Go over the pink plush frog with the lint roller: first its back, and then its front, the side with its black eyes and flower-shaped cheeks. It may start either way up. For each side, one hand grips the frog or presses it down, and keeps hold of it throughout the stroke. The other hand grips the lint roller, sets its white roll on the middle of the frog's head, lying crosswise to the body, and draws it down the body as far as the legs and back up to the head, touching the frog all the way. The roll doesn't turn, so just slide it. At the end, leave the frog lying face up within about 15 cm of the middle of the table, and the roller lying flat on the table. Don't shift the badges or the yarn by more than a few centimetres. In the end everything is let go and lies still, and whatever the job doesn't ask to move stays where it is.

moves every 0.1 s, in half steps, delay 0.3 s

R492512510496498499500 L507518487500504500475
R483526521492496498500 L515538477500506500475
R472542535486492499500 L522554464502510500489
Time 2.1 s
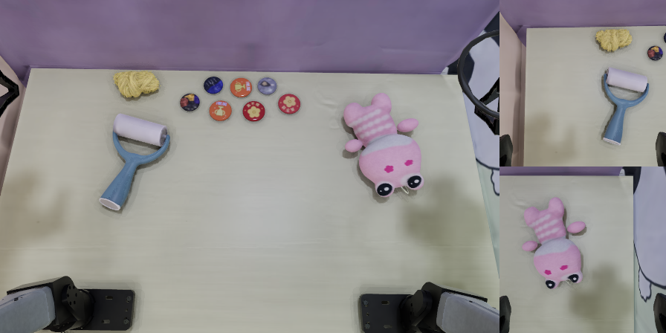C571 R589603308499590544600501500098 L414599312501587550600500498098

R468554544484492498500 L528556459504512501500
R467558546482494498500 L532560458504516501500
R478540532488498497500 L525540473504514501500
R481540531488498497500 L525544473502516500500
R478546534488498497500 L526552473504516499500
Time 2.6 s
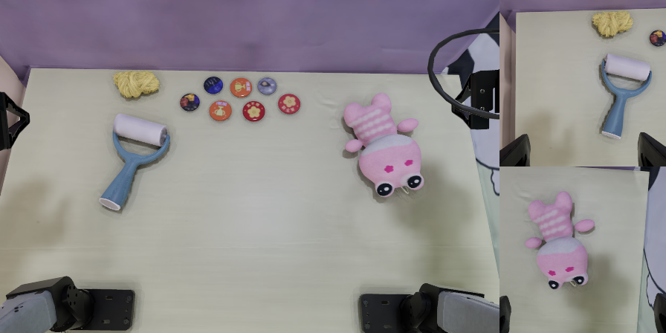C571 R584611314497594535600501507098 L417611305502587549600500496074

R470558541484494497500 L530566466502518498500
R477548530488496497500 L526542475502516498500
R479548530488496497500 L526544477502516498500
R477550532488496497500 L528554477504518499500
R471562539484494497500 L530570468502520498500
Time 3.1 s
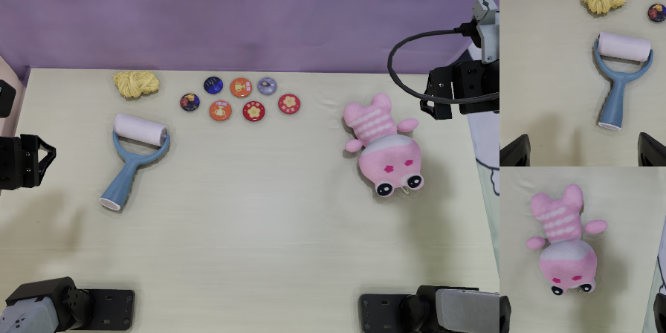C571 R579621320497597525599500513098 L420624299505588547600500490074

R477548530488496497500 L525546479502516498500
R479546528488496497500 L525548481504516499500
R478548532490496498500 L526556483504518499500
R473560539486494497500 L528572474502520500500
R478544532490496498500 L524548483502516500500
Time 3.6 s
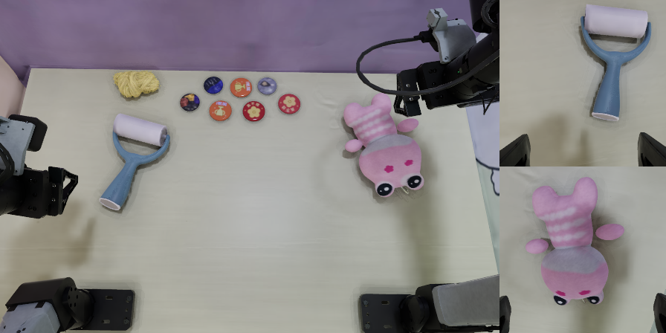C571 R575631325498599515598500518098 L423636294508587548599500484074

R480538533495494497500 L523548487502516498500
R484532535498494498500 L520550492504514499500
R484536535497494497500 L521556488502514498500
R485536531495494497500 L521546490502514498500
R485528529498494498500 L517534496502514498500
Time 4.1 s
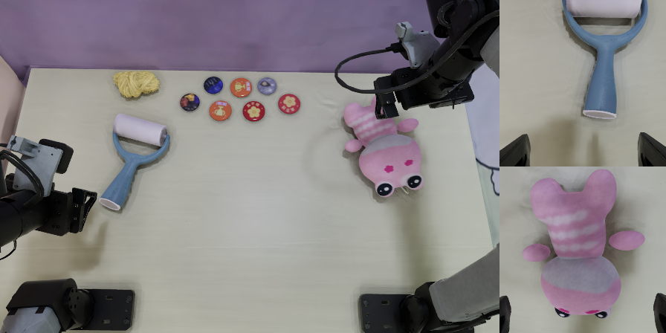C571 R571643328499600505598500522098 L427649290511587548597500477074

R488518528500494498500 L516528500502512498500
R490512525 L516522502502512498500
R493510523502494498500 L516518502502510498500
R493508521 L514516503502510498500
R491508521502494500500 L514516503502510498500
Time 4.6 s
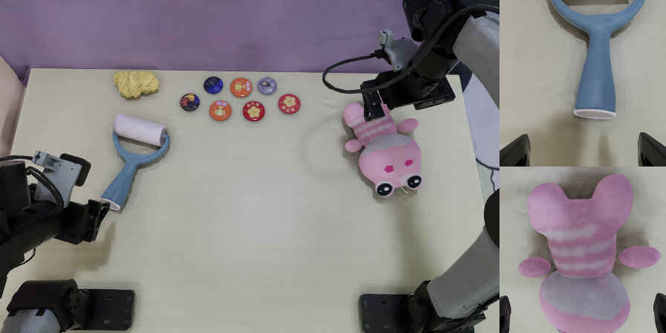C571 R569651330500600498597501524098 L429657289513587547596500473074

R491510521 L512516503500508498500
R491510521502494500500 L514516503500510498500
R492506519 L512512503500508498500
R492502517 L512508501500508498500
R492498517 L510504500500508498500
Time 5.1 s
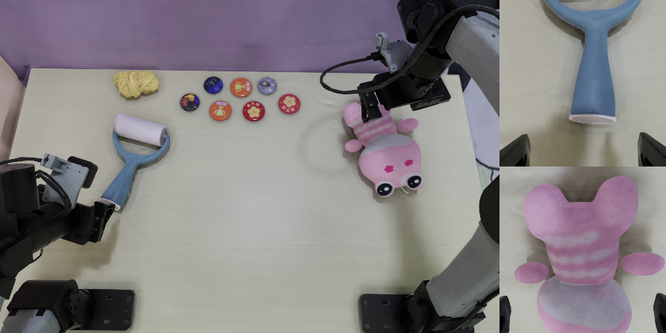C571 R569653331500600496597501525098 L429661289514587547596501471074

R492498517 L510502500500508498500
R492498517 L510500500500508498500
R492498517 L510500500500506498500
R493498515 L508500500
R496498509 L506502501
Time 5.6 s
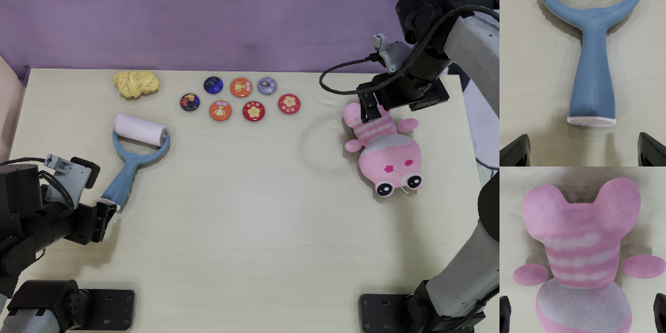C571 R569654331500600496597501526098 L430661289515587547595500470074

R499498506 L502502500
hold
hold
hold
hold
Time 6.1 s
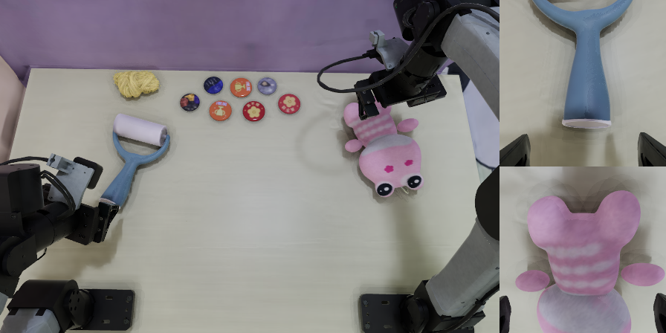C571 R568653333500600498596500527098 L431662289516587547595500468074

R500518500500502500500 L502512500
R500536500 L503526503
R502564492496504499500 L508546510
R503590478490504498500 L509560516
R504578474488504497500 L504550509494496501500
R504566474488504497500 L499542506493494503500
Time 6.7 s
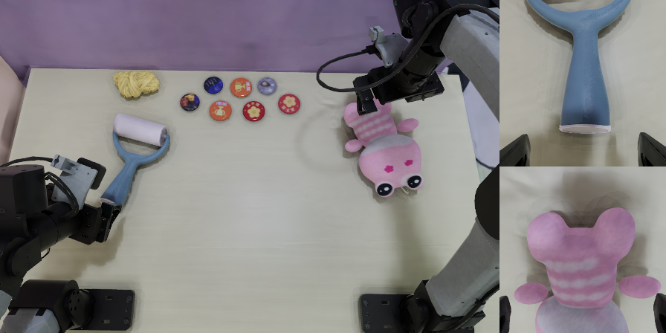C571 R568656336500600503596500527098 L432665291518586549594500465074

R502558480492504498500 L499532514497494503500
R502552480492504498500 L499528512498494502500
R504546474490504498500 L497524505498492502500
R503530476492504498500 L493512503500492502500
R503518478492504498500 L493504503500492502500
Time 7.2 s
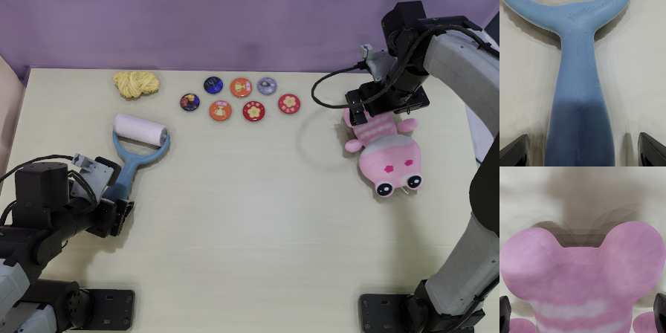C571 R568669336500600501596500527098 L434674294519587546593499463074

R502514480492504498500 L493500503500492502500
R502514480494504499500 L493498503500494502500
R502512480494504499500 L493498503500494502500
R502512480494504499500 L493498503502494502500
R503508486494504499460 L493498503502494502460
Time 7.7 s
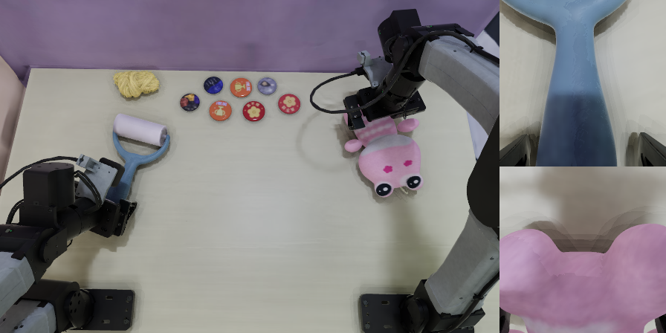C571 R568671336500600500596500527098 L435676294519587546593499464074

R502504490496502499460 L495498503500496502460
R501502494498502500460 L498500502500498500460
R501502494498500500460 L500498502500498500460
R501502496498500500460 L500498502500498500460
R501502496498500500460 L500498502500498500460
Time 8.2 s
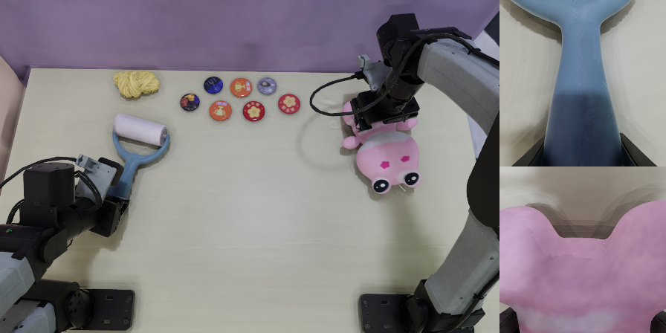C571 R568672334500600498597500526068 L434676294517587546594499466044

R500484498 L498480502
R500466498 L500462502
R500450502 L499446506
R498434516508500500490 L501438513
R497438530514500501490 L503444521511502498490
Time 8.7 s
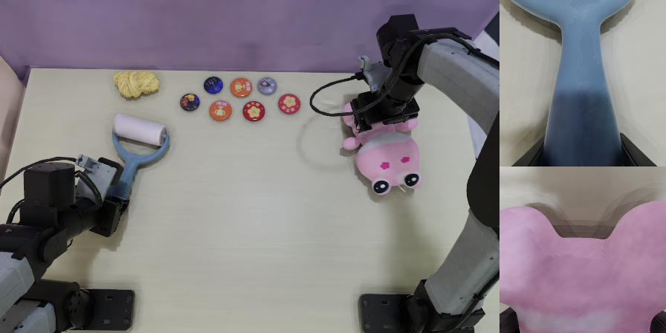C571 R568672331501600495597501526068 L434675293517588544594499467044

R497450530516500502490 L504454528513502499490
R496458526516500502490 L505468524511502498490
R497460524516500502490 L504474519509502498490
R497460524514500501490 L506474518509504498490
R497460524514500501490 L506474518509504498490
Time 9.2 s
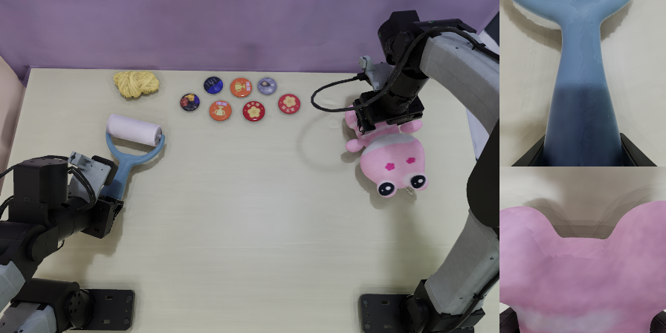C571 R568669330501600492597501525068 L433670292515589543595499468044

R497466522514500501490 L505478515509504498490
R499476514508500502490 L504486509507502497490
R501490506 L503494503
L503496503
R500506498 L503498503
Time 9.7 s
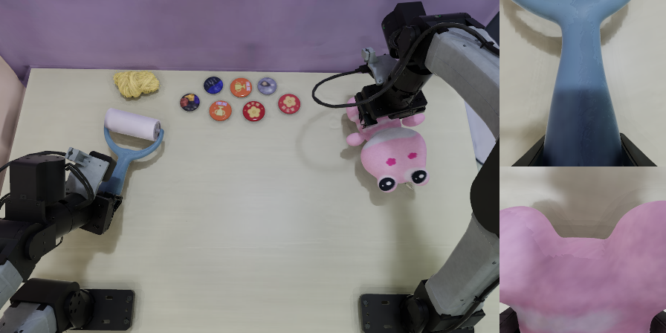C571 R568664333501600498597500525068 L433668294515588545595500468044

R500506498
R500506498
R500506498
R500504498
R500504498
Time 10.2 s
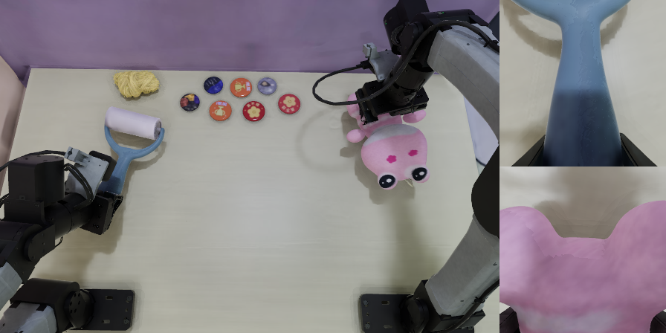C571 R568663334501600499597500525068 L434667294516587546594500467044

R500504498
R500504500
R502504500
R491502496500490500490
R477500491500482500490
R457496482498466500490
R440492474498454500490
R433488469498446500490
R434486467500442500490
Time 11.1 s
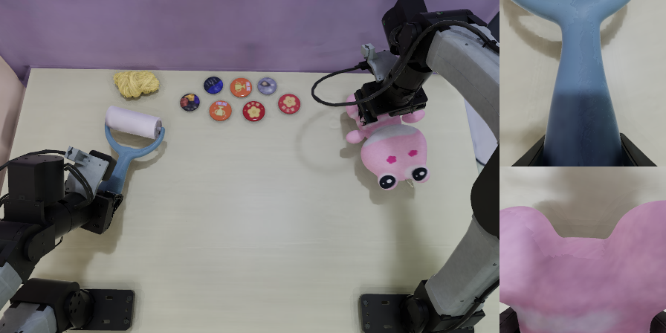C571 R566663333501600498595500531068 L434667294516587546594500467044

R436484465500442502490
R436482465500442502490
R436484463500442502490
R434486465500440502490
R434484465502440502490
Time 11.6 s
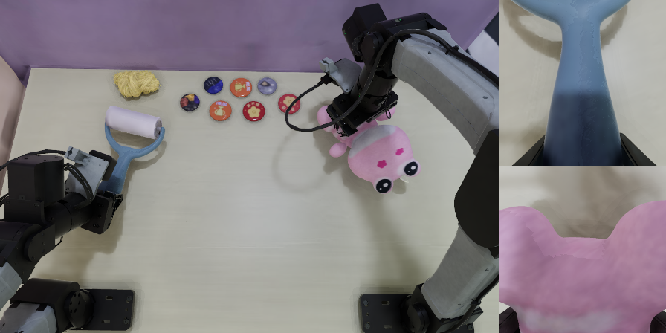C571 R552662328502600496579501561068 L434667294516587546594500467044

R434484467502440502490
R433484471501442504490
R432484473501442504490
R431486476503442505490
R430494474501442504490
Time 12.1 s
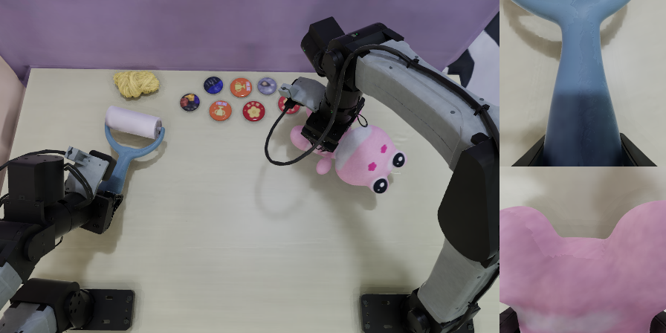C571 R538662322503600495551503586068 L434667294516587546594500467044

R430502472497442503490
R430508472498440502490
R433518471496440501490
R433520469494440501490
R433522471496442501490
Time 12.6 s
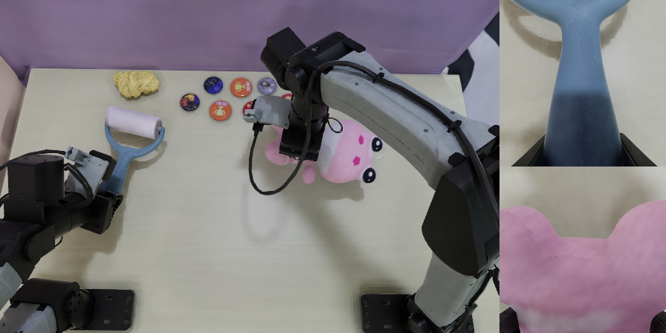C571 R524660317502600497517502598068 L434667294516587546594500467044

R433524471496442501490
R435530469496440501490
R435534471496440501490
R448542476496448501490
R455546482496454501490
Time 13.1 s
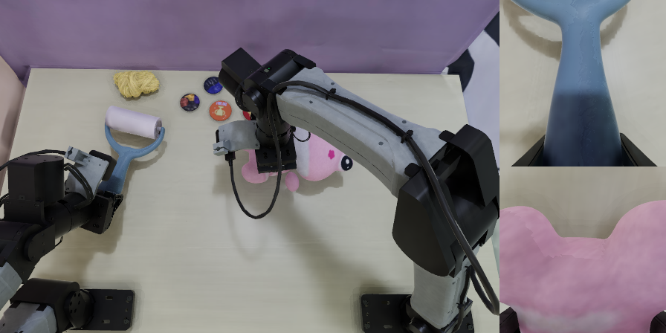C571 R511663312504600497481504598068 L434667294516587546594500467044

R474540488496470501490
R483534492498480502490
R491522496498490502490
R496518491496492501490
R498518489496494499490
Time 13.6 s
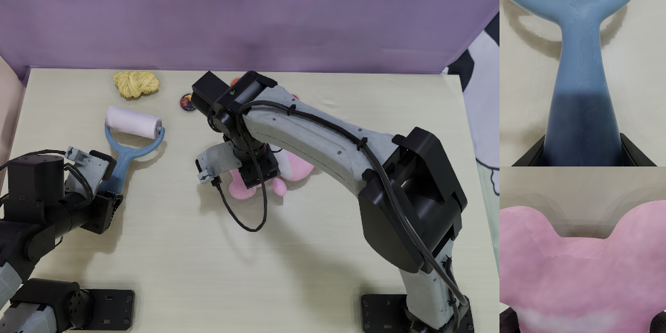C571 R503669309505600496458505591068 L434667294516587546594500467044

R498518489496494499490
R498518489496496499518
R501518488494496499518
R501516486494496499515
R503514488
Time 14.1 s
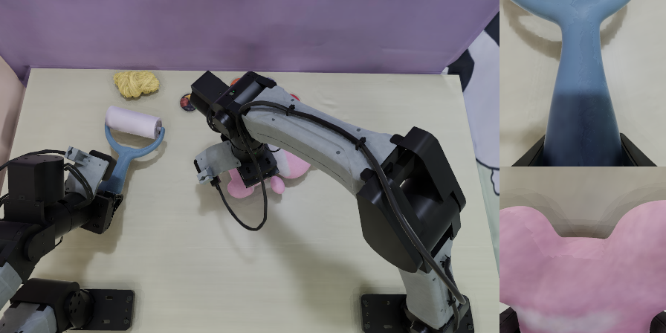C571 R503670310504600497456504590069 L434667294516587546594500467044

R502510492
R501506496
R500482498
R500462498
R505426503500504502507
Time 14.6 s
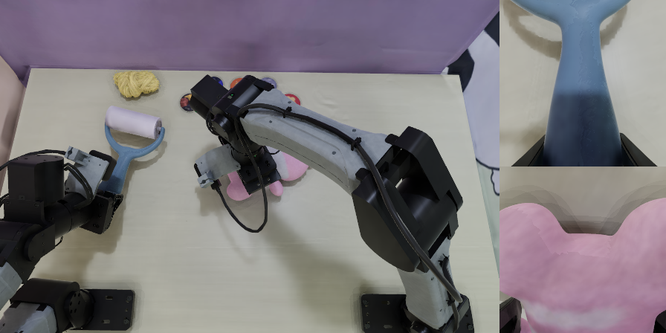C571 R503671308504600495455506589084 L434667294516587546594500467044

R503392513500508508507
R508396520496520518507
R511412523492532525500
R523428524486542528506
R524436522483546529500
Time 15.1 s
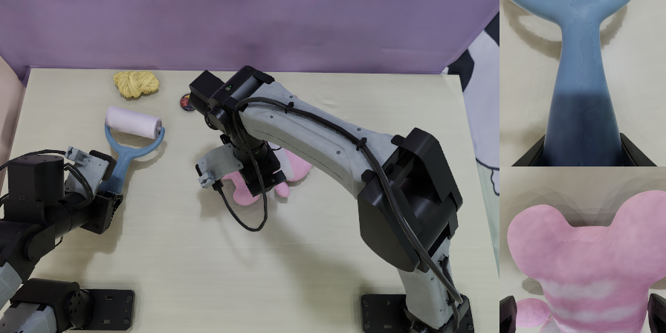C571 R505663305507599488456514589092 L434667294516587546594500467044

R521440515481548529500
R523444509479548528500
R528452502476548525500
R531458501474548525500
R531460501474548525500
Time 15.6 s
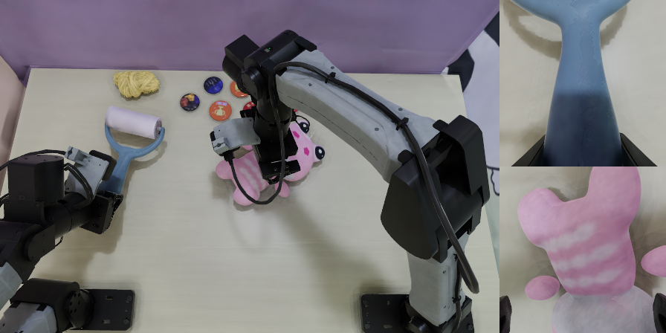C571 R511658309489596475477522595097 L434667294516587546594500467044

R530462503474548525500
R530464505476548525500
R529466507476548525500
R531468507476548525500
R529470508476548523500
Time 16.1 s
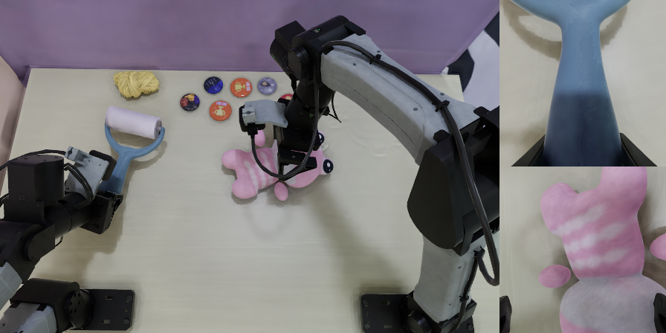C571 R518656309469588463501539592097 L434667294516587546594500467044

R529470508474548523500
R529472508474548523500
R530472511474548523500
R530474511476546523500
R530474513476546523500
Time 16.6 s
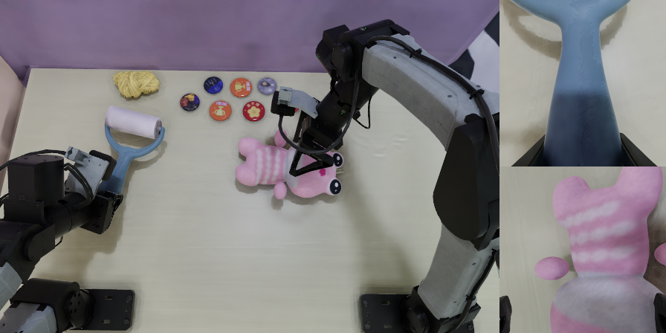C571 R525657310447575460520557580097 L434667294516587546594500467044

R530476513476546523500
R528474514476546523500
R527474516476546523500
R527474516476546523460
R529476517476548525460
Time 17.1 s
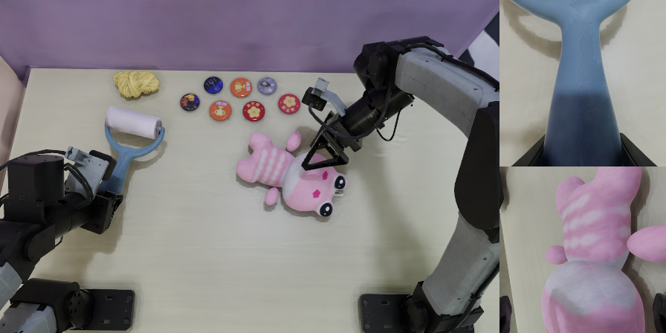C571 R532659311428560466532573560097 L434667294516587546594500467044

R529480517474548525480
R529480519474548525500
R527482518474546523500
R527486516472546524500
R525488516470546524500
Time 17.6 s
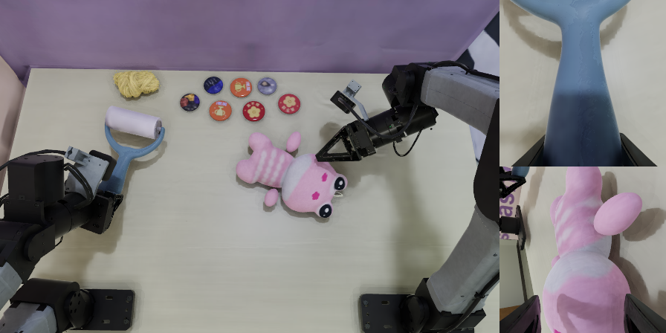C571 R538661312413545480536586536057 L434667294516587546594500467044

R525490518470546524500
R519492515468544524500
R516488512469540522500
R514482509469534520500
R510480508472524516500
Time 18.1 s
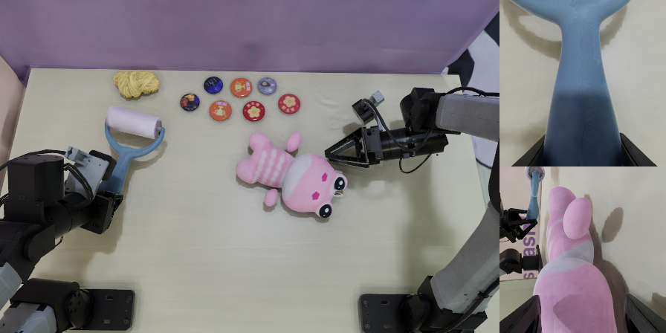C571 R542667314405532500532594515057 L434667294516587546594500467044

R510482508479518514500
R508486510487514511500
R508492510490512508500
R508492508490510508500
R508490508490508506500
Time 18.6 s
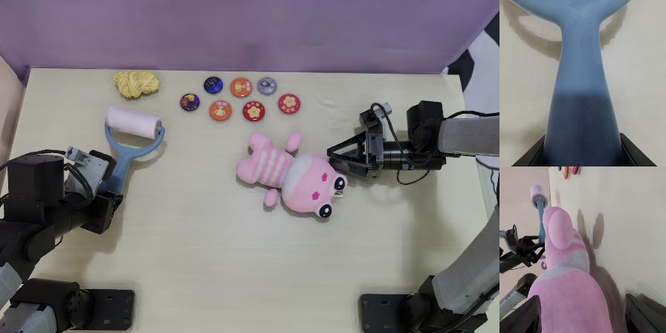C571 R543669315404526510526597500057 L434667294516587546594500467044

R509488506493506505500
R508488508497506503500
R508488508499506504500
R509488506497504503500
R509486506497504503500
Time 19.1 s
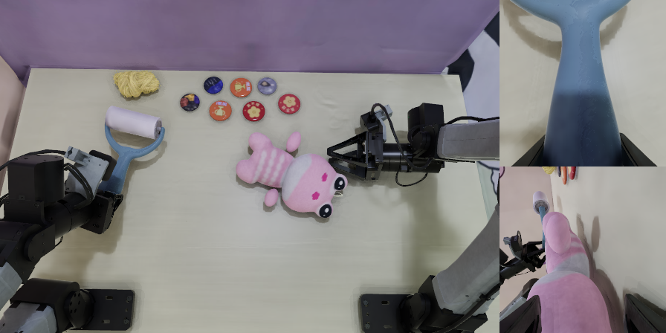C571 R543669315404525511525597496057 L434667294516587546594500467044

R506486510
R504488511
R502490509
R502490509
R502490509
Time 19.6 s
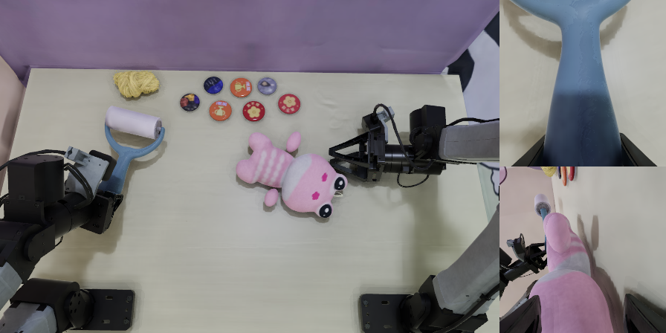C571 R544669315404524512523597492057 L434667294516587546594500467044

R501492506
R501494504
hold
hold
hold
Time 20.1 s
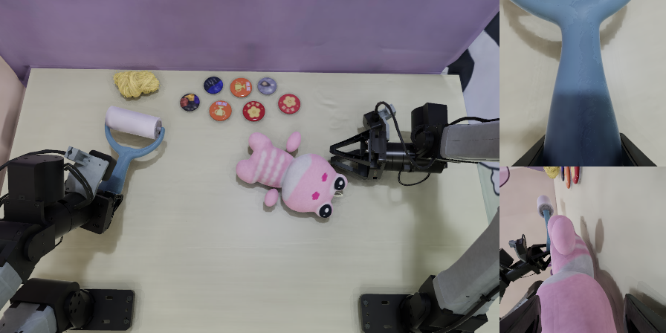C571 R544668316404523513523597494057 L434667294516587546594500467044

hold
R492498498503496495540
R486498497507490487540
R475498494512480474521
R466514488513472462500
R459504489524466456500
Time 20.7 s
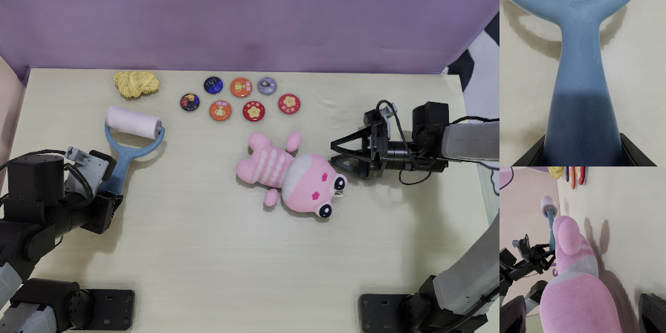C571 R544664317403522514522598497096 L434667294516587546594500467044

R464498494532466456500
R467496493533466454500
R469500493529466453500
R469500493527464453500
R473500494527464453500
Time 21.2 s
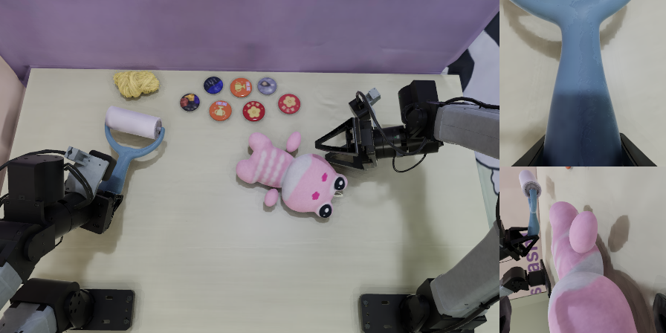C571 R537662315410543499542590511098 L434667294516587546594500467044

R475498494527464453500
R476498497529464453500
R476496499529464453500
R476496497529464453500
R478494497529466453500
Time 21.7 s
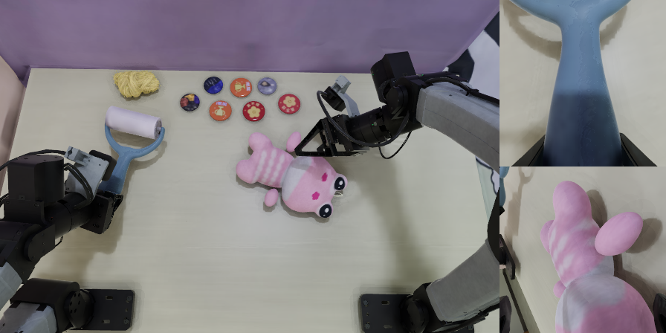C571 R529658314425565487559574534098 L434667294516587546594500467044

R480492500529466453500
R481492502529466453500
R481492504529464453500
R481498504527466453500
R481506504525466452500
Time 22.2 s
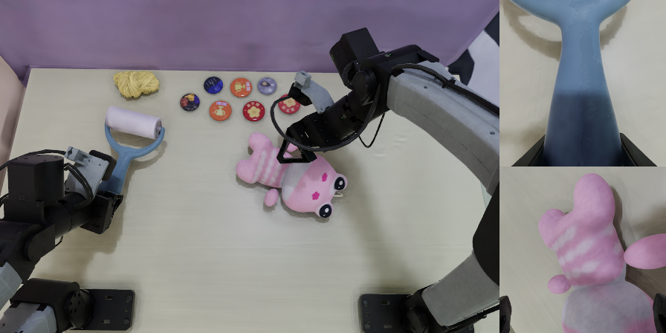C571 R522653312448584484564551557098 L434667294516587546594500467044

R481518504521466451500
R483524504519468453500
R490526508517476461500
R496530509516478465500
R498532508514480466500
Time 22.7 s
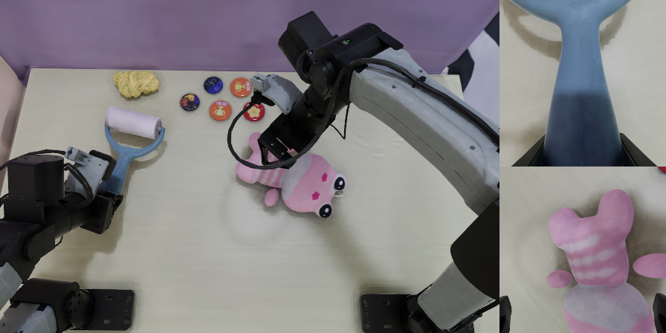C571 R515647311472595489559526577098 L434667294516587546594500467044

R496536507512480466500
R495536505511480468500
R499538506511482470500
R503538505510482472500
R507536506508484475500
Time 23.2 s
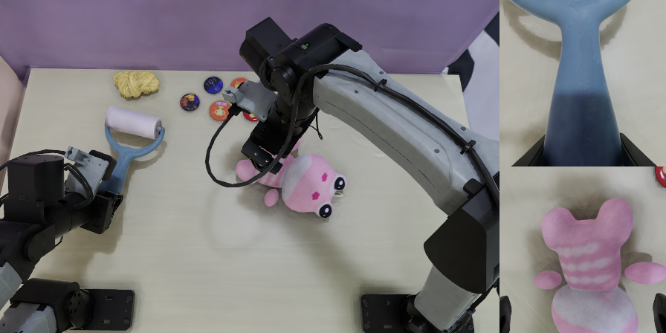C571 R512649311488599495553511584098 L434667294516587546594500467044

R507532506505488479500
R507528506504490482500
R505526503503492486500
R504524501501492488500
R504524499499494487500
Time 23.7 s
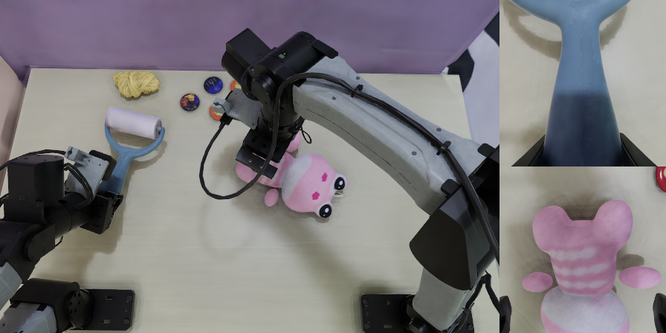C571 R512651312496600498548503588098 L434667294516587546594500467044

R504524499501494488500
R502520500500494490500
R504512501499496494500
R504508501
hold
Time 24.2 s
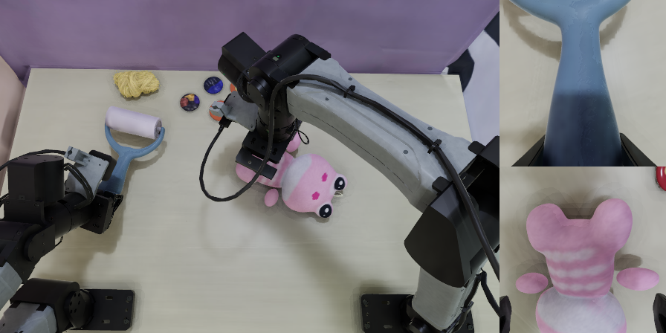C571 R512653312500600499546501589098 L434667294516587546594500467044

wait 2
R501516496500504500500
R500534490
R503562484498506500500
R506580481498506500500
R508560483496506499500
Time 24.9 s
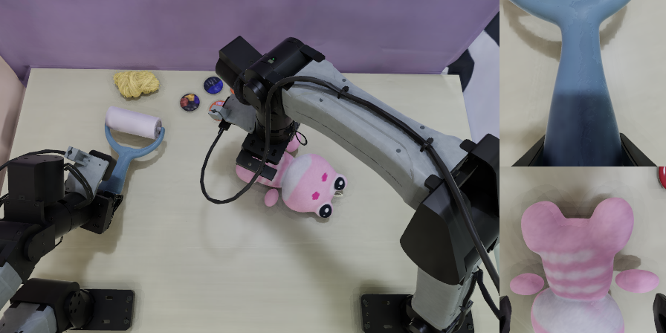C571 R512656312501600500545500589098 L434667294516587546594500467044

R508550483497506497500
R504550491498506500500
R505550489497506497500
R509544486495506497500
R507528487497506497500
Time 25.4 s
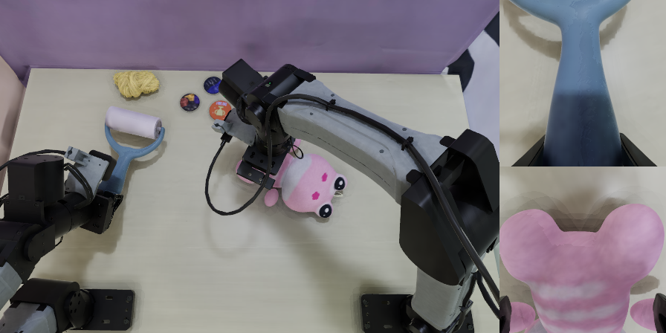C571 R512667312500600501545499589098 L434667294516587546594500467044

R505516489497504497500
R504512491
R504512491
R504510493
R504510493
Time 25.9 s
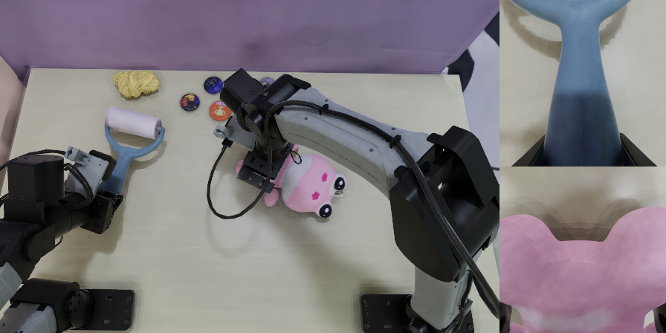C571 R512671311501600500546500589098 L434667295516587546594500467044

R504510493498504500460
R504508493498504500460
R501504496498502500460
R501502496498502500460
R501502496498500500460
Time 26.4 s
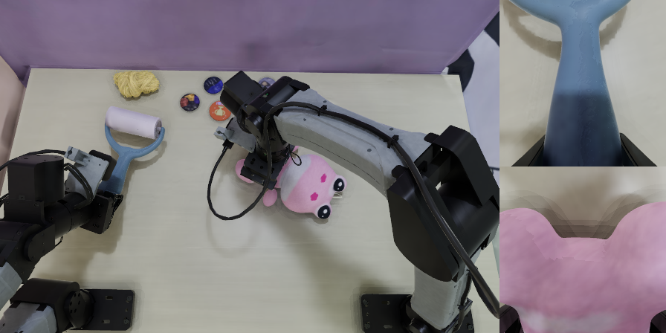C571 R513672310501600499547500588067 L434667295516587546594500467044

R501502496498500500460
R502486498
R502468498
R498450500
R492434508505500505490
R481440520510500508490
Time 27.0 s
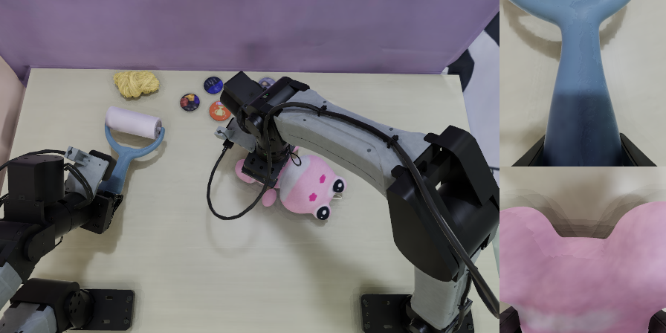C571 R514672309503600497548501588067 L434667295516587546594500467044

R481450520510500510490
R483456519510500510490
R484458517510500510490
R484458517510500508490
R484458517510500508490
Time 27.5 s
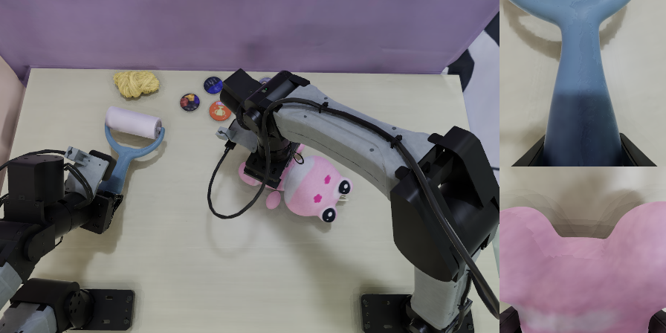C571 R515669308505600495548502588067 L434667295516587546594500467044

R487462513508500508490
R492472508507500506490
R497486505
hold
hold
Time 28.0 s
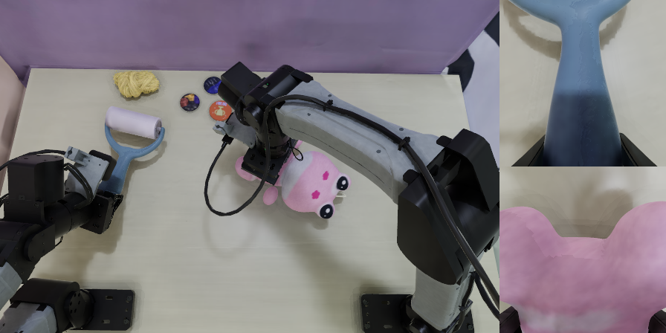C571 R513664310502600499548500588067 L434667295516587546594500467044

hold
R498498500498492500490
R494494499498484500490
R488488497498468502490
R482488496496456501490
R477492493496446501490
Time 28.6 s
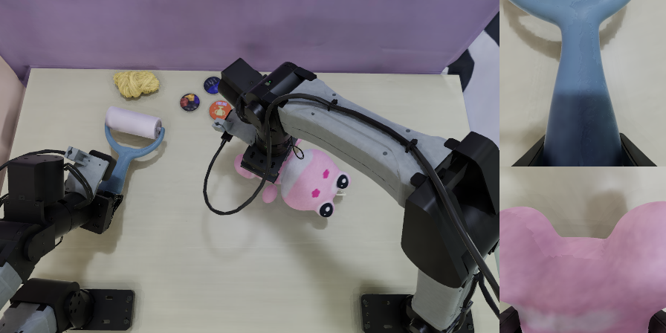C571 R512662310501600499547500588067 L434667295516587546594500467044

R471498493494442501490
R472514490492440498490
R472528490490440498490
R476542488489440495490
R480548487487440495490
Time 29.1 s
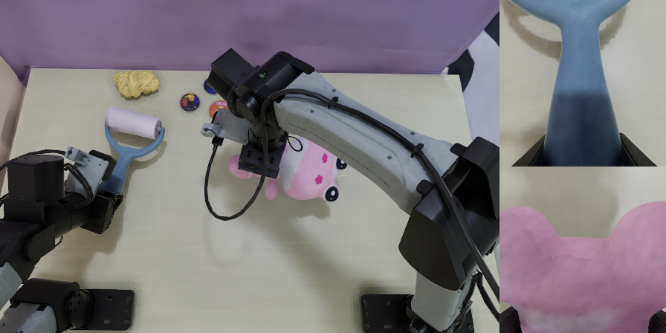C571 R508656310500600501521499598067 L434667295516587546594500467044

R484552488488440497490
R486552489488440497490
R490554490488440497490
R490558492488438497490
R491560494490446498490
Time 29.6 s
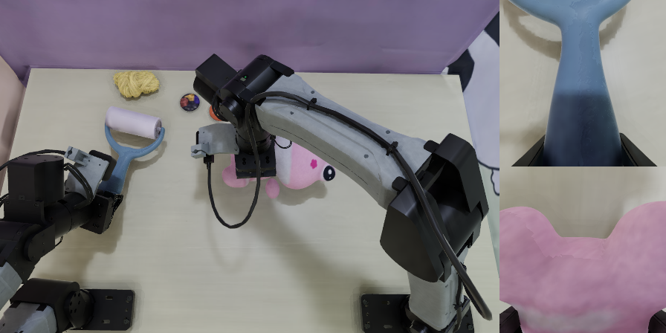C571 R504660309501600498487503599067 L434667295516587546594500467044

R493562494490454498490
R496558491490468498490
R501556488491480496490
R505550485489488495490
R510548482487492493490
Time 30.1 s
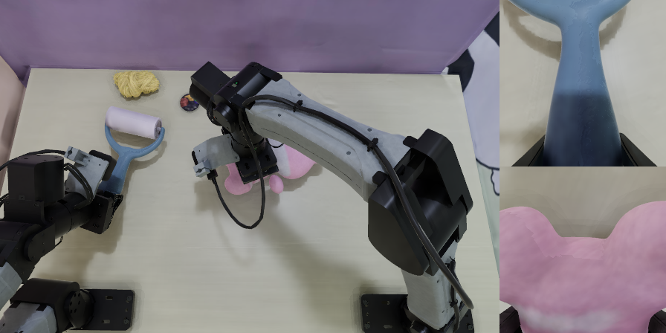C571 R502665310502600497460504592067 L434667295516587546594500467044

R510546482487492493490
R510546482487494493490
R510544484489494493518
R510544484489496493518
R509538486491496494515
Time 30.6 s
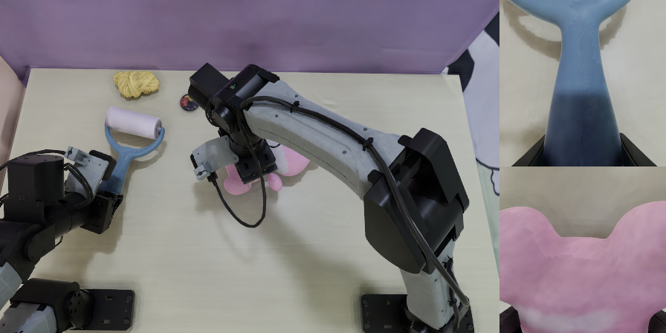C571 R501666310501600497457503590067 L434667295516587546594500467044

R506522491495498497500
R501508494
hold
R500482498
R500462500
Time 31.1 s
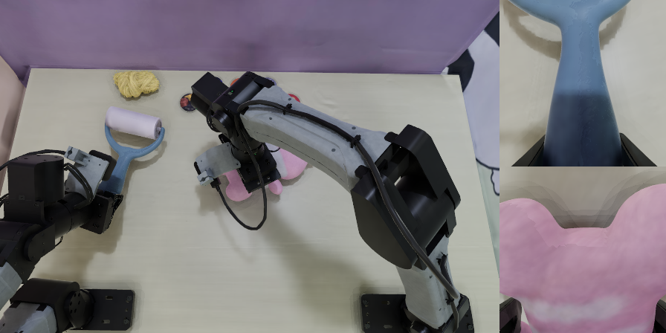C571 R503671308504600493455508589084 L434667295516587546594500467044

R502424502498502502507
R495392511501506506507
R498394520497518516507
R506408520491528523505
R518424518486538526506
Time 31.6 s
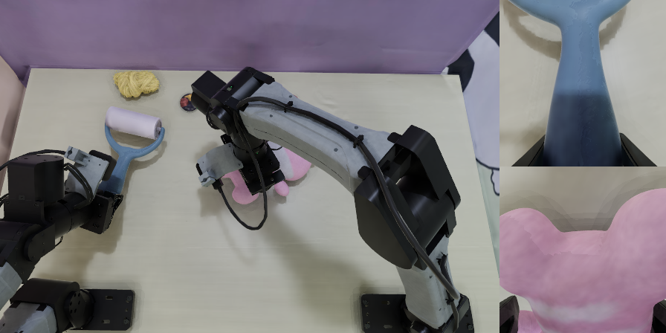C571 R504664306507599488456514589090 L434667295516587546594500467044

R520428519484546527500
R521428515483548529500
R520430511481548529500
R527436508479548528500
R532446503476548525500
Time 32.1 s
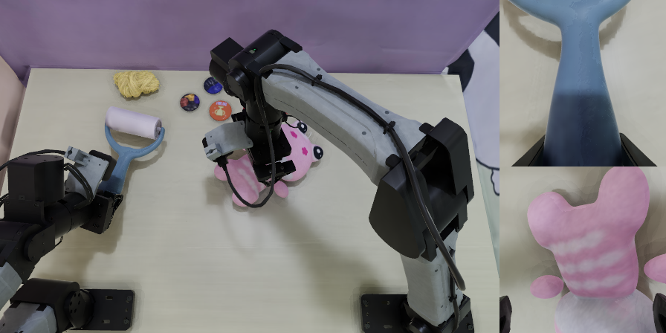C571 R508656308494597475472522593097 L434667295516587546594500467044

R534454502474548525500
R534456502474548525500
R534458502474548525500
R532458505476548525500
R531460507478548526500
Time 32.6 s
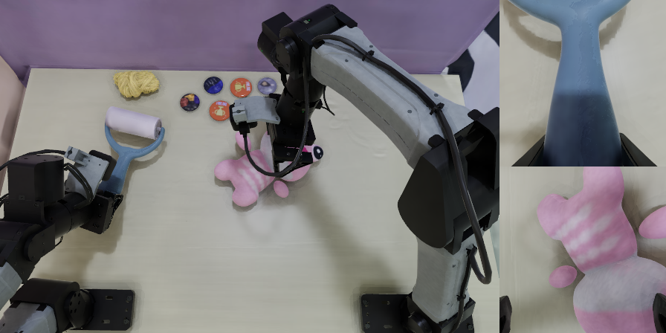C571 R516652310473589464496536593097 L434667295516587546594500467044

R531462507478548526500
R531464509478546526500
R530466511478546526500
R530470513478546524500
R530472513478546524500
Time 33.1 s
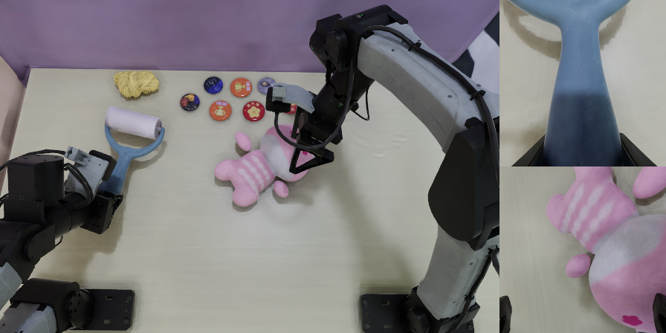C571 R524651310451577459516555582097 L434667295516587546594500467044

R530472513478546524500
R532474513478548524500
R532478513478548524500
R529478515476546523500
R529480515476546523460
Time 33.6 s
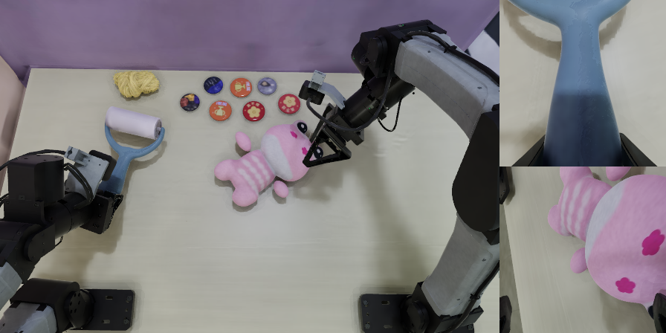C571 R531653311431562463530571564097 L434667295516587546594500467044

R529486517476546523460
R529492515474546523480
R527494516474546523500
R525498516472546523500
R523500515470546524500
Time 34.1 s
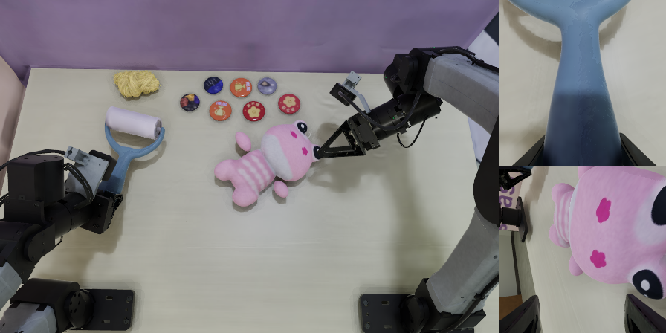C571 R538656313415547476535584542058 L434667295516587546594500467044

R522504513468546524500
R520508513466546523500
R516508512466544523500
R512502509467538521500
R509494506467532519500
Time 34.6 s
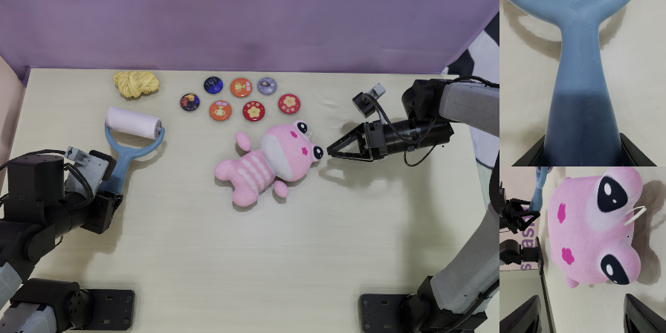C571 R542662314406534495533592520057 L434667295516587546594500467044

R508484508474524515500
R508480508479518512500
R508482510486514509500
R508486512490512508500
R508490510492512506500
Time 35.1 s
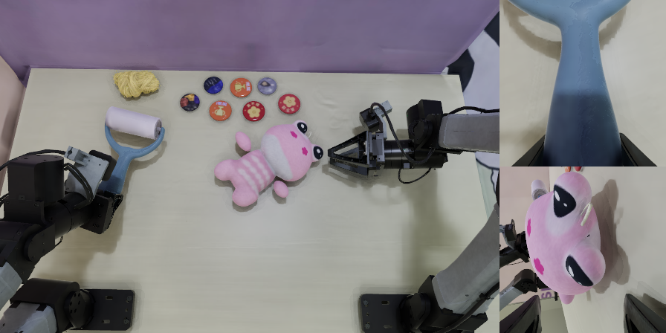C571 R543668314404527508527596501057 L434667295516587546594500467044

R506492510492510506500
R506490508492508506500
R506486508495506505500
R506486508497506503500
R506486508497506503500
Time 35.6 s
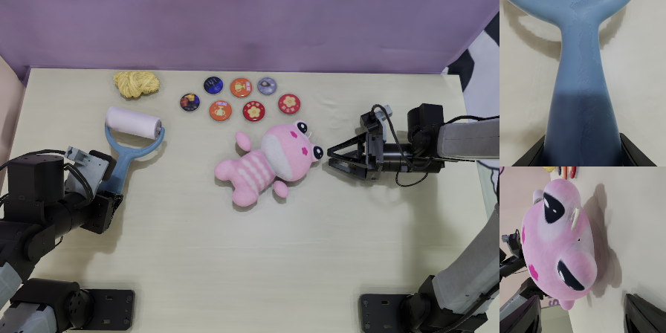C571 R543669315404525511524597497057 L434667295516587546594500467044

R506484508497504503500
R509484506
R506486508
R506488512
R502488509
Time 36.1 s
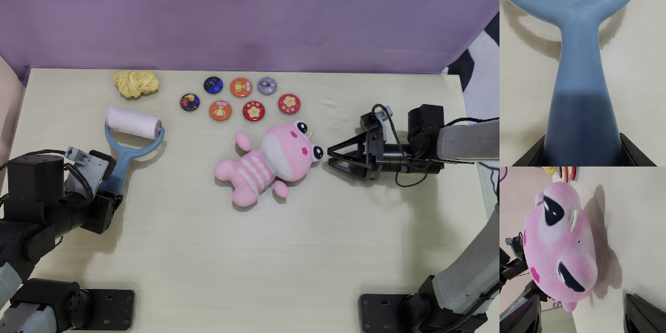C571 R543669315403523512522597493057 L434667295516587546594500467044

R502490509
R503494507
R503498507
R502500502
hold
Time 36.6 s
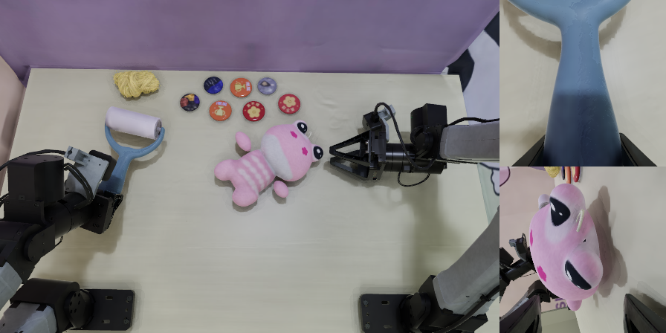C571 R544668316404523513522597494057 L434667295516587546594500467044

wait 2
R500500508502498500500
R500500518502494498500
R483506521504486499500
R468518515504480499500
R464526506502480498500
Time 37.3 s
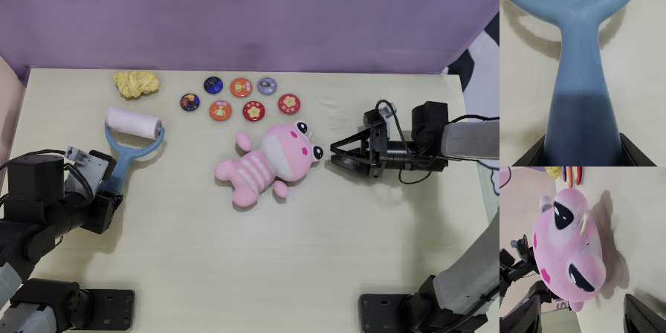C571 R544666317403523512522597493057 L434667295516587546594500467044

R460524497504482499500
R467522493504486499500
R470522489498488500500
R473522492498488500500
R475522492498490500500
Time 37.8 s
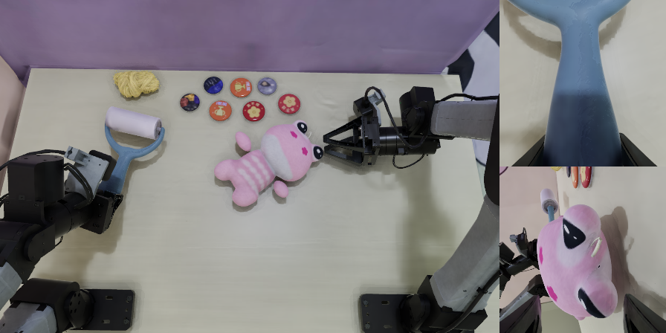C571 R540666320403523504523597498057 L434667295516587546594500467044

R479520491498492500500
R480520489496492499500
R477520491496492499500
R479520491496492499500
R484520490494494499500
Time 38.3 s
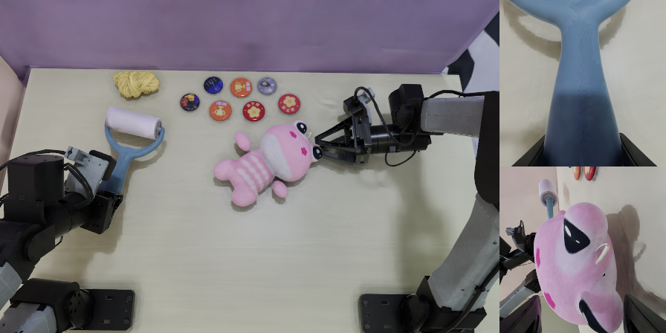C571 R536667320403523499523597500057 L434667295516587546594500467044

R489520493496496499500
R492520492494496499495
R492520492494496499495
R492520492496496499490
R494516490496498499490
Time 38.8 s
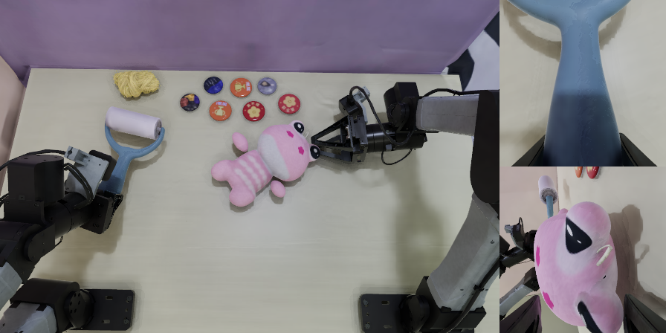C571 R535667320403523498523597501055 L434667295516587546594500467044

R497510495498498500490
R499506496498500500490
R498504498500500500490
R499502496498500500490
R499500496498500500490
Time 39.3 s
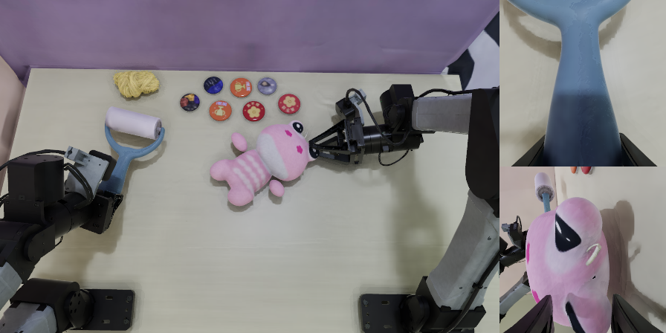C571 R534669319403523496523597499037 L434667295516587546594500467044

R501500496498500500490
R501500496498500500490
R500500498498500500490
R500500498498500500490
R500500498498500500495
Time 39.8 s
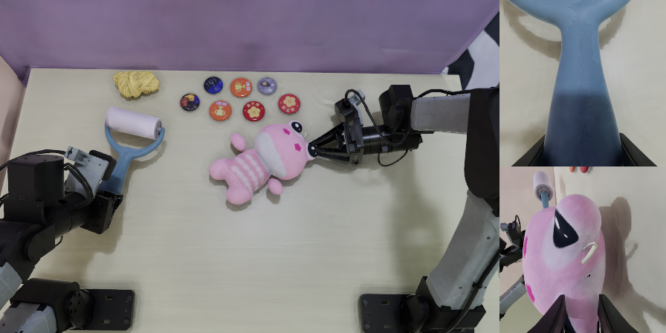C571 R534669319403523495523597500021 L434667295516587546594500467044

R500500498500500500495
R500500498500500500495
R500500498500500500505
hold
hold
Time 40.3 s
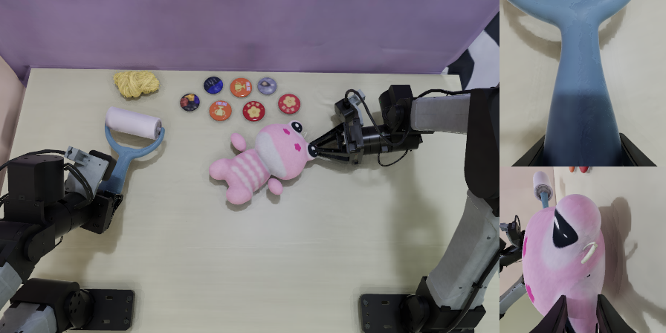C571 R534669319403523495523597500021 L434667295516587546594500467044

R500500500500500500536
R500500500500500500536
R500500500500500500519
hold
hold
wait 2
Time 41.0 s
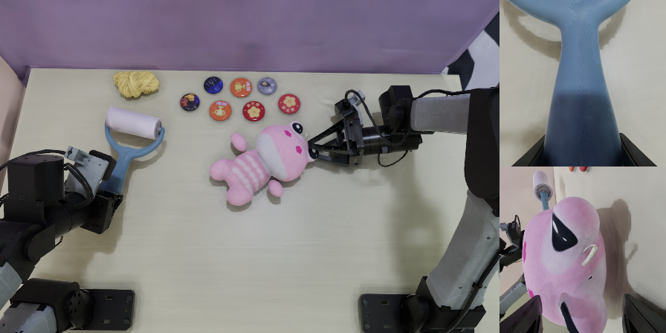C571 R534669319403523495523597499056 L434667295516587546594500467044

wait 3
R496500499500498500500
R490500498500496500500
R486500497500492500500
R484500498502490500500
R488502508508494500500
R493502513512496501500
R498500510508498500495
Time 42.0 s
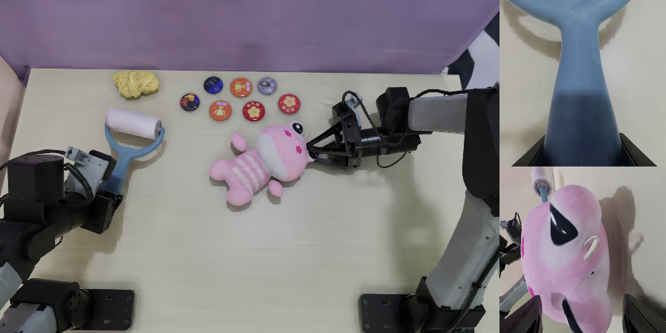C571 R532669317403523491523597495056 L434667295516587546594500467044

R498500510506498499495
R497500512506500499490
R499500512504500499490
R498498508502500500490
R499500506500500500490
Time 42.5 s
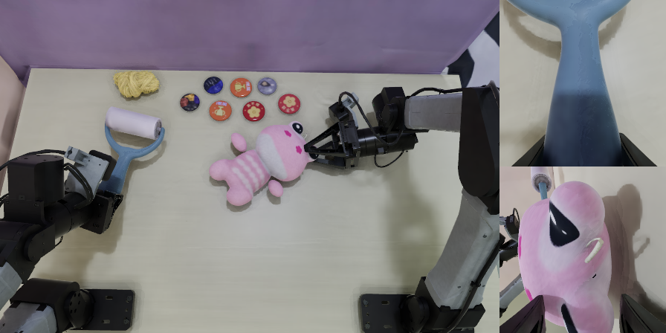C571 R531669317403523491523597499048 L434667295516587546594500467044

R500500502500500500490
R500502502498500500490
R500502500498500500490
R500502500498500500490
R500502498498500500490
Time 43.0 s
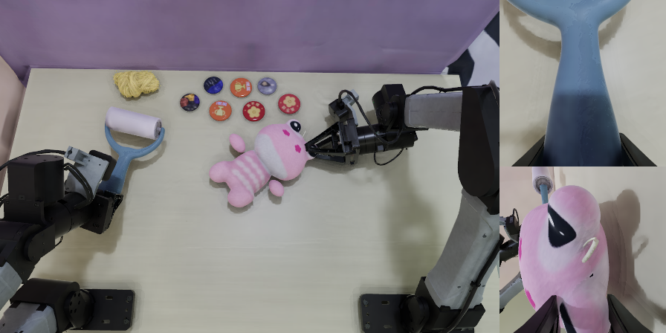C571 R531669318403523491523597501030 L434667295516587546594500467044

R500500500500500500490
R500500500500500500490
R500500500500500500495
R500500500500500500495
R500500500500500500495
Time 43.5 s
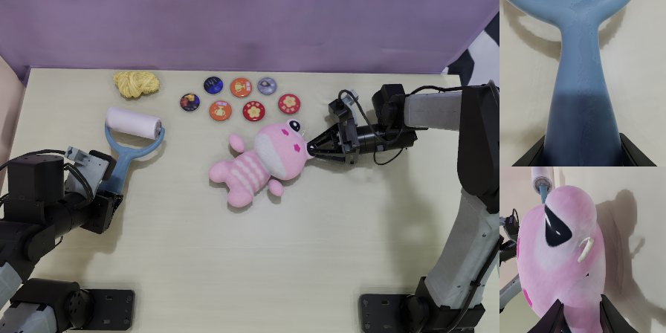C571 R531669318403523491523597501022 L434667295516587546594500467044

R500500500500500500505
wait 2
R500476498506500501490
R498452498511500505490
R492424490521500507490
R483400484529502508490
R480400479526502510490
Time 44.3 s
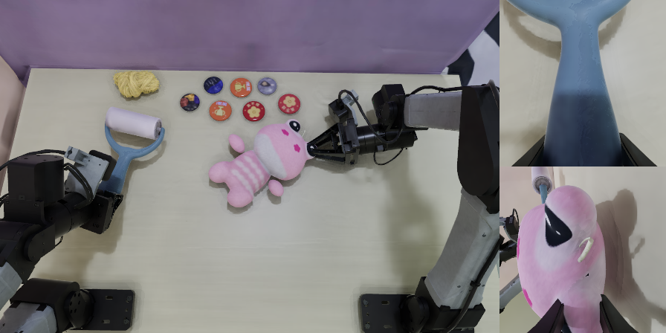C571 R531669318403523491524597500022 L434667295516587546594500467044

R480402471514502511490
R479406465508502512490
R481412465508502512490
R480408463507500514490
R480410461505500513490
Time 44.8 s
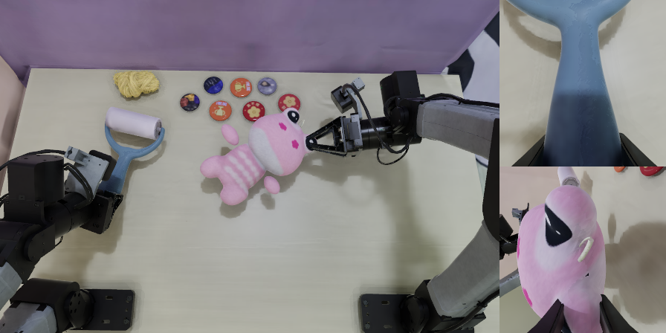C571 R528653316403523497522595521022 L434667295516587546594500467044

R487436466541492511490
R495462474576484509490
R500484482611478506490
R502490484636474508490
R502490484648472506490 L497490497498508500490
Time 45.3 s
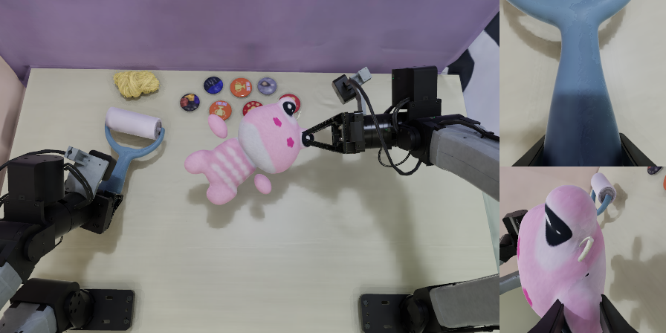C571 R524640313402519500517589542022 L434667295516587546594500467044

R502490482654472508490 L495478497498516500490
R502490484656470508490 L498458502500534498490
R502490484656470506490 L504438511507548497490
R502488484658470507490 L511432513509558496490
R501486488660470507490 L520438511510564494490
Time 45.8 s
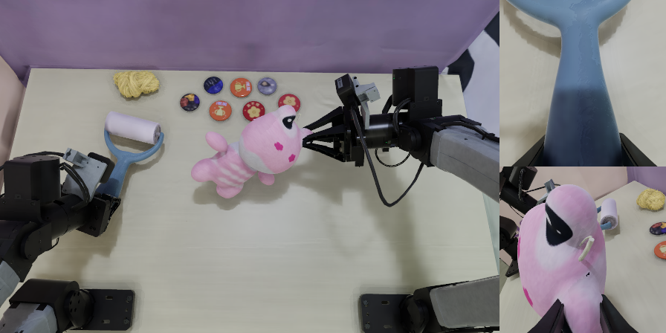C571 R524640313402519500505528596022 L432666293517589542593499464044

R501486488660470507490 L526444512510566494490
R501486488660470507490 L530448513510568492490
R498500483625478509490 L536454514510566492490
R493514476590484512490 L539456517510566490490
R492532463555488512490 L543460520510564490490
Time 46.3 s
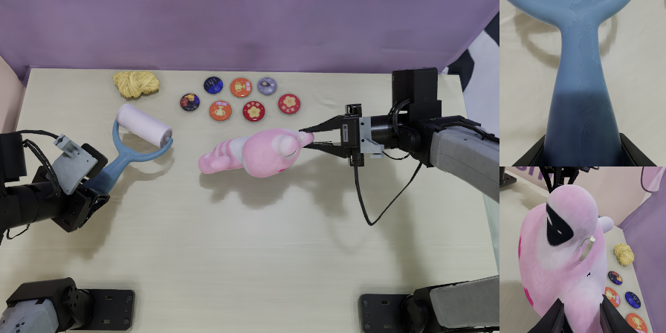C571 R524641313402519499488440579022 L433656294531589532577496436044

R489544457534490512490 L547464521508564490490
R489554457524492512490 L555470520508562490490
R490560455514492511490 L561474520508562490490
R492560455506494510490 L565478521507562487490
R492560455504494509490 L567480521505560487490
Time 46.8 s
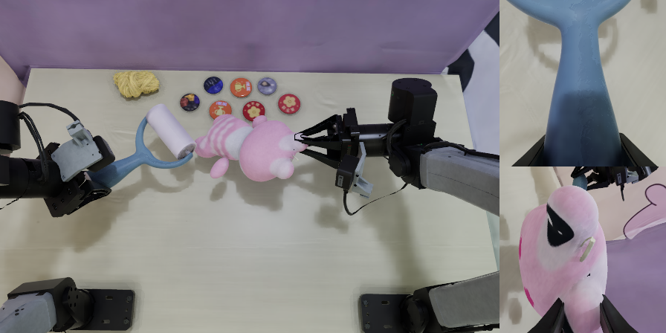C571 R522646311401512502489405530022 L438651297542589519549495413044

R494556462497496505490 L573484522505560487490
R497556469489496502490 L577486521505558487490
R501544478489498502490 L582492520503558486490
R502534484492498500490 L582496518501556488490
R503522484488498499490 L561494512501540488490
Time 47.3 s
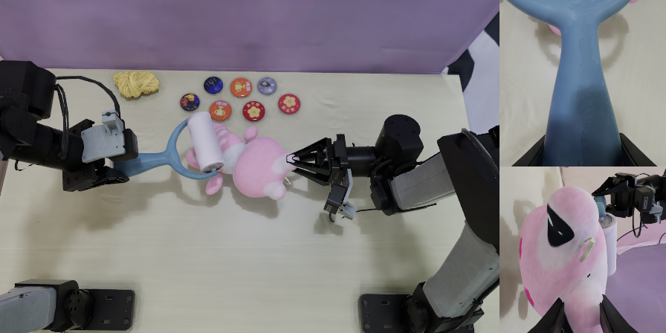C571 R519657306400505500495402516022 L449649303548588503514496401044

R503508488494498501490 L554496508501534488490
R503502488 L550494505499530487490
R503500488 L554498506499530487490
R502500490 L549498503496526489490
R502498490 L541496499496522489490
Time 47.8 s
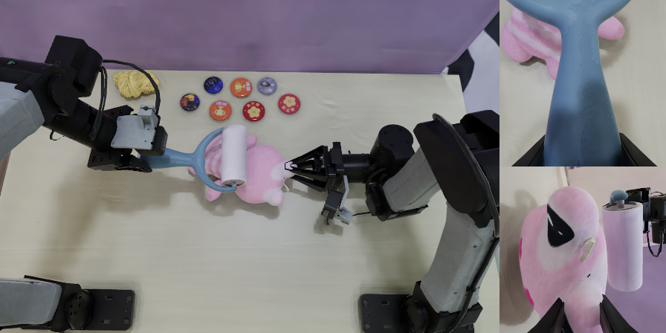C571 R519661305400505499495402517022 L459651308548587491488496401044

R502500490 L537494498498518489490
R502500492 L535494498496516489490
R501500494 L533496497496516489490
L533498497496514489490
L534498495496514489490
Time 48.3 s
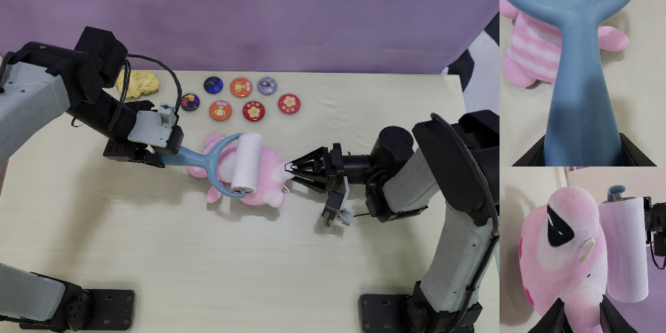C571 R520661304400505499495402519022 L464652309547587485476496403044

L530494494496512489490
L524494493496510491490
L519494490494506490490
L519494490494506492490
L517494489494504492490
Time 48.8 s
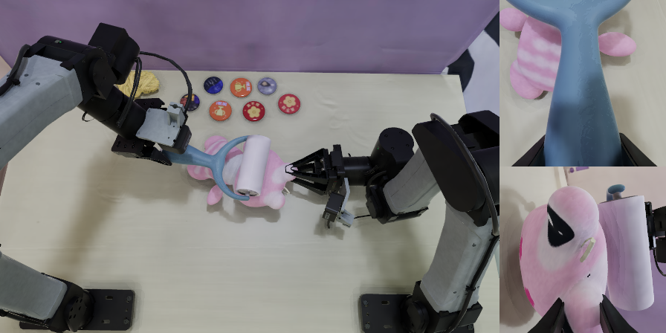C571 R520661304400505498495402520022 L467652311547587483470497405044

L517494489494504490490
L514494493496504491490
L512494494497502493490
L507496497
L504498499
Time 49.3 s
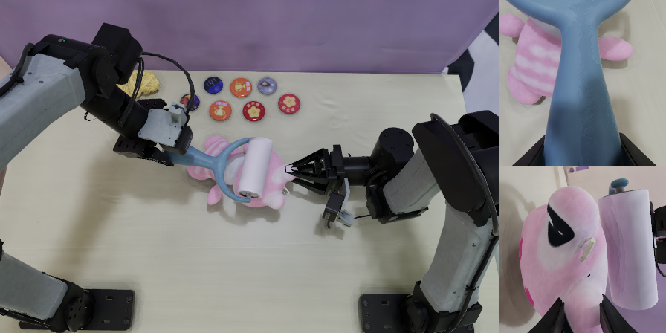C571 R520661304400505498495402520022 L468652309548585480469496405044

hold
hold
hold
hold
L500512502498498498509
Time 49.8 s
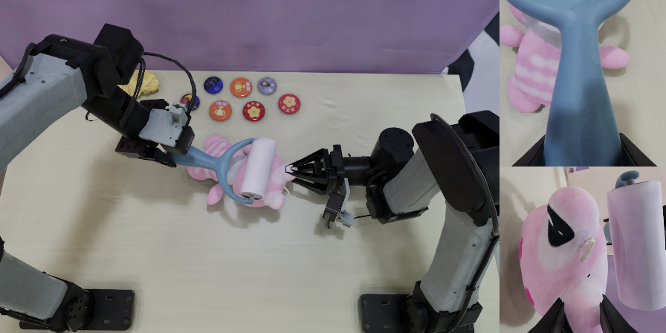C571 R520661304400505498495402520022 L469652309550584480468496405044

L500524502499498494500
L500534500496496491500
L497544493492494488500
L495538487491496494500
L489528485492496498500
L486522489494496501500
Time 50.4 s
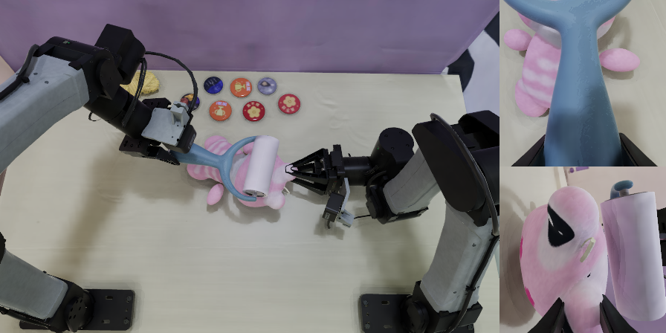C571 R520661304400505498495402520022 L471654310554582481468499405044

L486520491495498503500
L470524497495498503500
L456528506495496503500
L446532511495498503500
L446534514
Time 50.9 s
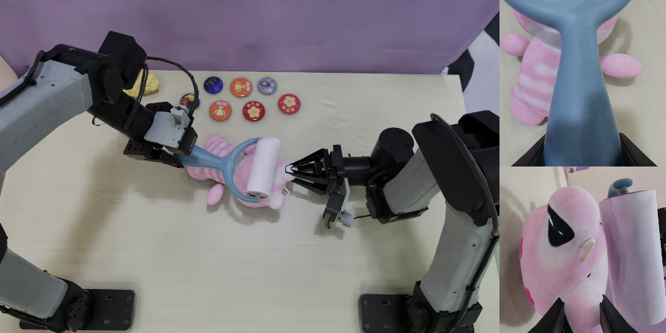C571 R520661304400505498495402520022 L472655310556580480468498405044

L448534513
L449534517501502506500
L448526521503502507500
L445520525503502507500
L444516529505502505500
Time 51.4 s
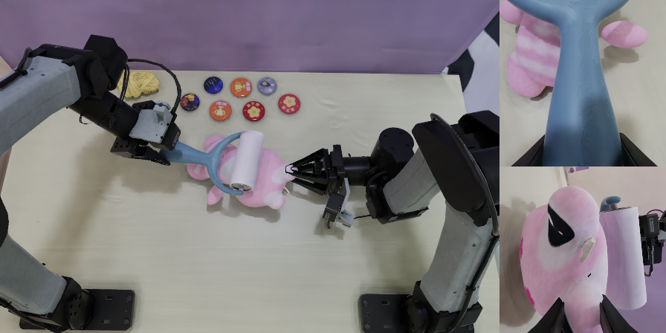C571 R520661304400505498495402520022 L463661313558579479470496405044

L444514529505504505500
L447514527505504505500
L445516527505504505500
L443520524505504507500
L443524524503502507500
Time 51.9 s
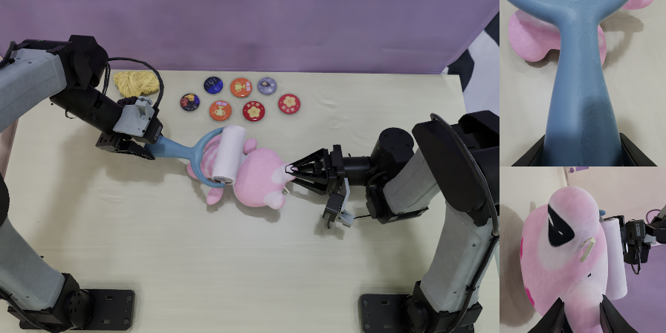C571 R520661304400505498495402520022 L455663318558578479470496405044

L444528522503502507500
L444532520502504509500
L445532518502504511500
L443532518501504515500
L454522512501504515500
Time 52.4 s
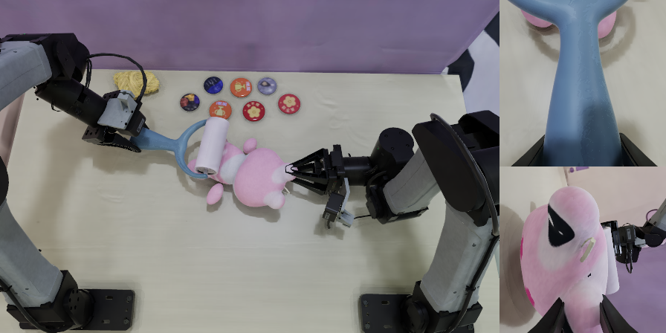C571 R520661304400505499495402520022 L446667323559578480471498404044

L466516505501504515500
L492506492500502508500
L510502484497502503500
L523494479
L533486472
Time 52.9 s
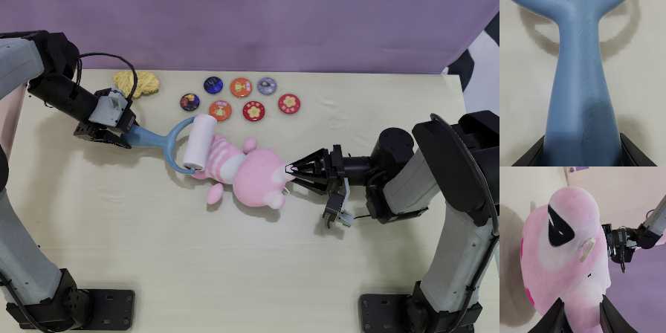C571 R520661304400505499495402520022 L441670325557580480470498405044

L544480467
L546474469
L545476471
L543480471
L544482469
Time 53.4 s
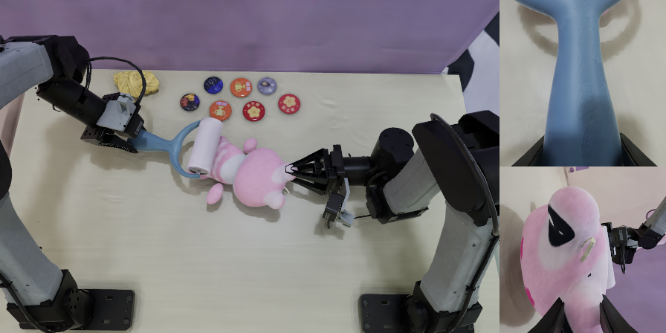C571 R520661304400505499495402520022 L447669322556580478468497405044

L544484467499494504500
L544486467499494504500
L544486467497494503500
L541482470497494503500
L540476470498494502500
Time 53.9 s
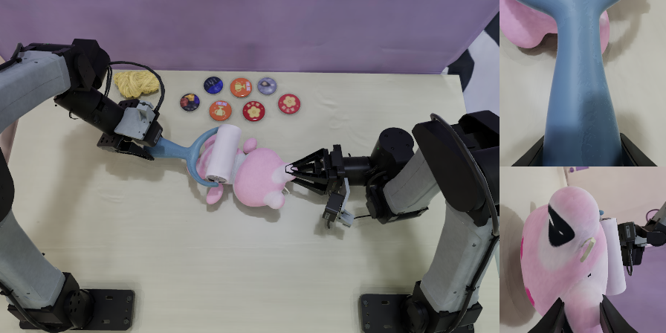C571 R520661304400505499495402520022 L457667317556580479467497405044

L537474473498494502500
L535478473
L530482478
L517486481
L514488483
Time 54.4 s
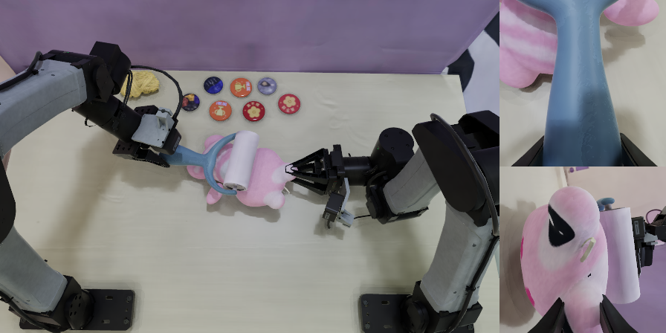C571 R520661304400505499495402520022 L465665313556580478468496405044

L514490485
L516490483
L517490481
L515490481
L512490484
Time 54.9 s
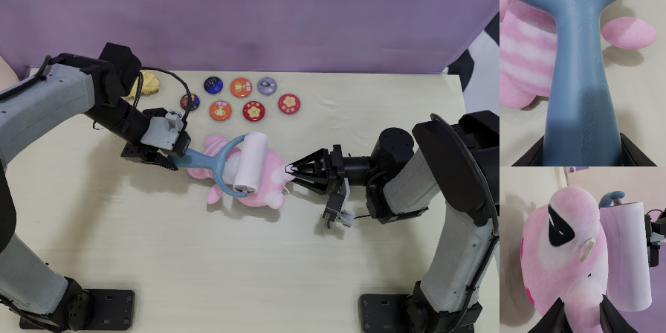C571 R520661304400505499495402520022 L468664311556580478468496405044

L507492487
L502492490
L500492490
L500492490
L500492492
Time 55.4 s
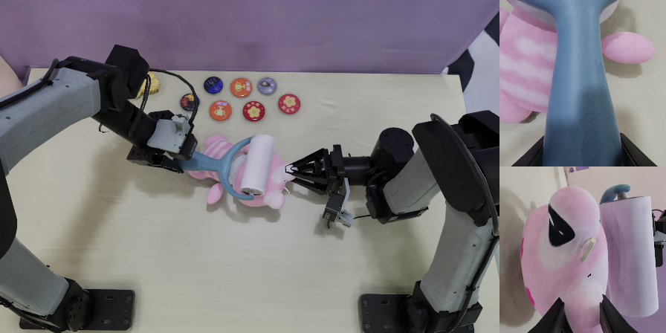C571 R520661304400505499495402520022 L471664310556580477469495405044

L499494494
L498496498
hold
hold
hold
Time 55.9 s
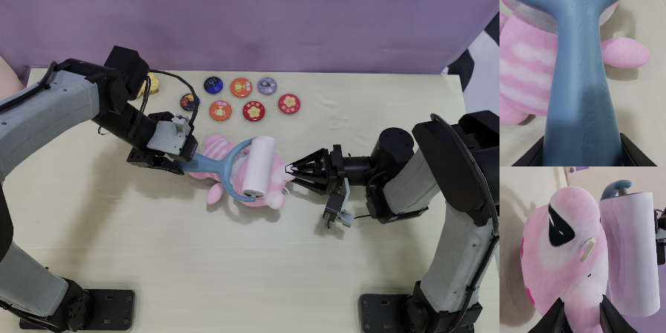C571 R520661304400505499495402520022 L471663309556580478470495405044

hold
L498486500502500500490
L498470500
L477452501500496502490
L456438503500494502490
L465448517504494499490
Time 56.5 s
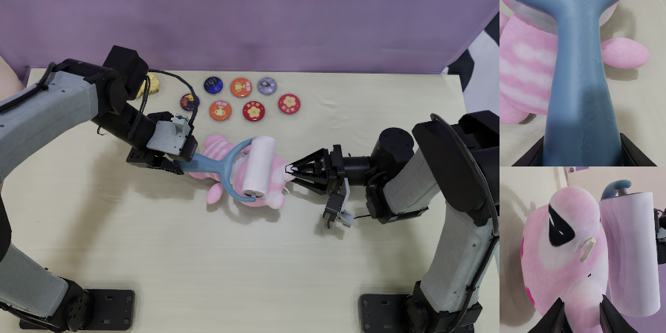C571 R520661304400505499495402520022 L470662309555581479470496405044

L450462530511492498490
L434474522506492499490
L420478517504490501490
R500484502494504499490 L415480516506490499490
R500468502490508498490 L415484514506492499490
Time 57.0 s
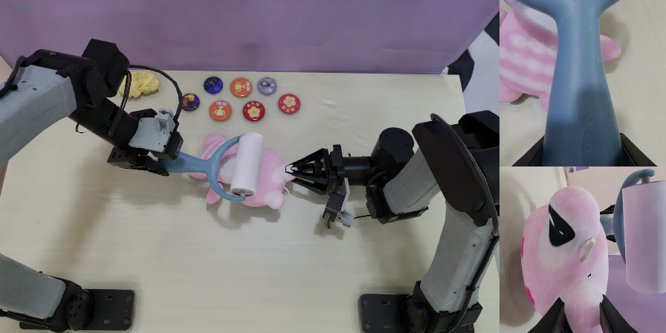C571 R520661304400505499495402520022 L462655306554581478476490403044

R500458502488512497490 L415486512504494501490
R504460501480518496490 L414492509503494503490
R505464503472520496490 L411494511505494503490
R507464506470522495490 L413496513505494503490
R506464508468524495490 L411498513503494503490
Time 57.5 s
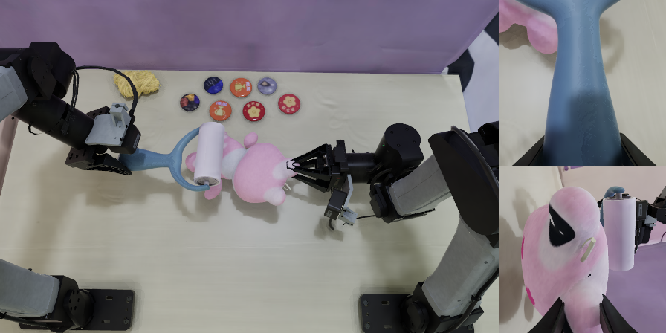C571 R520654304400505502495403522022 L445653306554582481486486402044

R508464508468526495490 L409502512502494502490
R510466508470524495490 L411508511500494502490
R510468508470524495490 L421512507500494502490
R510470508470526495490 L431512507500496502490
R508484510438524504490 L454506506
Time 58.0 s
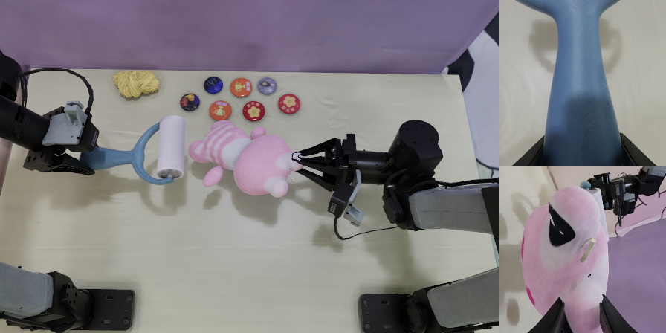C571 R521644304401509512496407536022 L427653306553584486496486401044

R504498509402524515490 L472504508
R501516506370522522490 L486502507
R501518504355522527490 L488502510
R500516502348520528490 L488504508
R500518500346520529490 L488504508
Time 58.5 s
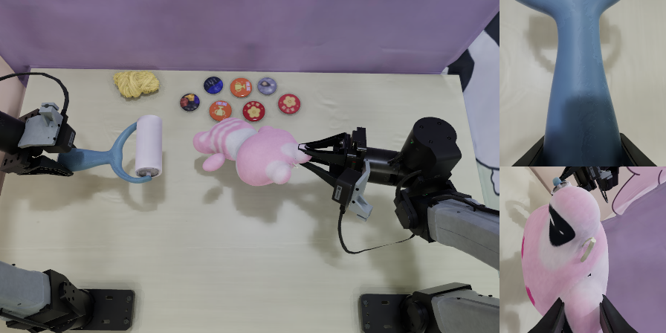C571 R523638305403511521506426567022 L420654306551585488499487401044

R500516500344520531490 L490502506
R500514500344520531490 L495500505
R500514500344520531490
R500514500344520531490
R500514500344520531490
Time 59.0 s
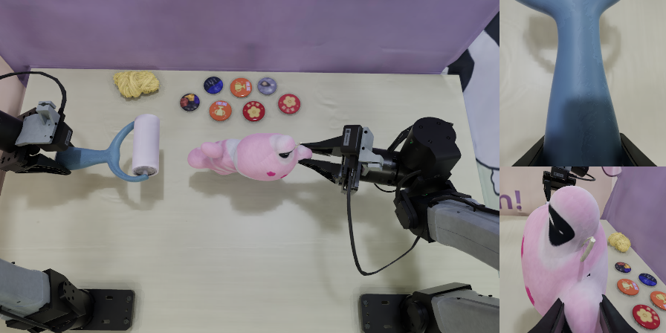C571 R523638305403512521522506597022 L419655307552584487498486401044

R500514500344520531490
R502536500376524524490
R505556503406526516490
R509584504424530508490
R511600507432536503490
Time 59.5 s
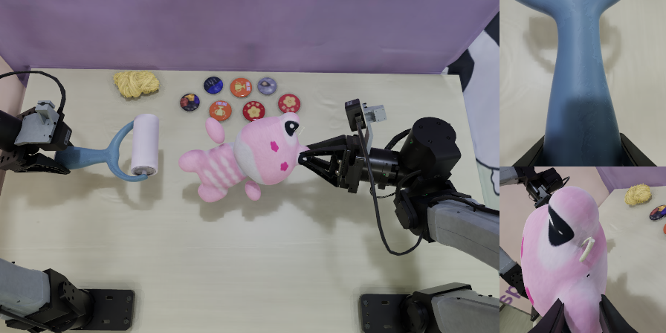C571 R523638305403511522522581555022 L419655307552584487498486401044

R512604509436538502490 L524494501500500502490
R514606511438540501490 L549490501501500504490
R514594511447536498490 L571484502502500509490
R514580509455530498490 L590476500504498511490
R513568507466524498490 L596472493502496511490
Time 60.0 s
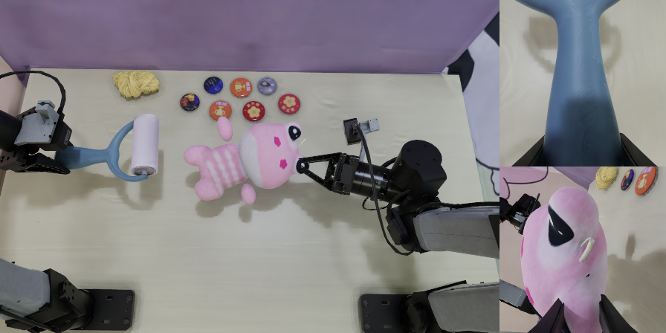C571 R524653305407516534524595519022 L420655307552585486497486401044

R511554505474518498490 L572480489500492508490
R508548500480512498490 L570484489498490508490
R504540499486510499490 L576484490498492510490
R505542497488506497490 L588482491500494510490
R503538495488506497490 L566484490500492510490
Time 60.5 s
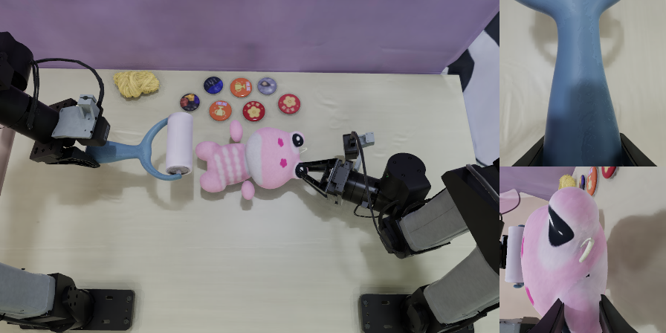C571 R525662307412523542525597500022 L435651309545588487495488401044

R505528495490504498490 L561484493504490511490
R505522495490504498490 L568482497505492513490
R503520495490504498490 L582478498507494514490
R503518495490504498490 L563478502506492512490
R503520495490504498490 L561478510510490510490
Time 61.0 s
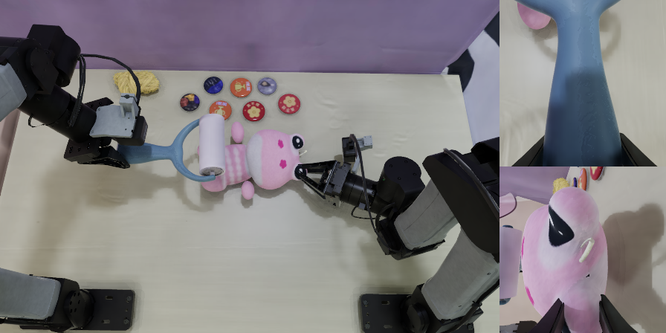C571 R525666307412523542525597498022 L451649308540590486495487401044

R503516497492504498490 L561482512510492510490
R503512497494502499490 L566484509510494510490
R501512496 L557490509506494510490
R501510496 L545496510504492509490
R501510496 L537500510504492509490
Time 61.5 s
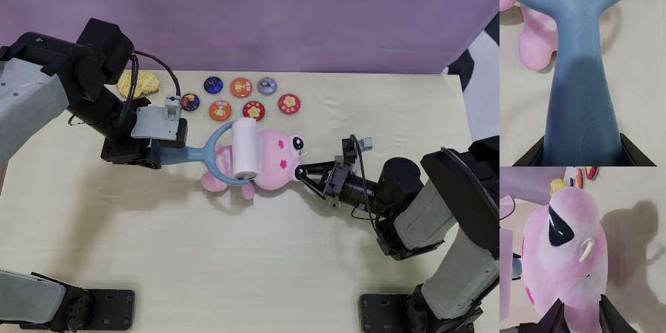C571 R526666307413524543524597495022 L465646307535593488494489401044

R501508496 L531500509506494508490
R501508496 L529498508507496506490
R501506496 L527498508507496506490
R501506496 L526500510507496504490
R500506498 L526500510507498504490
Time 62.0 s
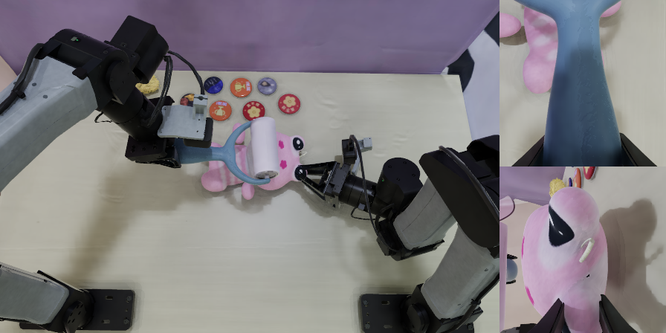C571 R526667306413524543524597495022 L471646307531594488496488401044

R500504500 L525498508507498504490
R500504500 L521498507505498503490
L515496507506498501490
L510496508506498501490
L510496508506498501490
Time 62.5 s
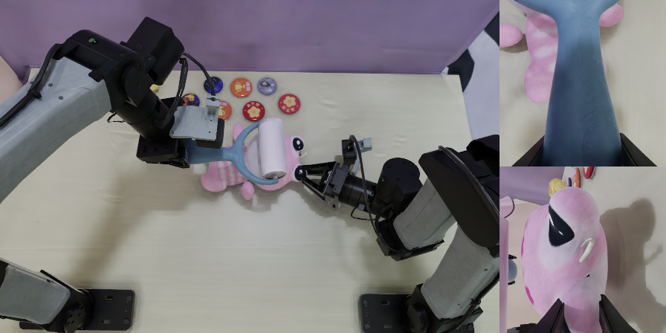C571 R526667306413524542524597495022 L475647307529595488497489401044

L510496508506498501490
L509496506506498501490
L507498504
L505498503
hold
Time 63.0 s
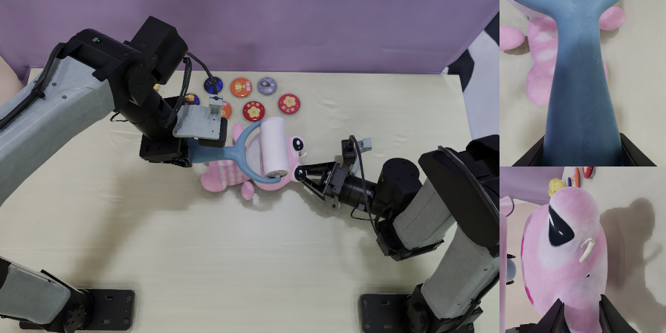C571 R525667306413524542524597495022 L476647308528595489498490401044

hold
hold
hold
hold
L500512500503502497509
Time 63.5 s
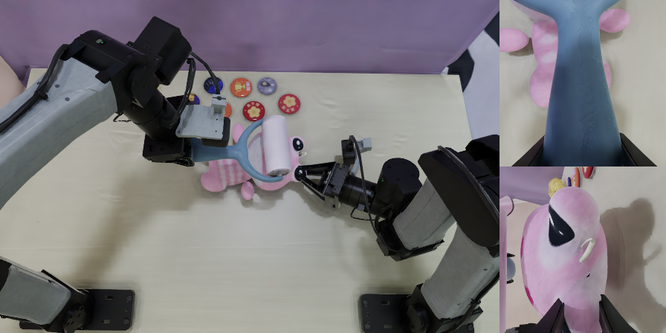C571 R525667306413524542525597495022 L476647308528596491498491400044

L500528500504504493500
L496546491502504492500
L489556477497506493500
L489536477495506495500
L487518477495504497500
L484510478
L484510478
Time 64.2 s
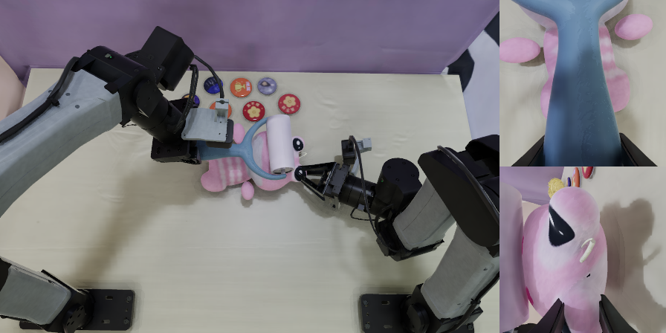C571 R525667306413525542525597495022 L479653311533594495497496400044

L468510478
L451512479
L442514485
L437518488
L437526488
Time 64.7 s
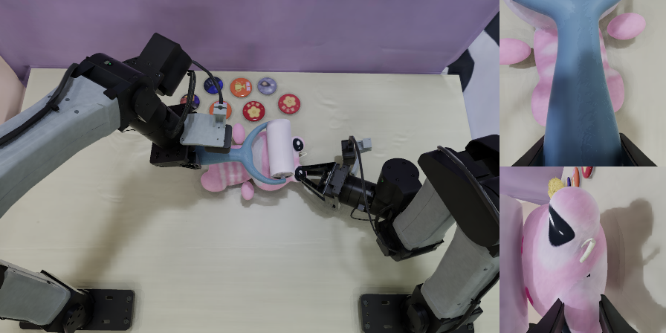C571 R525667306413525542525597495022 L477654309535594494496496400044

L439532486
L441540489
L443542487
L441538487
L441530487
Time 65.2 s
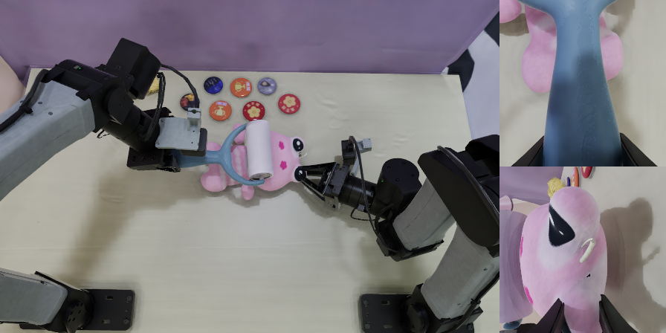C571 R525667306413525542525597495022 L467657309535594494497495400044

L443520487
L445514488
L445514488
L446516486
L446518484
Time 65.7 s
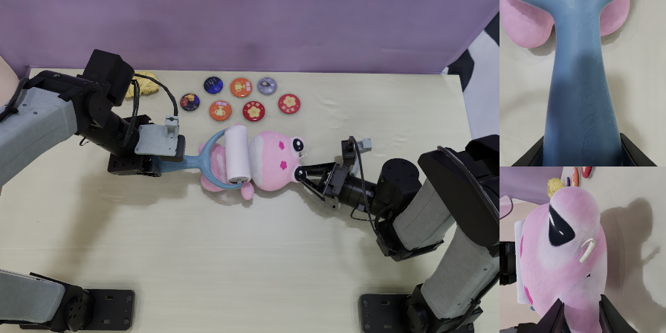C571 R525667306413525542525597495022 L456663308534594494497494400044

L446518484
L445518482
L445518482
L461514481
L478514481498506502500
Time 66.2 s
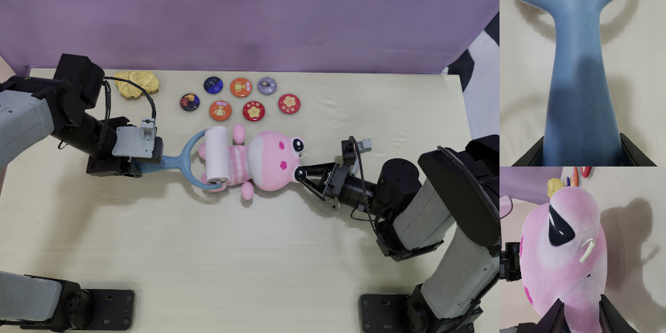C571 R526667306413525542525597495022 L446665309534594495497496400044

L506510483496504501500
L524508483
L534506485
L544504485
L546502488496496501500
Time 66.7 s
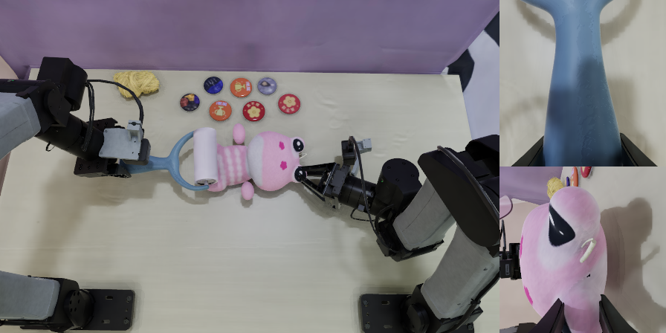C571 R526667306413525542525597495022 L443665308535594495495497400044

L547500492496496501500
L546500494496494501500
L546500496496494501500
L547496500496494501500
L546492504496494501500
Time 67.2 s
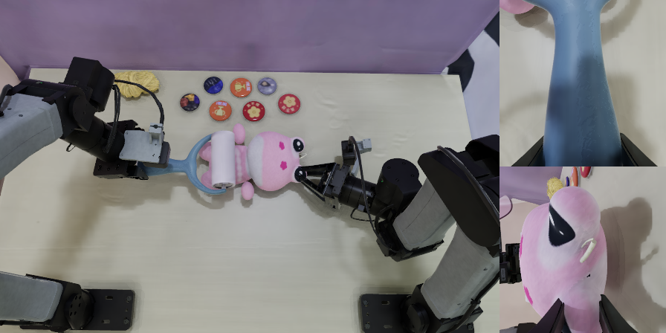C571 R526668306413525542525597494022 L453665307534594494493496400044

L546484506498494502500
L546480506495494503500
L548480505496494501500
L549482503496494501500
L531494497493494503500
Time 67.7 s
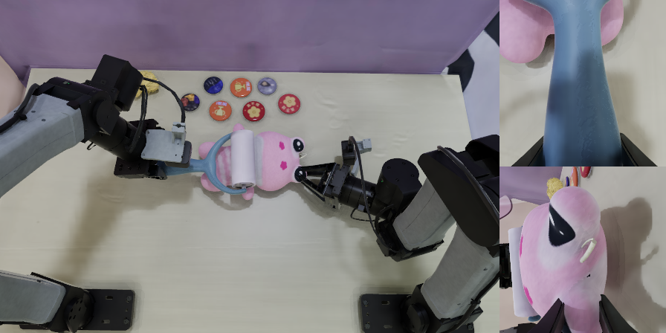C571 R526668306413525542525597494022 L463662308534594495493497400044

L529502498493494503500
L527506498493494503500
L527504498493496503500
L517506498493496505500
L514508501493496505500
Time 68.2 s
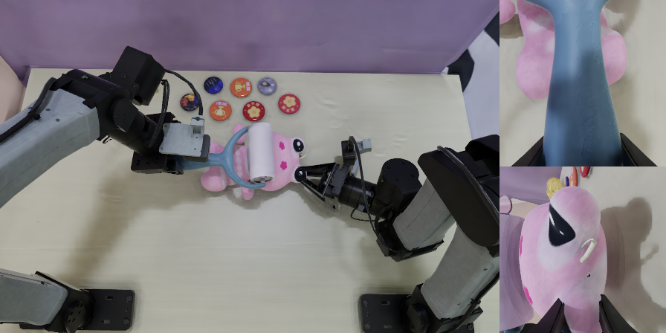C571 R526668306413525542525597494022 L471659308535594496494498400044

L514508501495496505500
L516508500495496503500
L516508500495496503500
L516510502495498505500
L514510501495498503500
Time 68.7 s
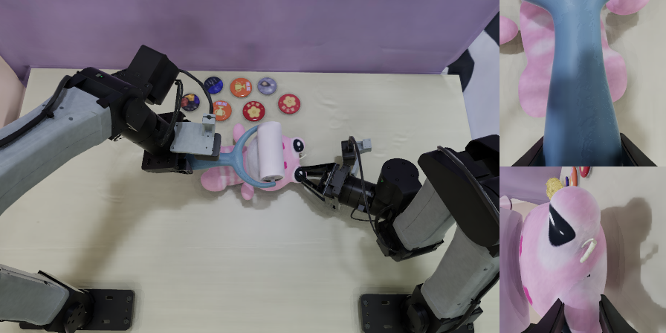C571 R526668306413525542525597494022 L475659308535594495494497400044

L508510502497498503500
L502510500497496503500
L502510502
L502510502
L500510502
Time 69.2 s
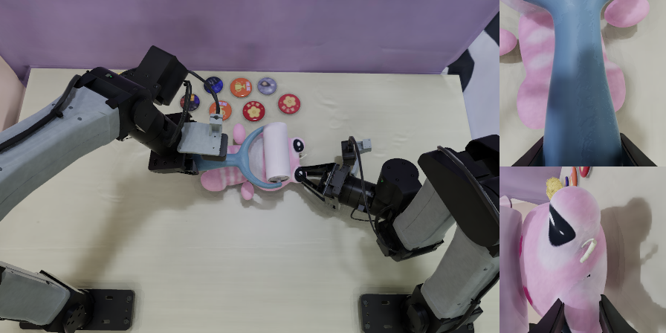C571 R526668306413525542525597494022 L477659308535593494494496400044

L500508502
L500506502
L500504502
hold
hold
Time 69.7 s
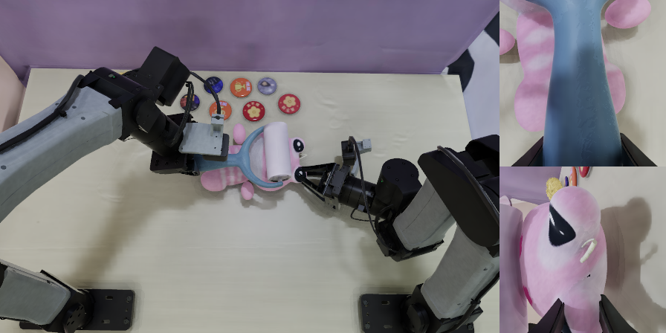C571 R526668306413525542525597494022 L477660308535594493495495400044

hold
hold
R500498500500502500514 L484488500500500502490
R500498500498502500514 L470476497
R500496500498504502524 L444468494500502502490
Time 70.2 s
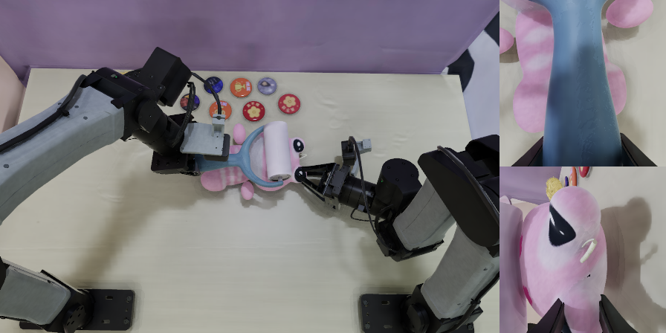C571 R526668306413525542525597494022 L477660308534594494496495400044

R498488502499504504516 L428464492502502500490
R496486501499504504507 L422460493506504499490
R495486503499504504515 L419472488508506500490
R493482503501502504515 L417486477504508499490
R495482503503502505507 L414498471500510498490
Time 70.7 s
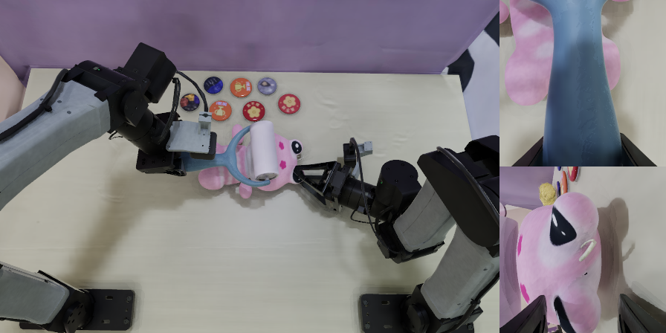C571 R527670306415529545526596489049 L467657308529595492499492400044

R494484501 L415508469500510498490
R494484501 L415512469502510498490
R496486501 L420514466500510498490
R503486505503502503500 L422518466500512498490
R510490508 L423524467500512498490
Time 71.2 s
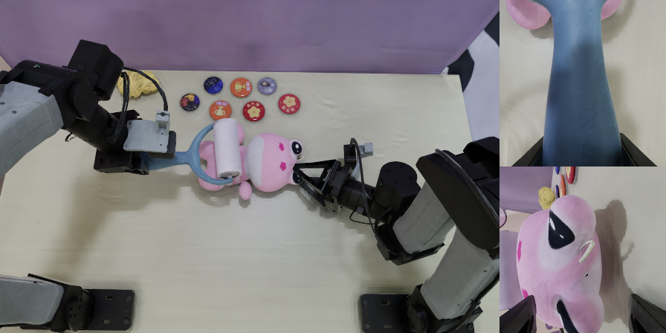C571 R526669306416529546525596487064 L450657307527596494500494400044

R514494511500506500500 L428526465500512498490
R525492518500510500500 L433534469502512498490
R538490525500514500500 L437544470502512498490
R545490528500516500500 L441548470502510498490
R552478532500520500500 L456552470498510500490
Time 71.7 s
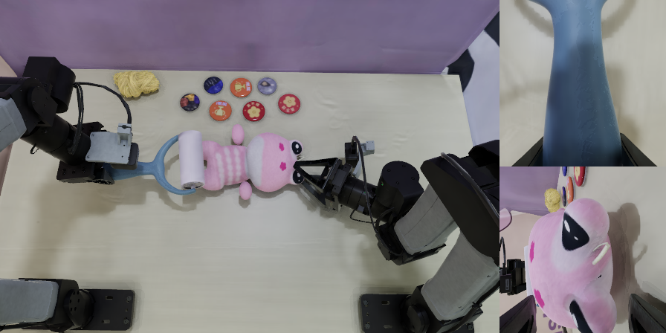C571 R527667307416527548524596488064 L433663304524597492500492400044

R560466534500522500500 L470558471495510497490
R549464527502518500500 L486550470493510496490
R540468523504514501500 L494536470493508494490
R533478518500512500500 L502524474495506493490
R526486514500508500500 L503518476497504493490
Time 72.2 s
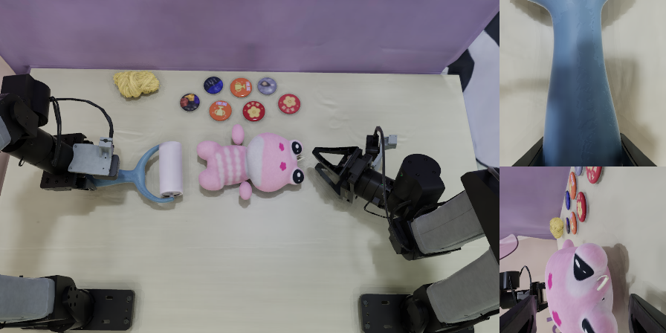C571 R537662314424527559522596485064 L423673303520598494498494400044

R514488511 L506514475495502493490
R508498508 L506512473495502493490
R505498507 L506510473495502493490
R505498507 L506510475495502493527
R505498507 L506510475495502493527
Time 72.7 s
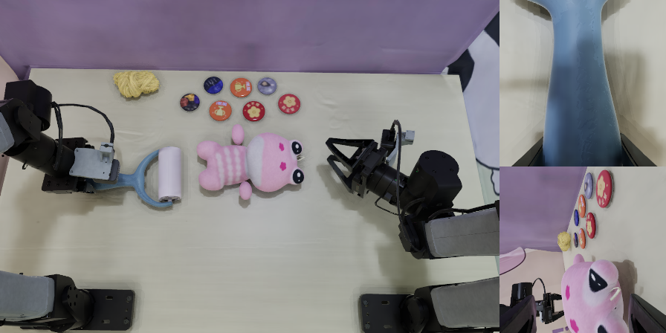C571 R541659315427527563522596484064 L423674303520598494497495400044

R505496507 L504504480497502495516
R503496507 L504500491
R499496504 L505498497
R498496502 L502496500
L498484502
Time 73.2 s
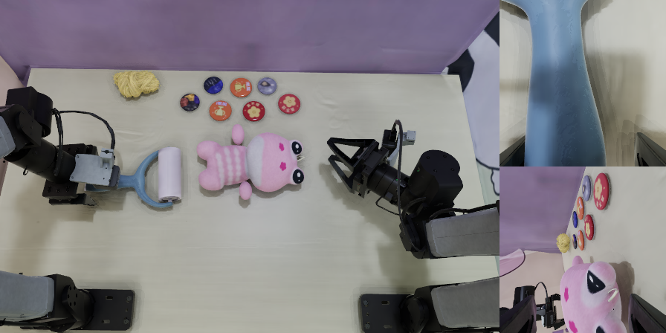C571 R542659316428528563521596483064 L423676300522597492496493400069

L493470505
L488442508
L485420519
L485426531510502502500
L487432530512502503500
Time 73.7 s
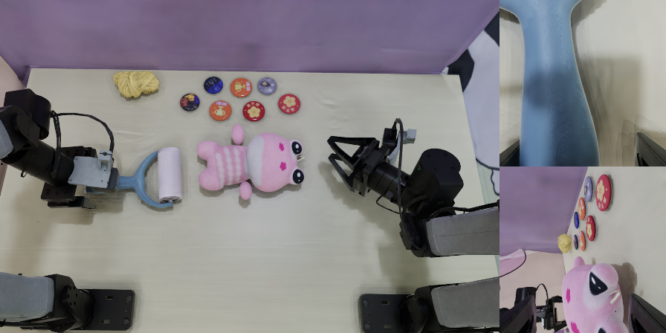C571 R542659316427527563521596483064 L423674297524596488496489401069

L491440523508502502500
L491440521508500502500
L493446523510500502500
L494454519508500502500
L494462517507500504500
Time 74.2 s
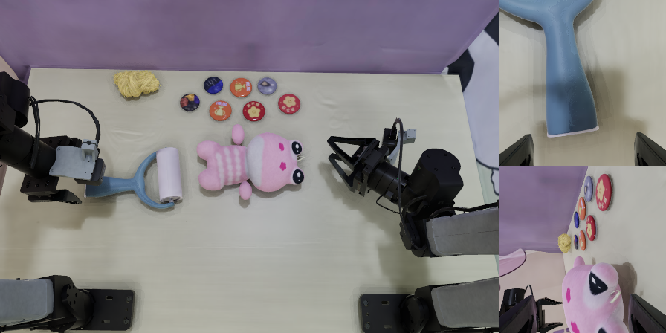C571 R542659316427527563521596483064 L421662299524596489495490401069

L494466517507500504500
L494466517507500504500
L494466517505500503500
L494466517505500503500
L495466515507500504500
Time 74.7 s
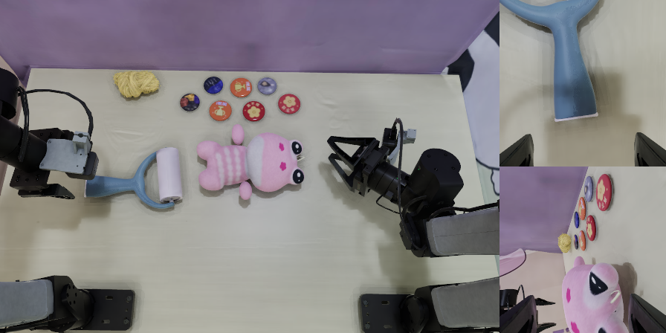C571 R542659316427527563521596484064 L421656299524596490495491401069

L495472515507500504500
L495478513507500504500
L495480513505500503500
L495482513
L495482513505500503500
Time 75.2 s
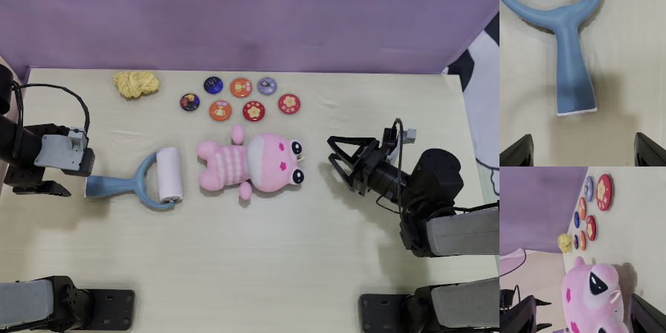C571 R542659316427527563521596484064 L421654299524597490495491400069

L495484513505500503500
L496488509
L497492505
L497496503
hold
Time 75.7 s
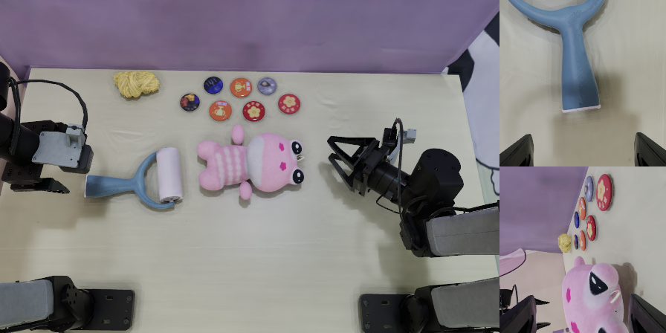C571 R542659316427527563521596484064 L421652301524597492495493400069

hold
hold
hold
hold
hold
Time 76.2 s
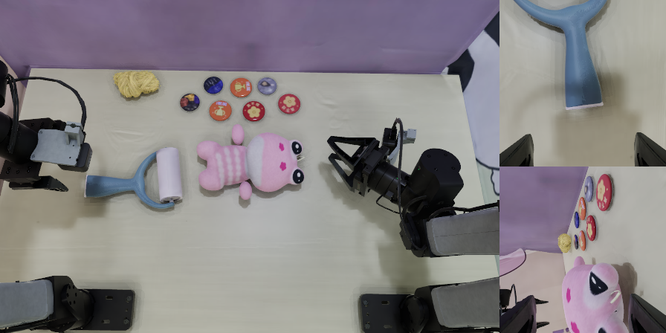C571 R542659316427527563521596484064 L420651301523597492495493400069

hold
hold
hold
hold
hold
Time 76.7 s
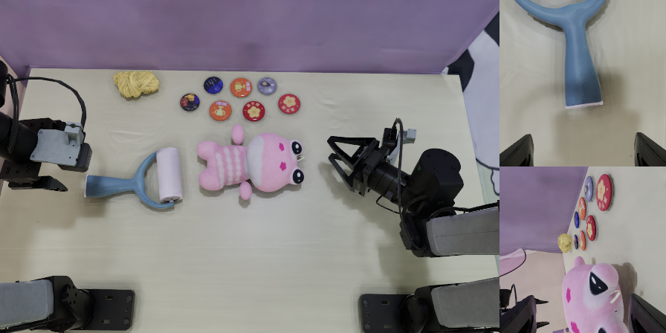C571 R542659316427527563521596484064 L420651301523597492495493400069

hold
hold
hold
hold
hold
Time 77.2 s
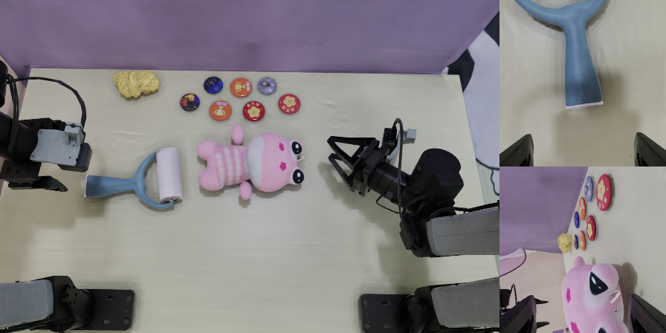C571 R542659316427527563521596484064 L420651301523597492495493400069

done
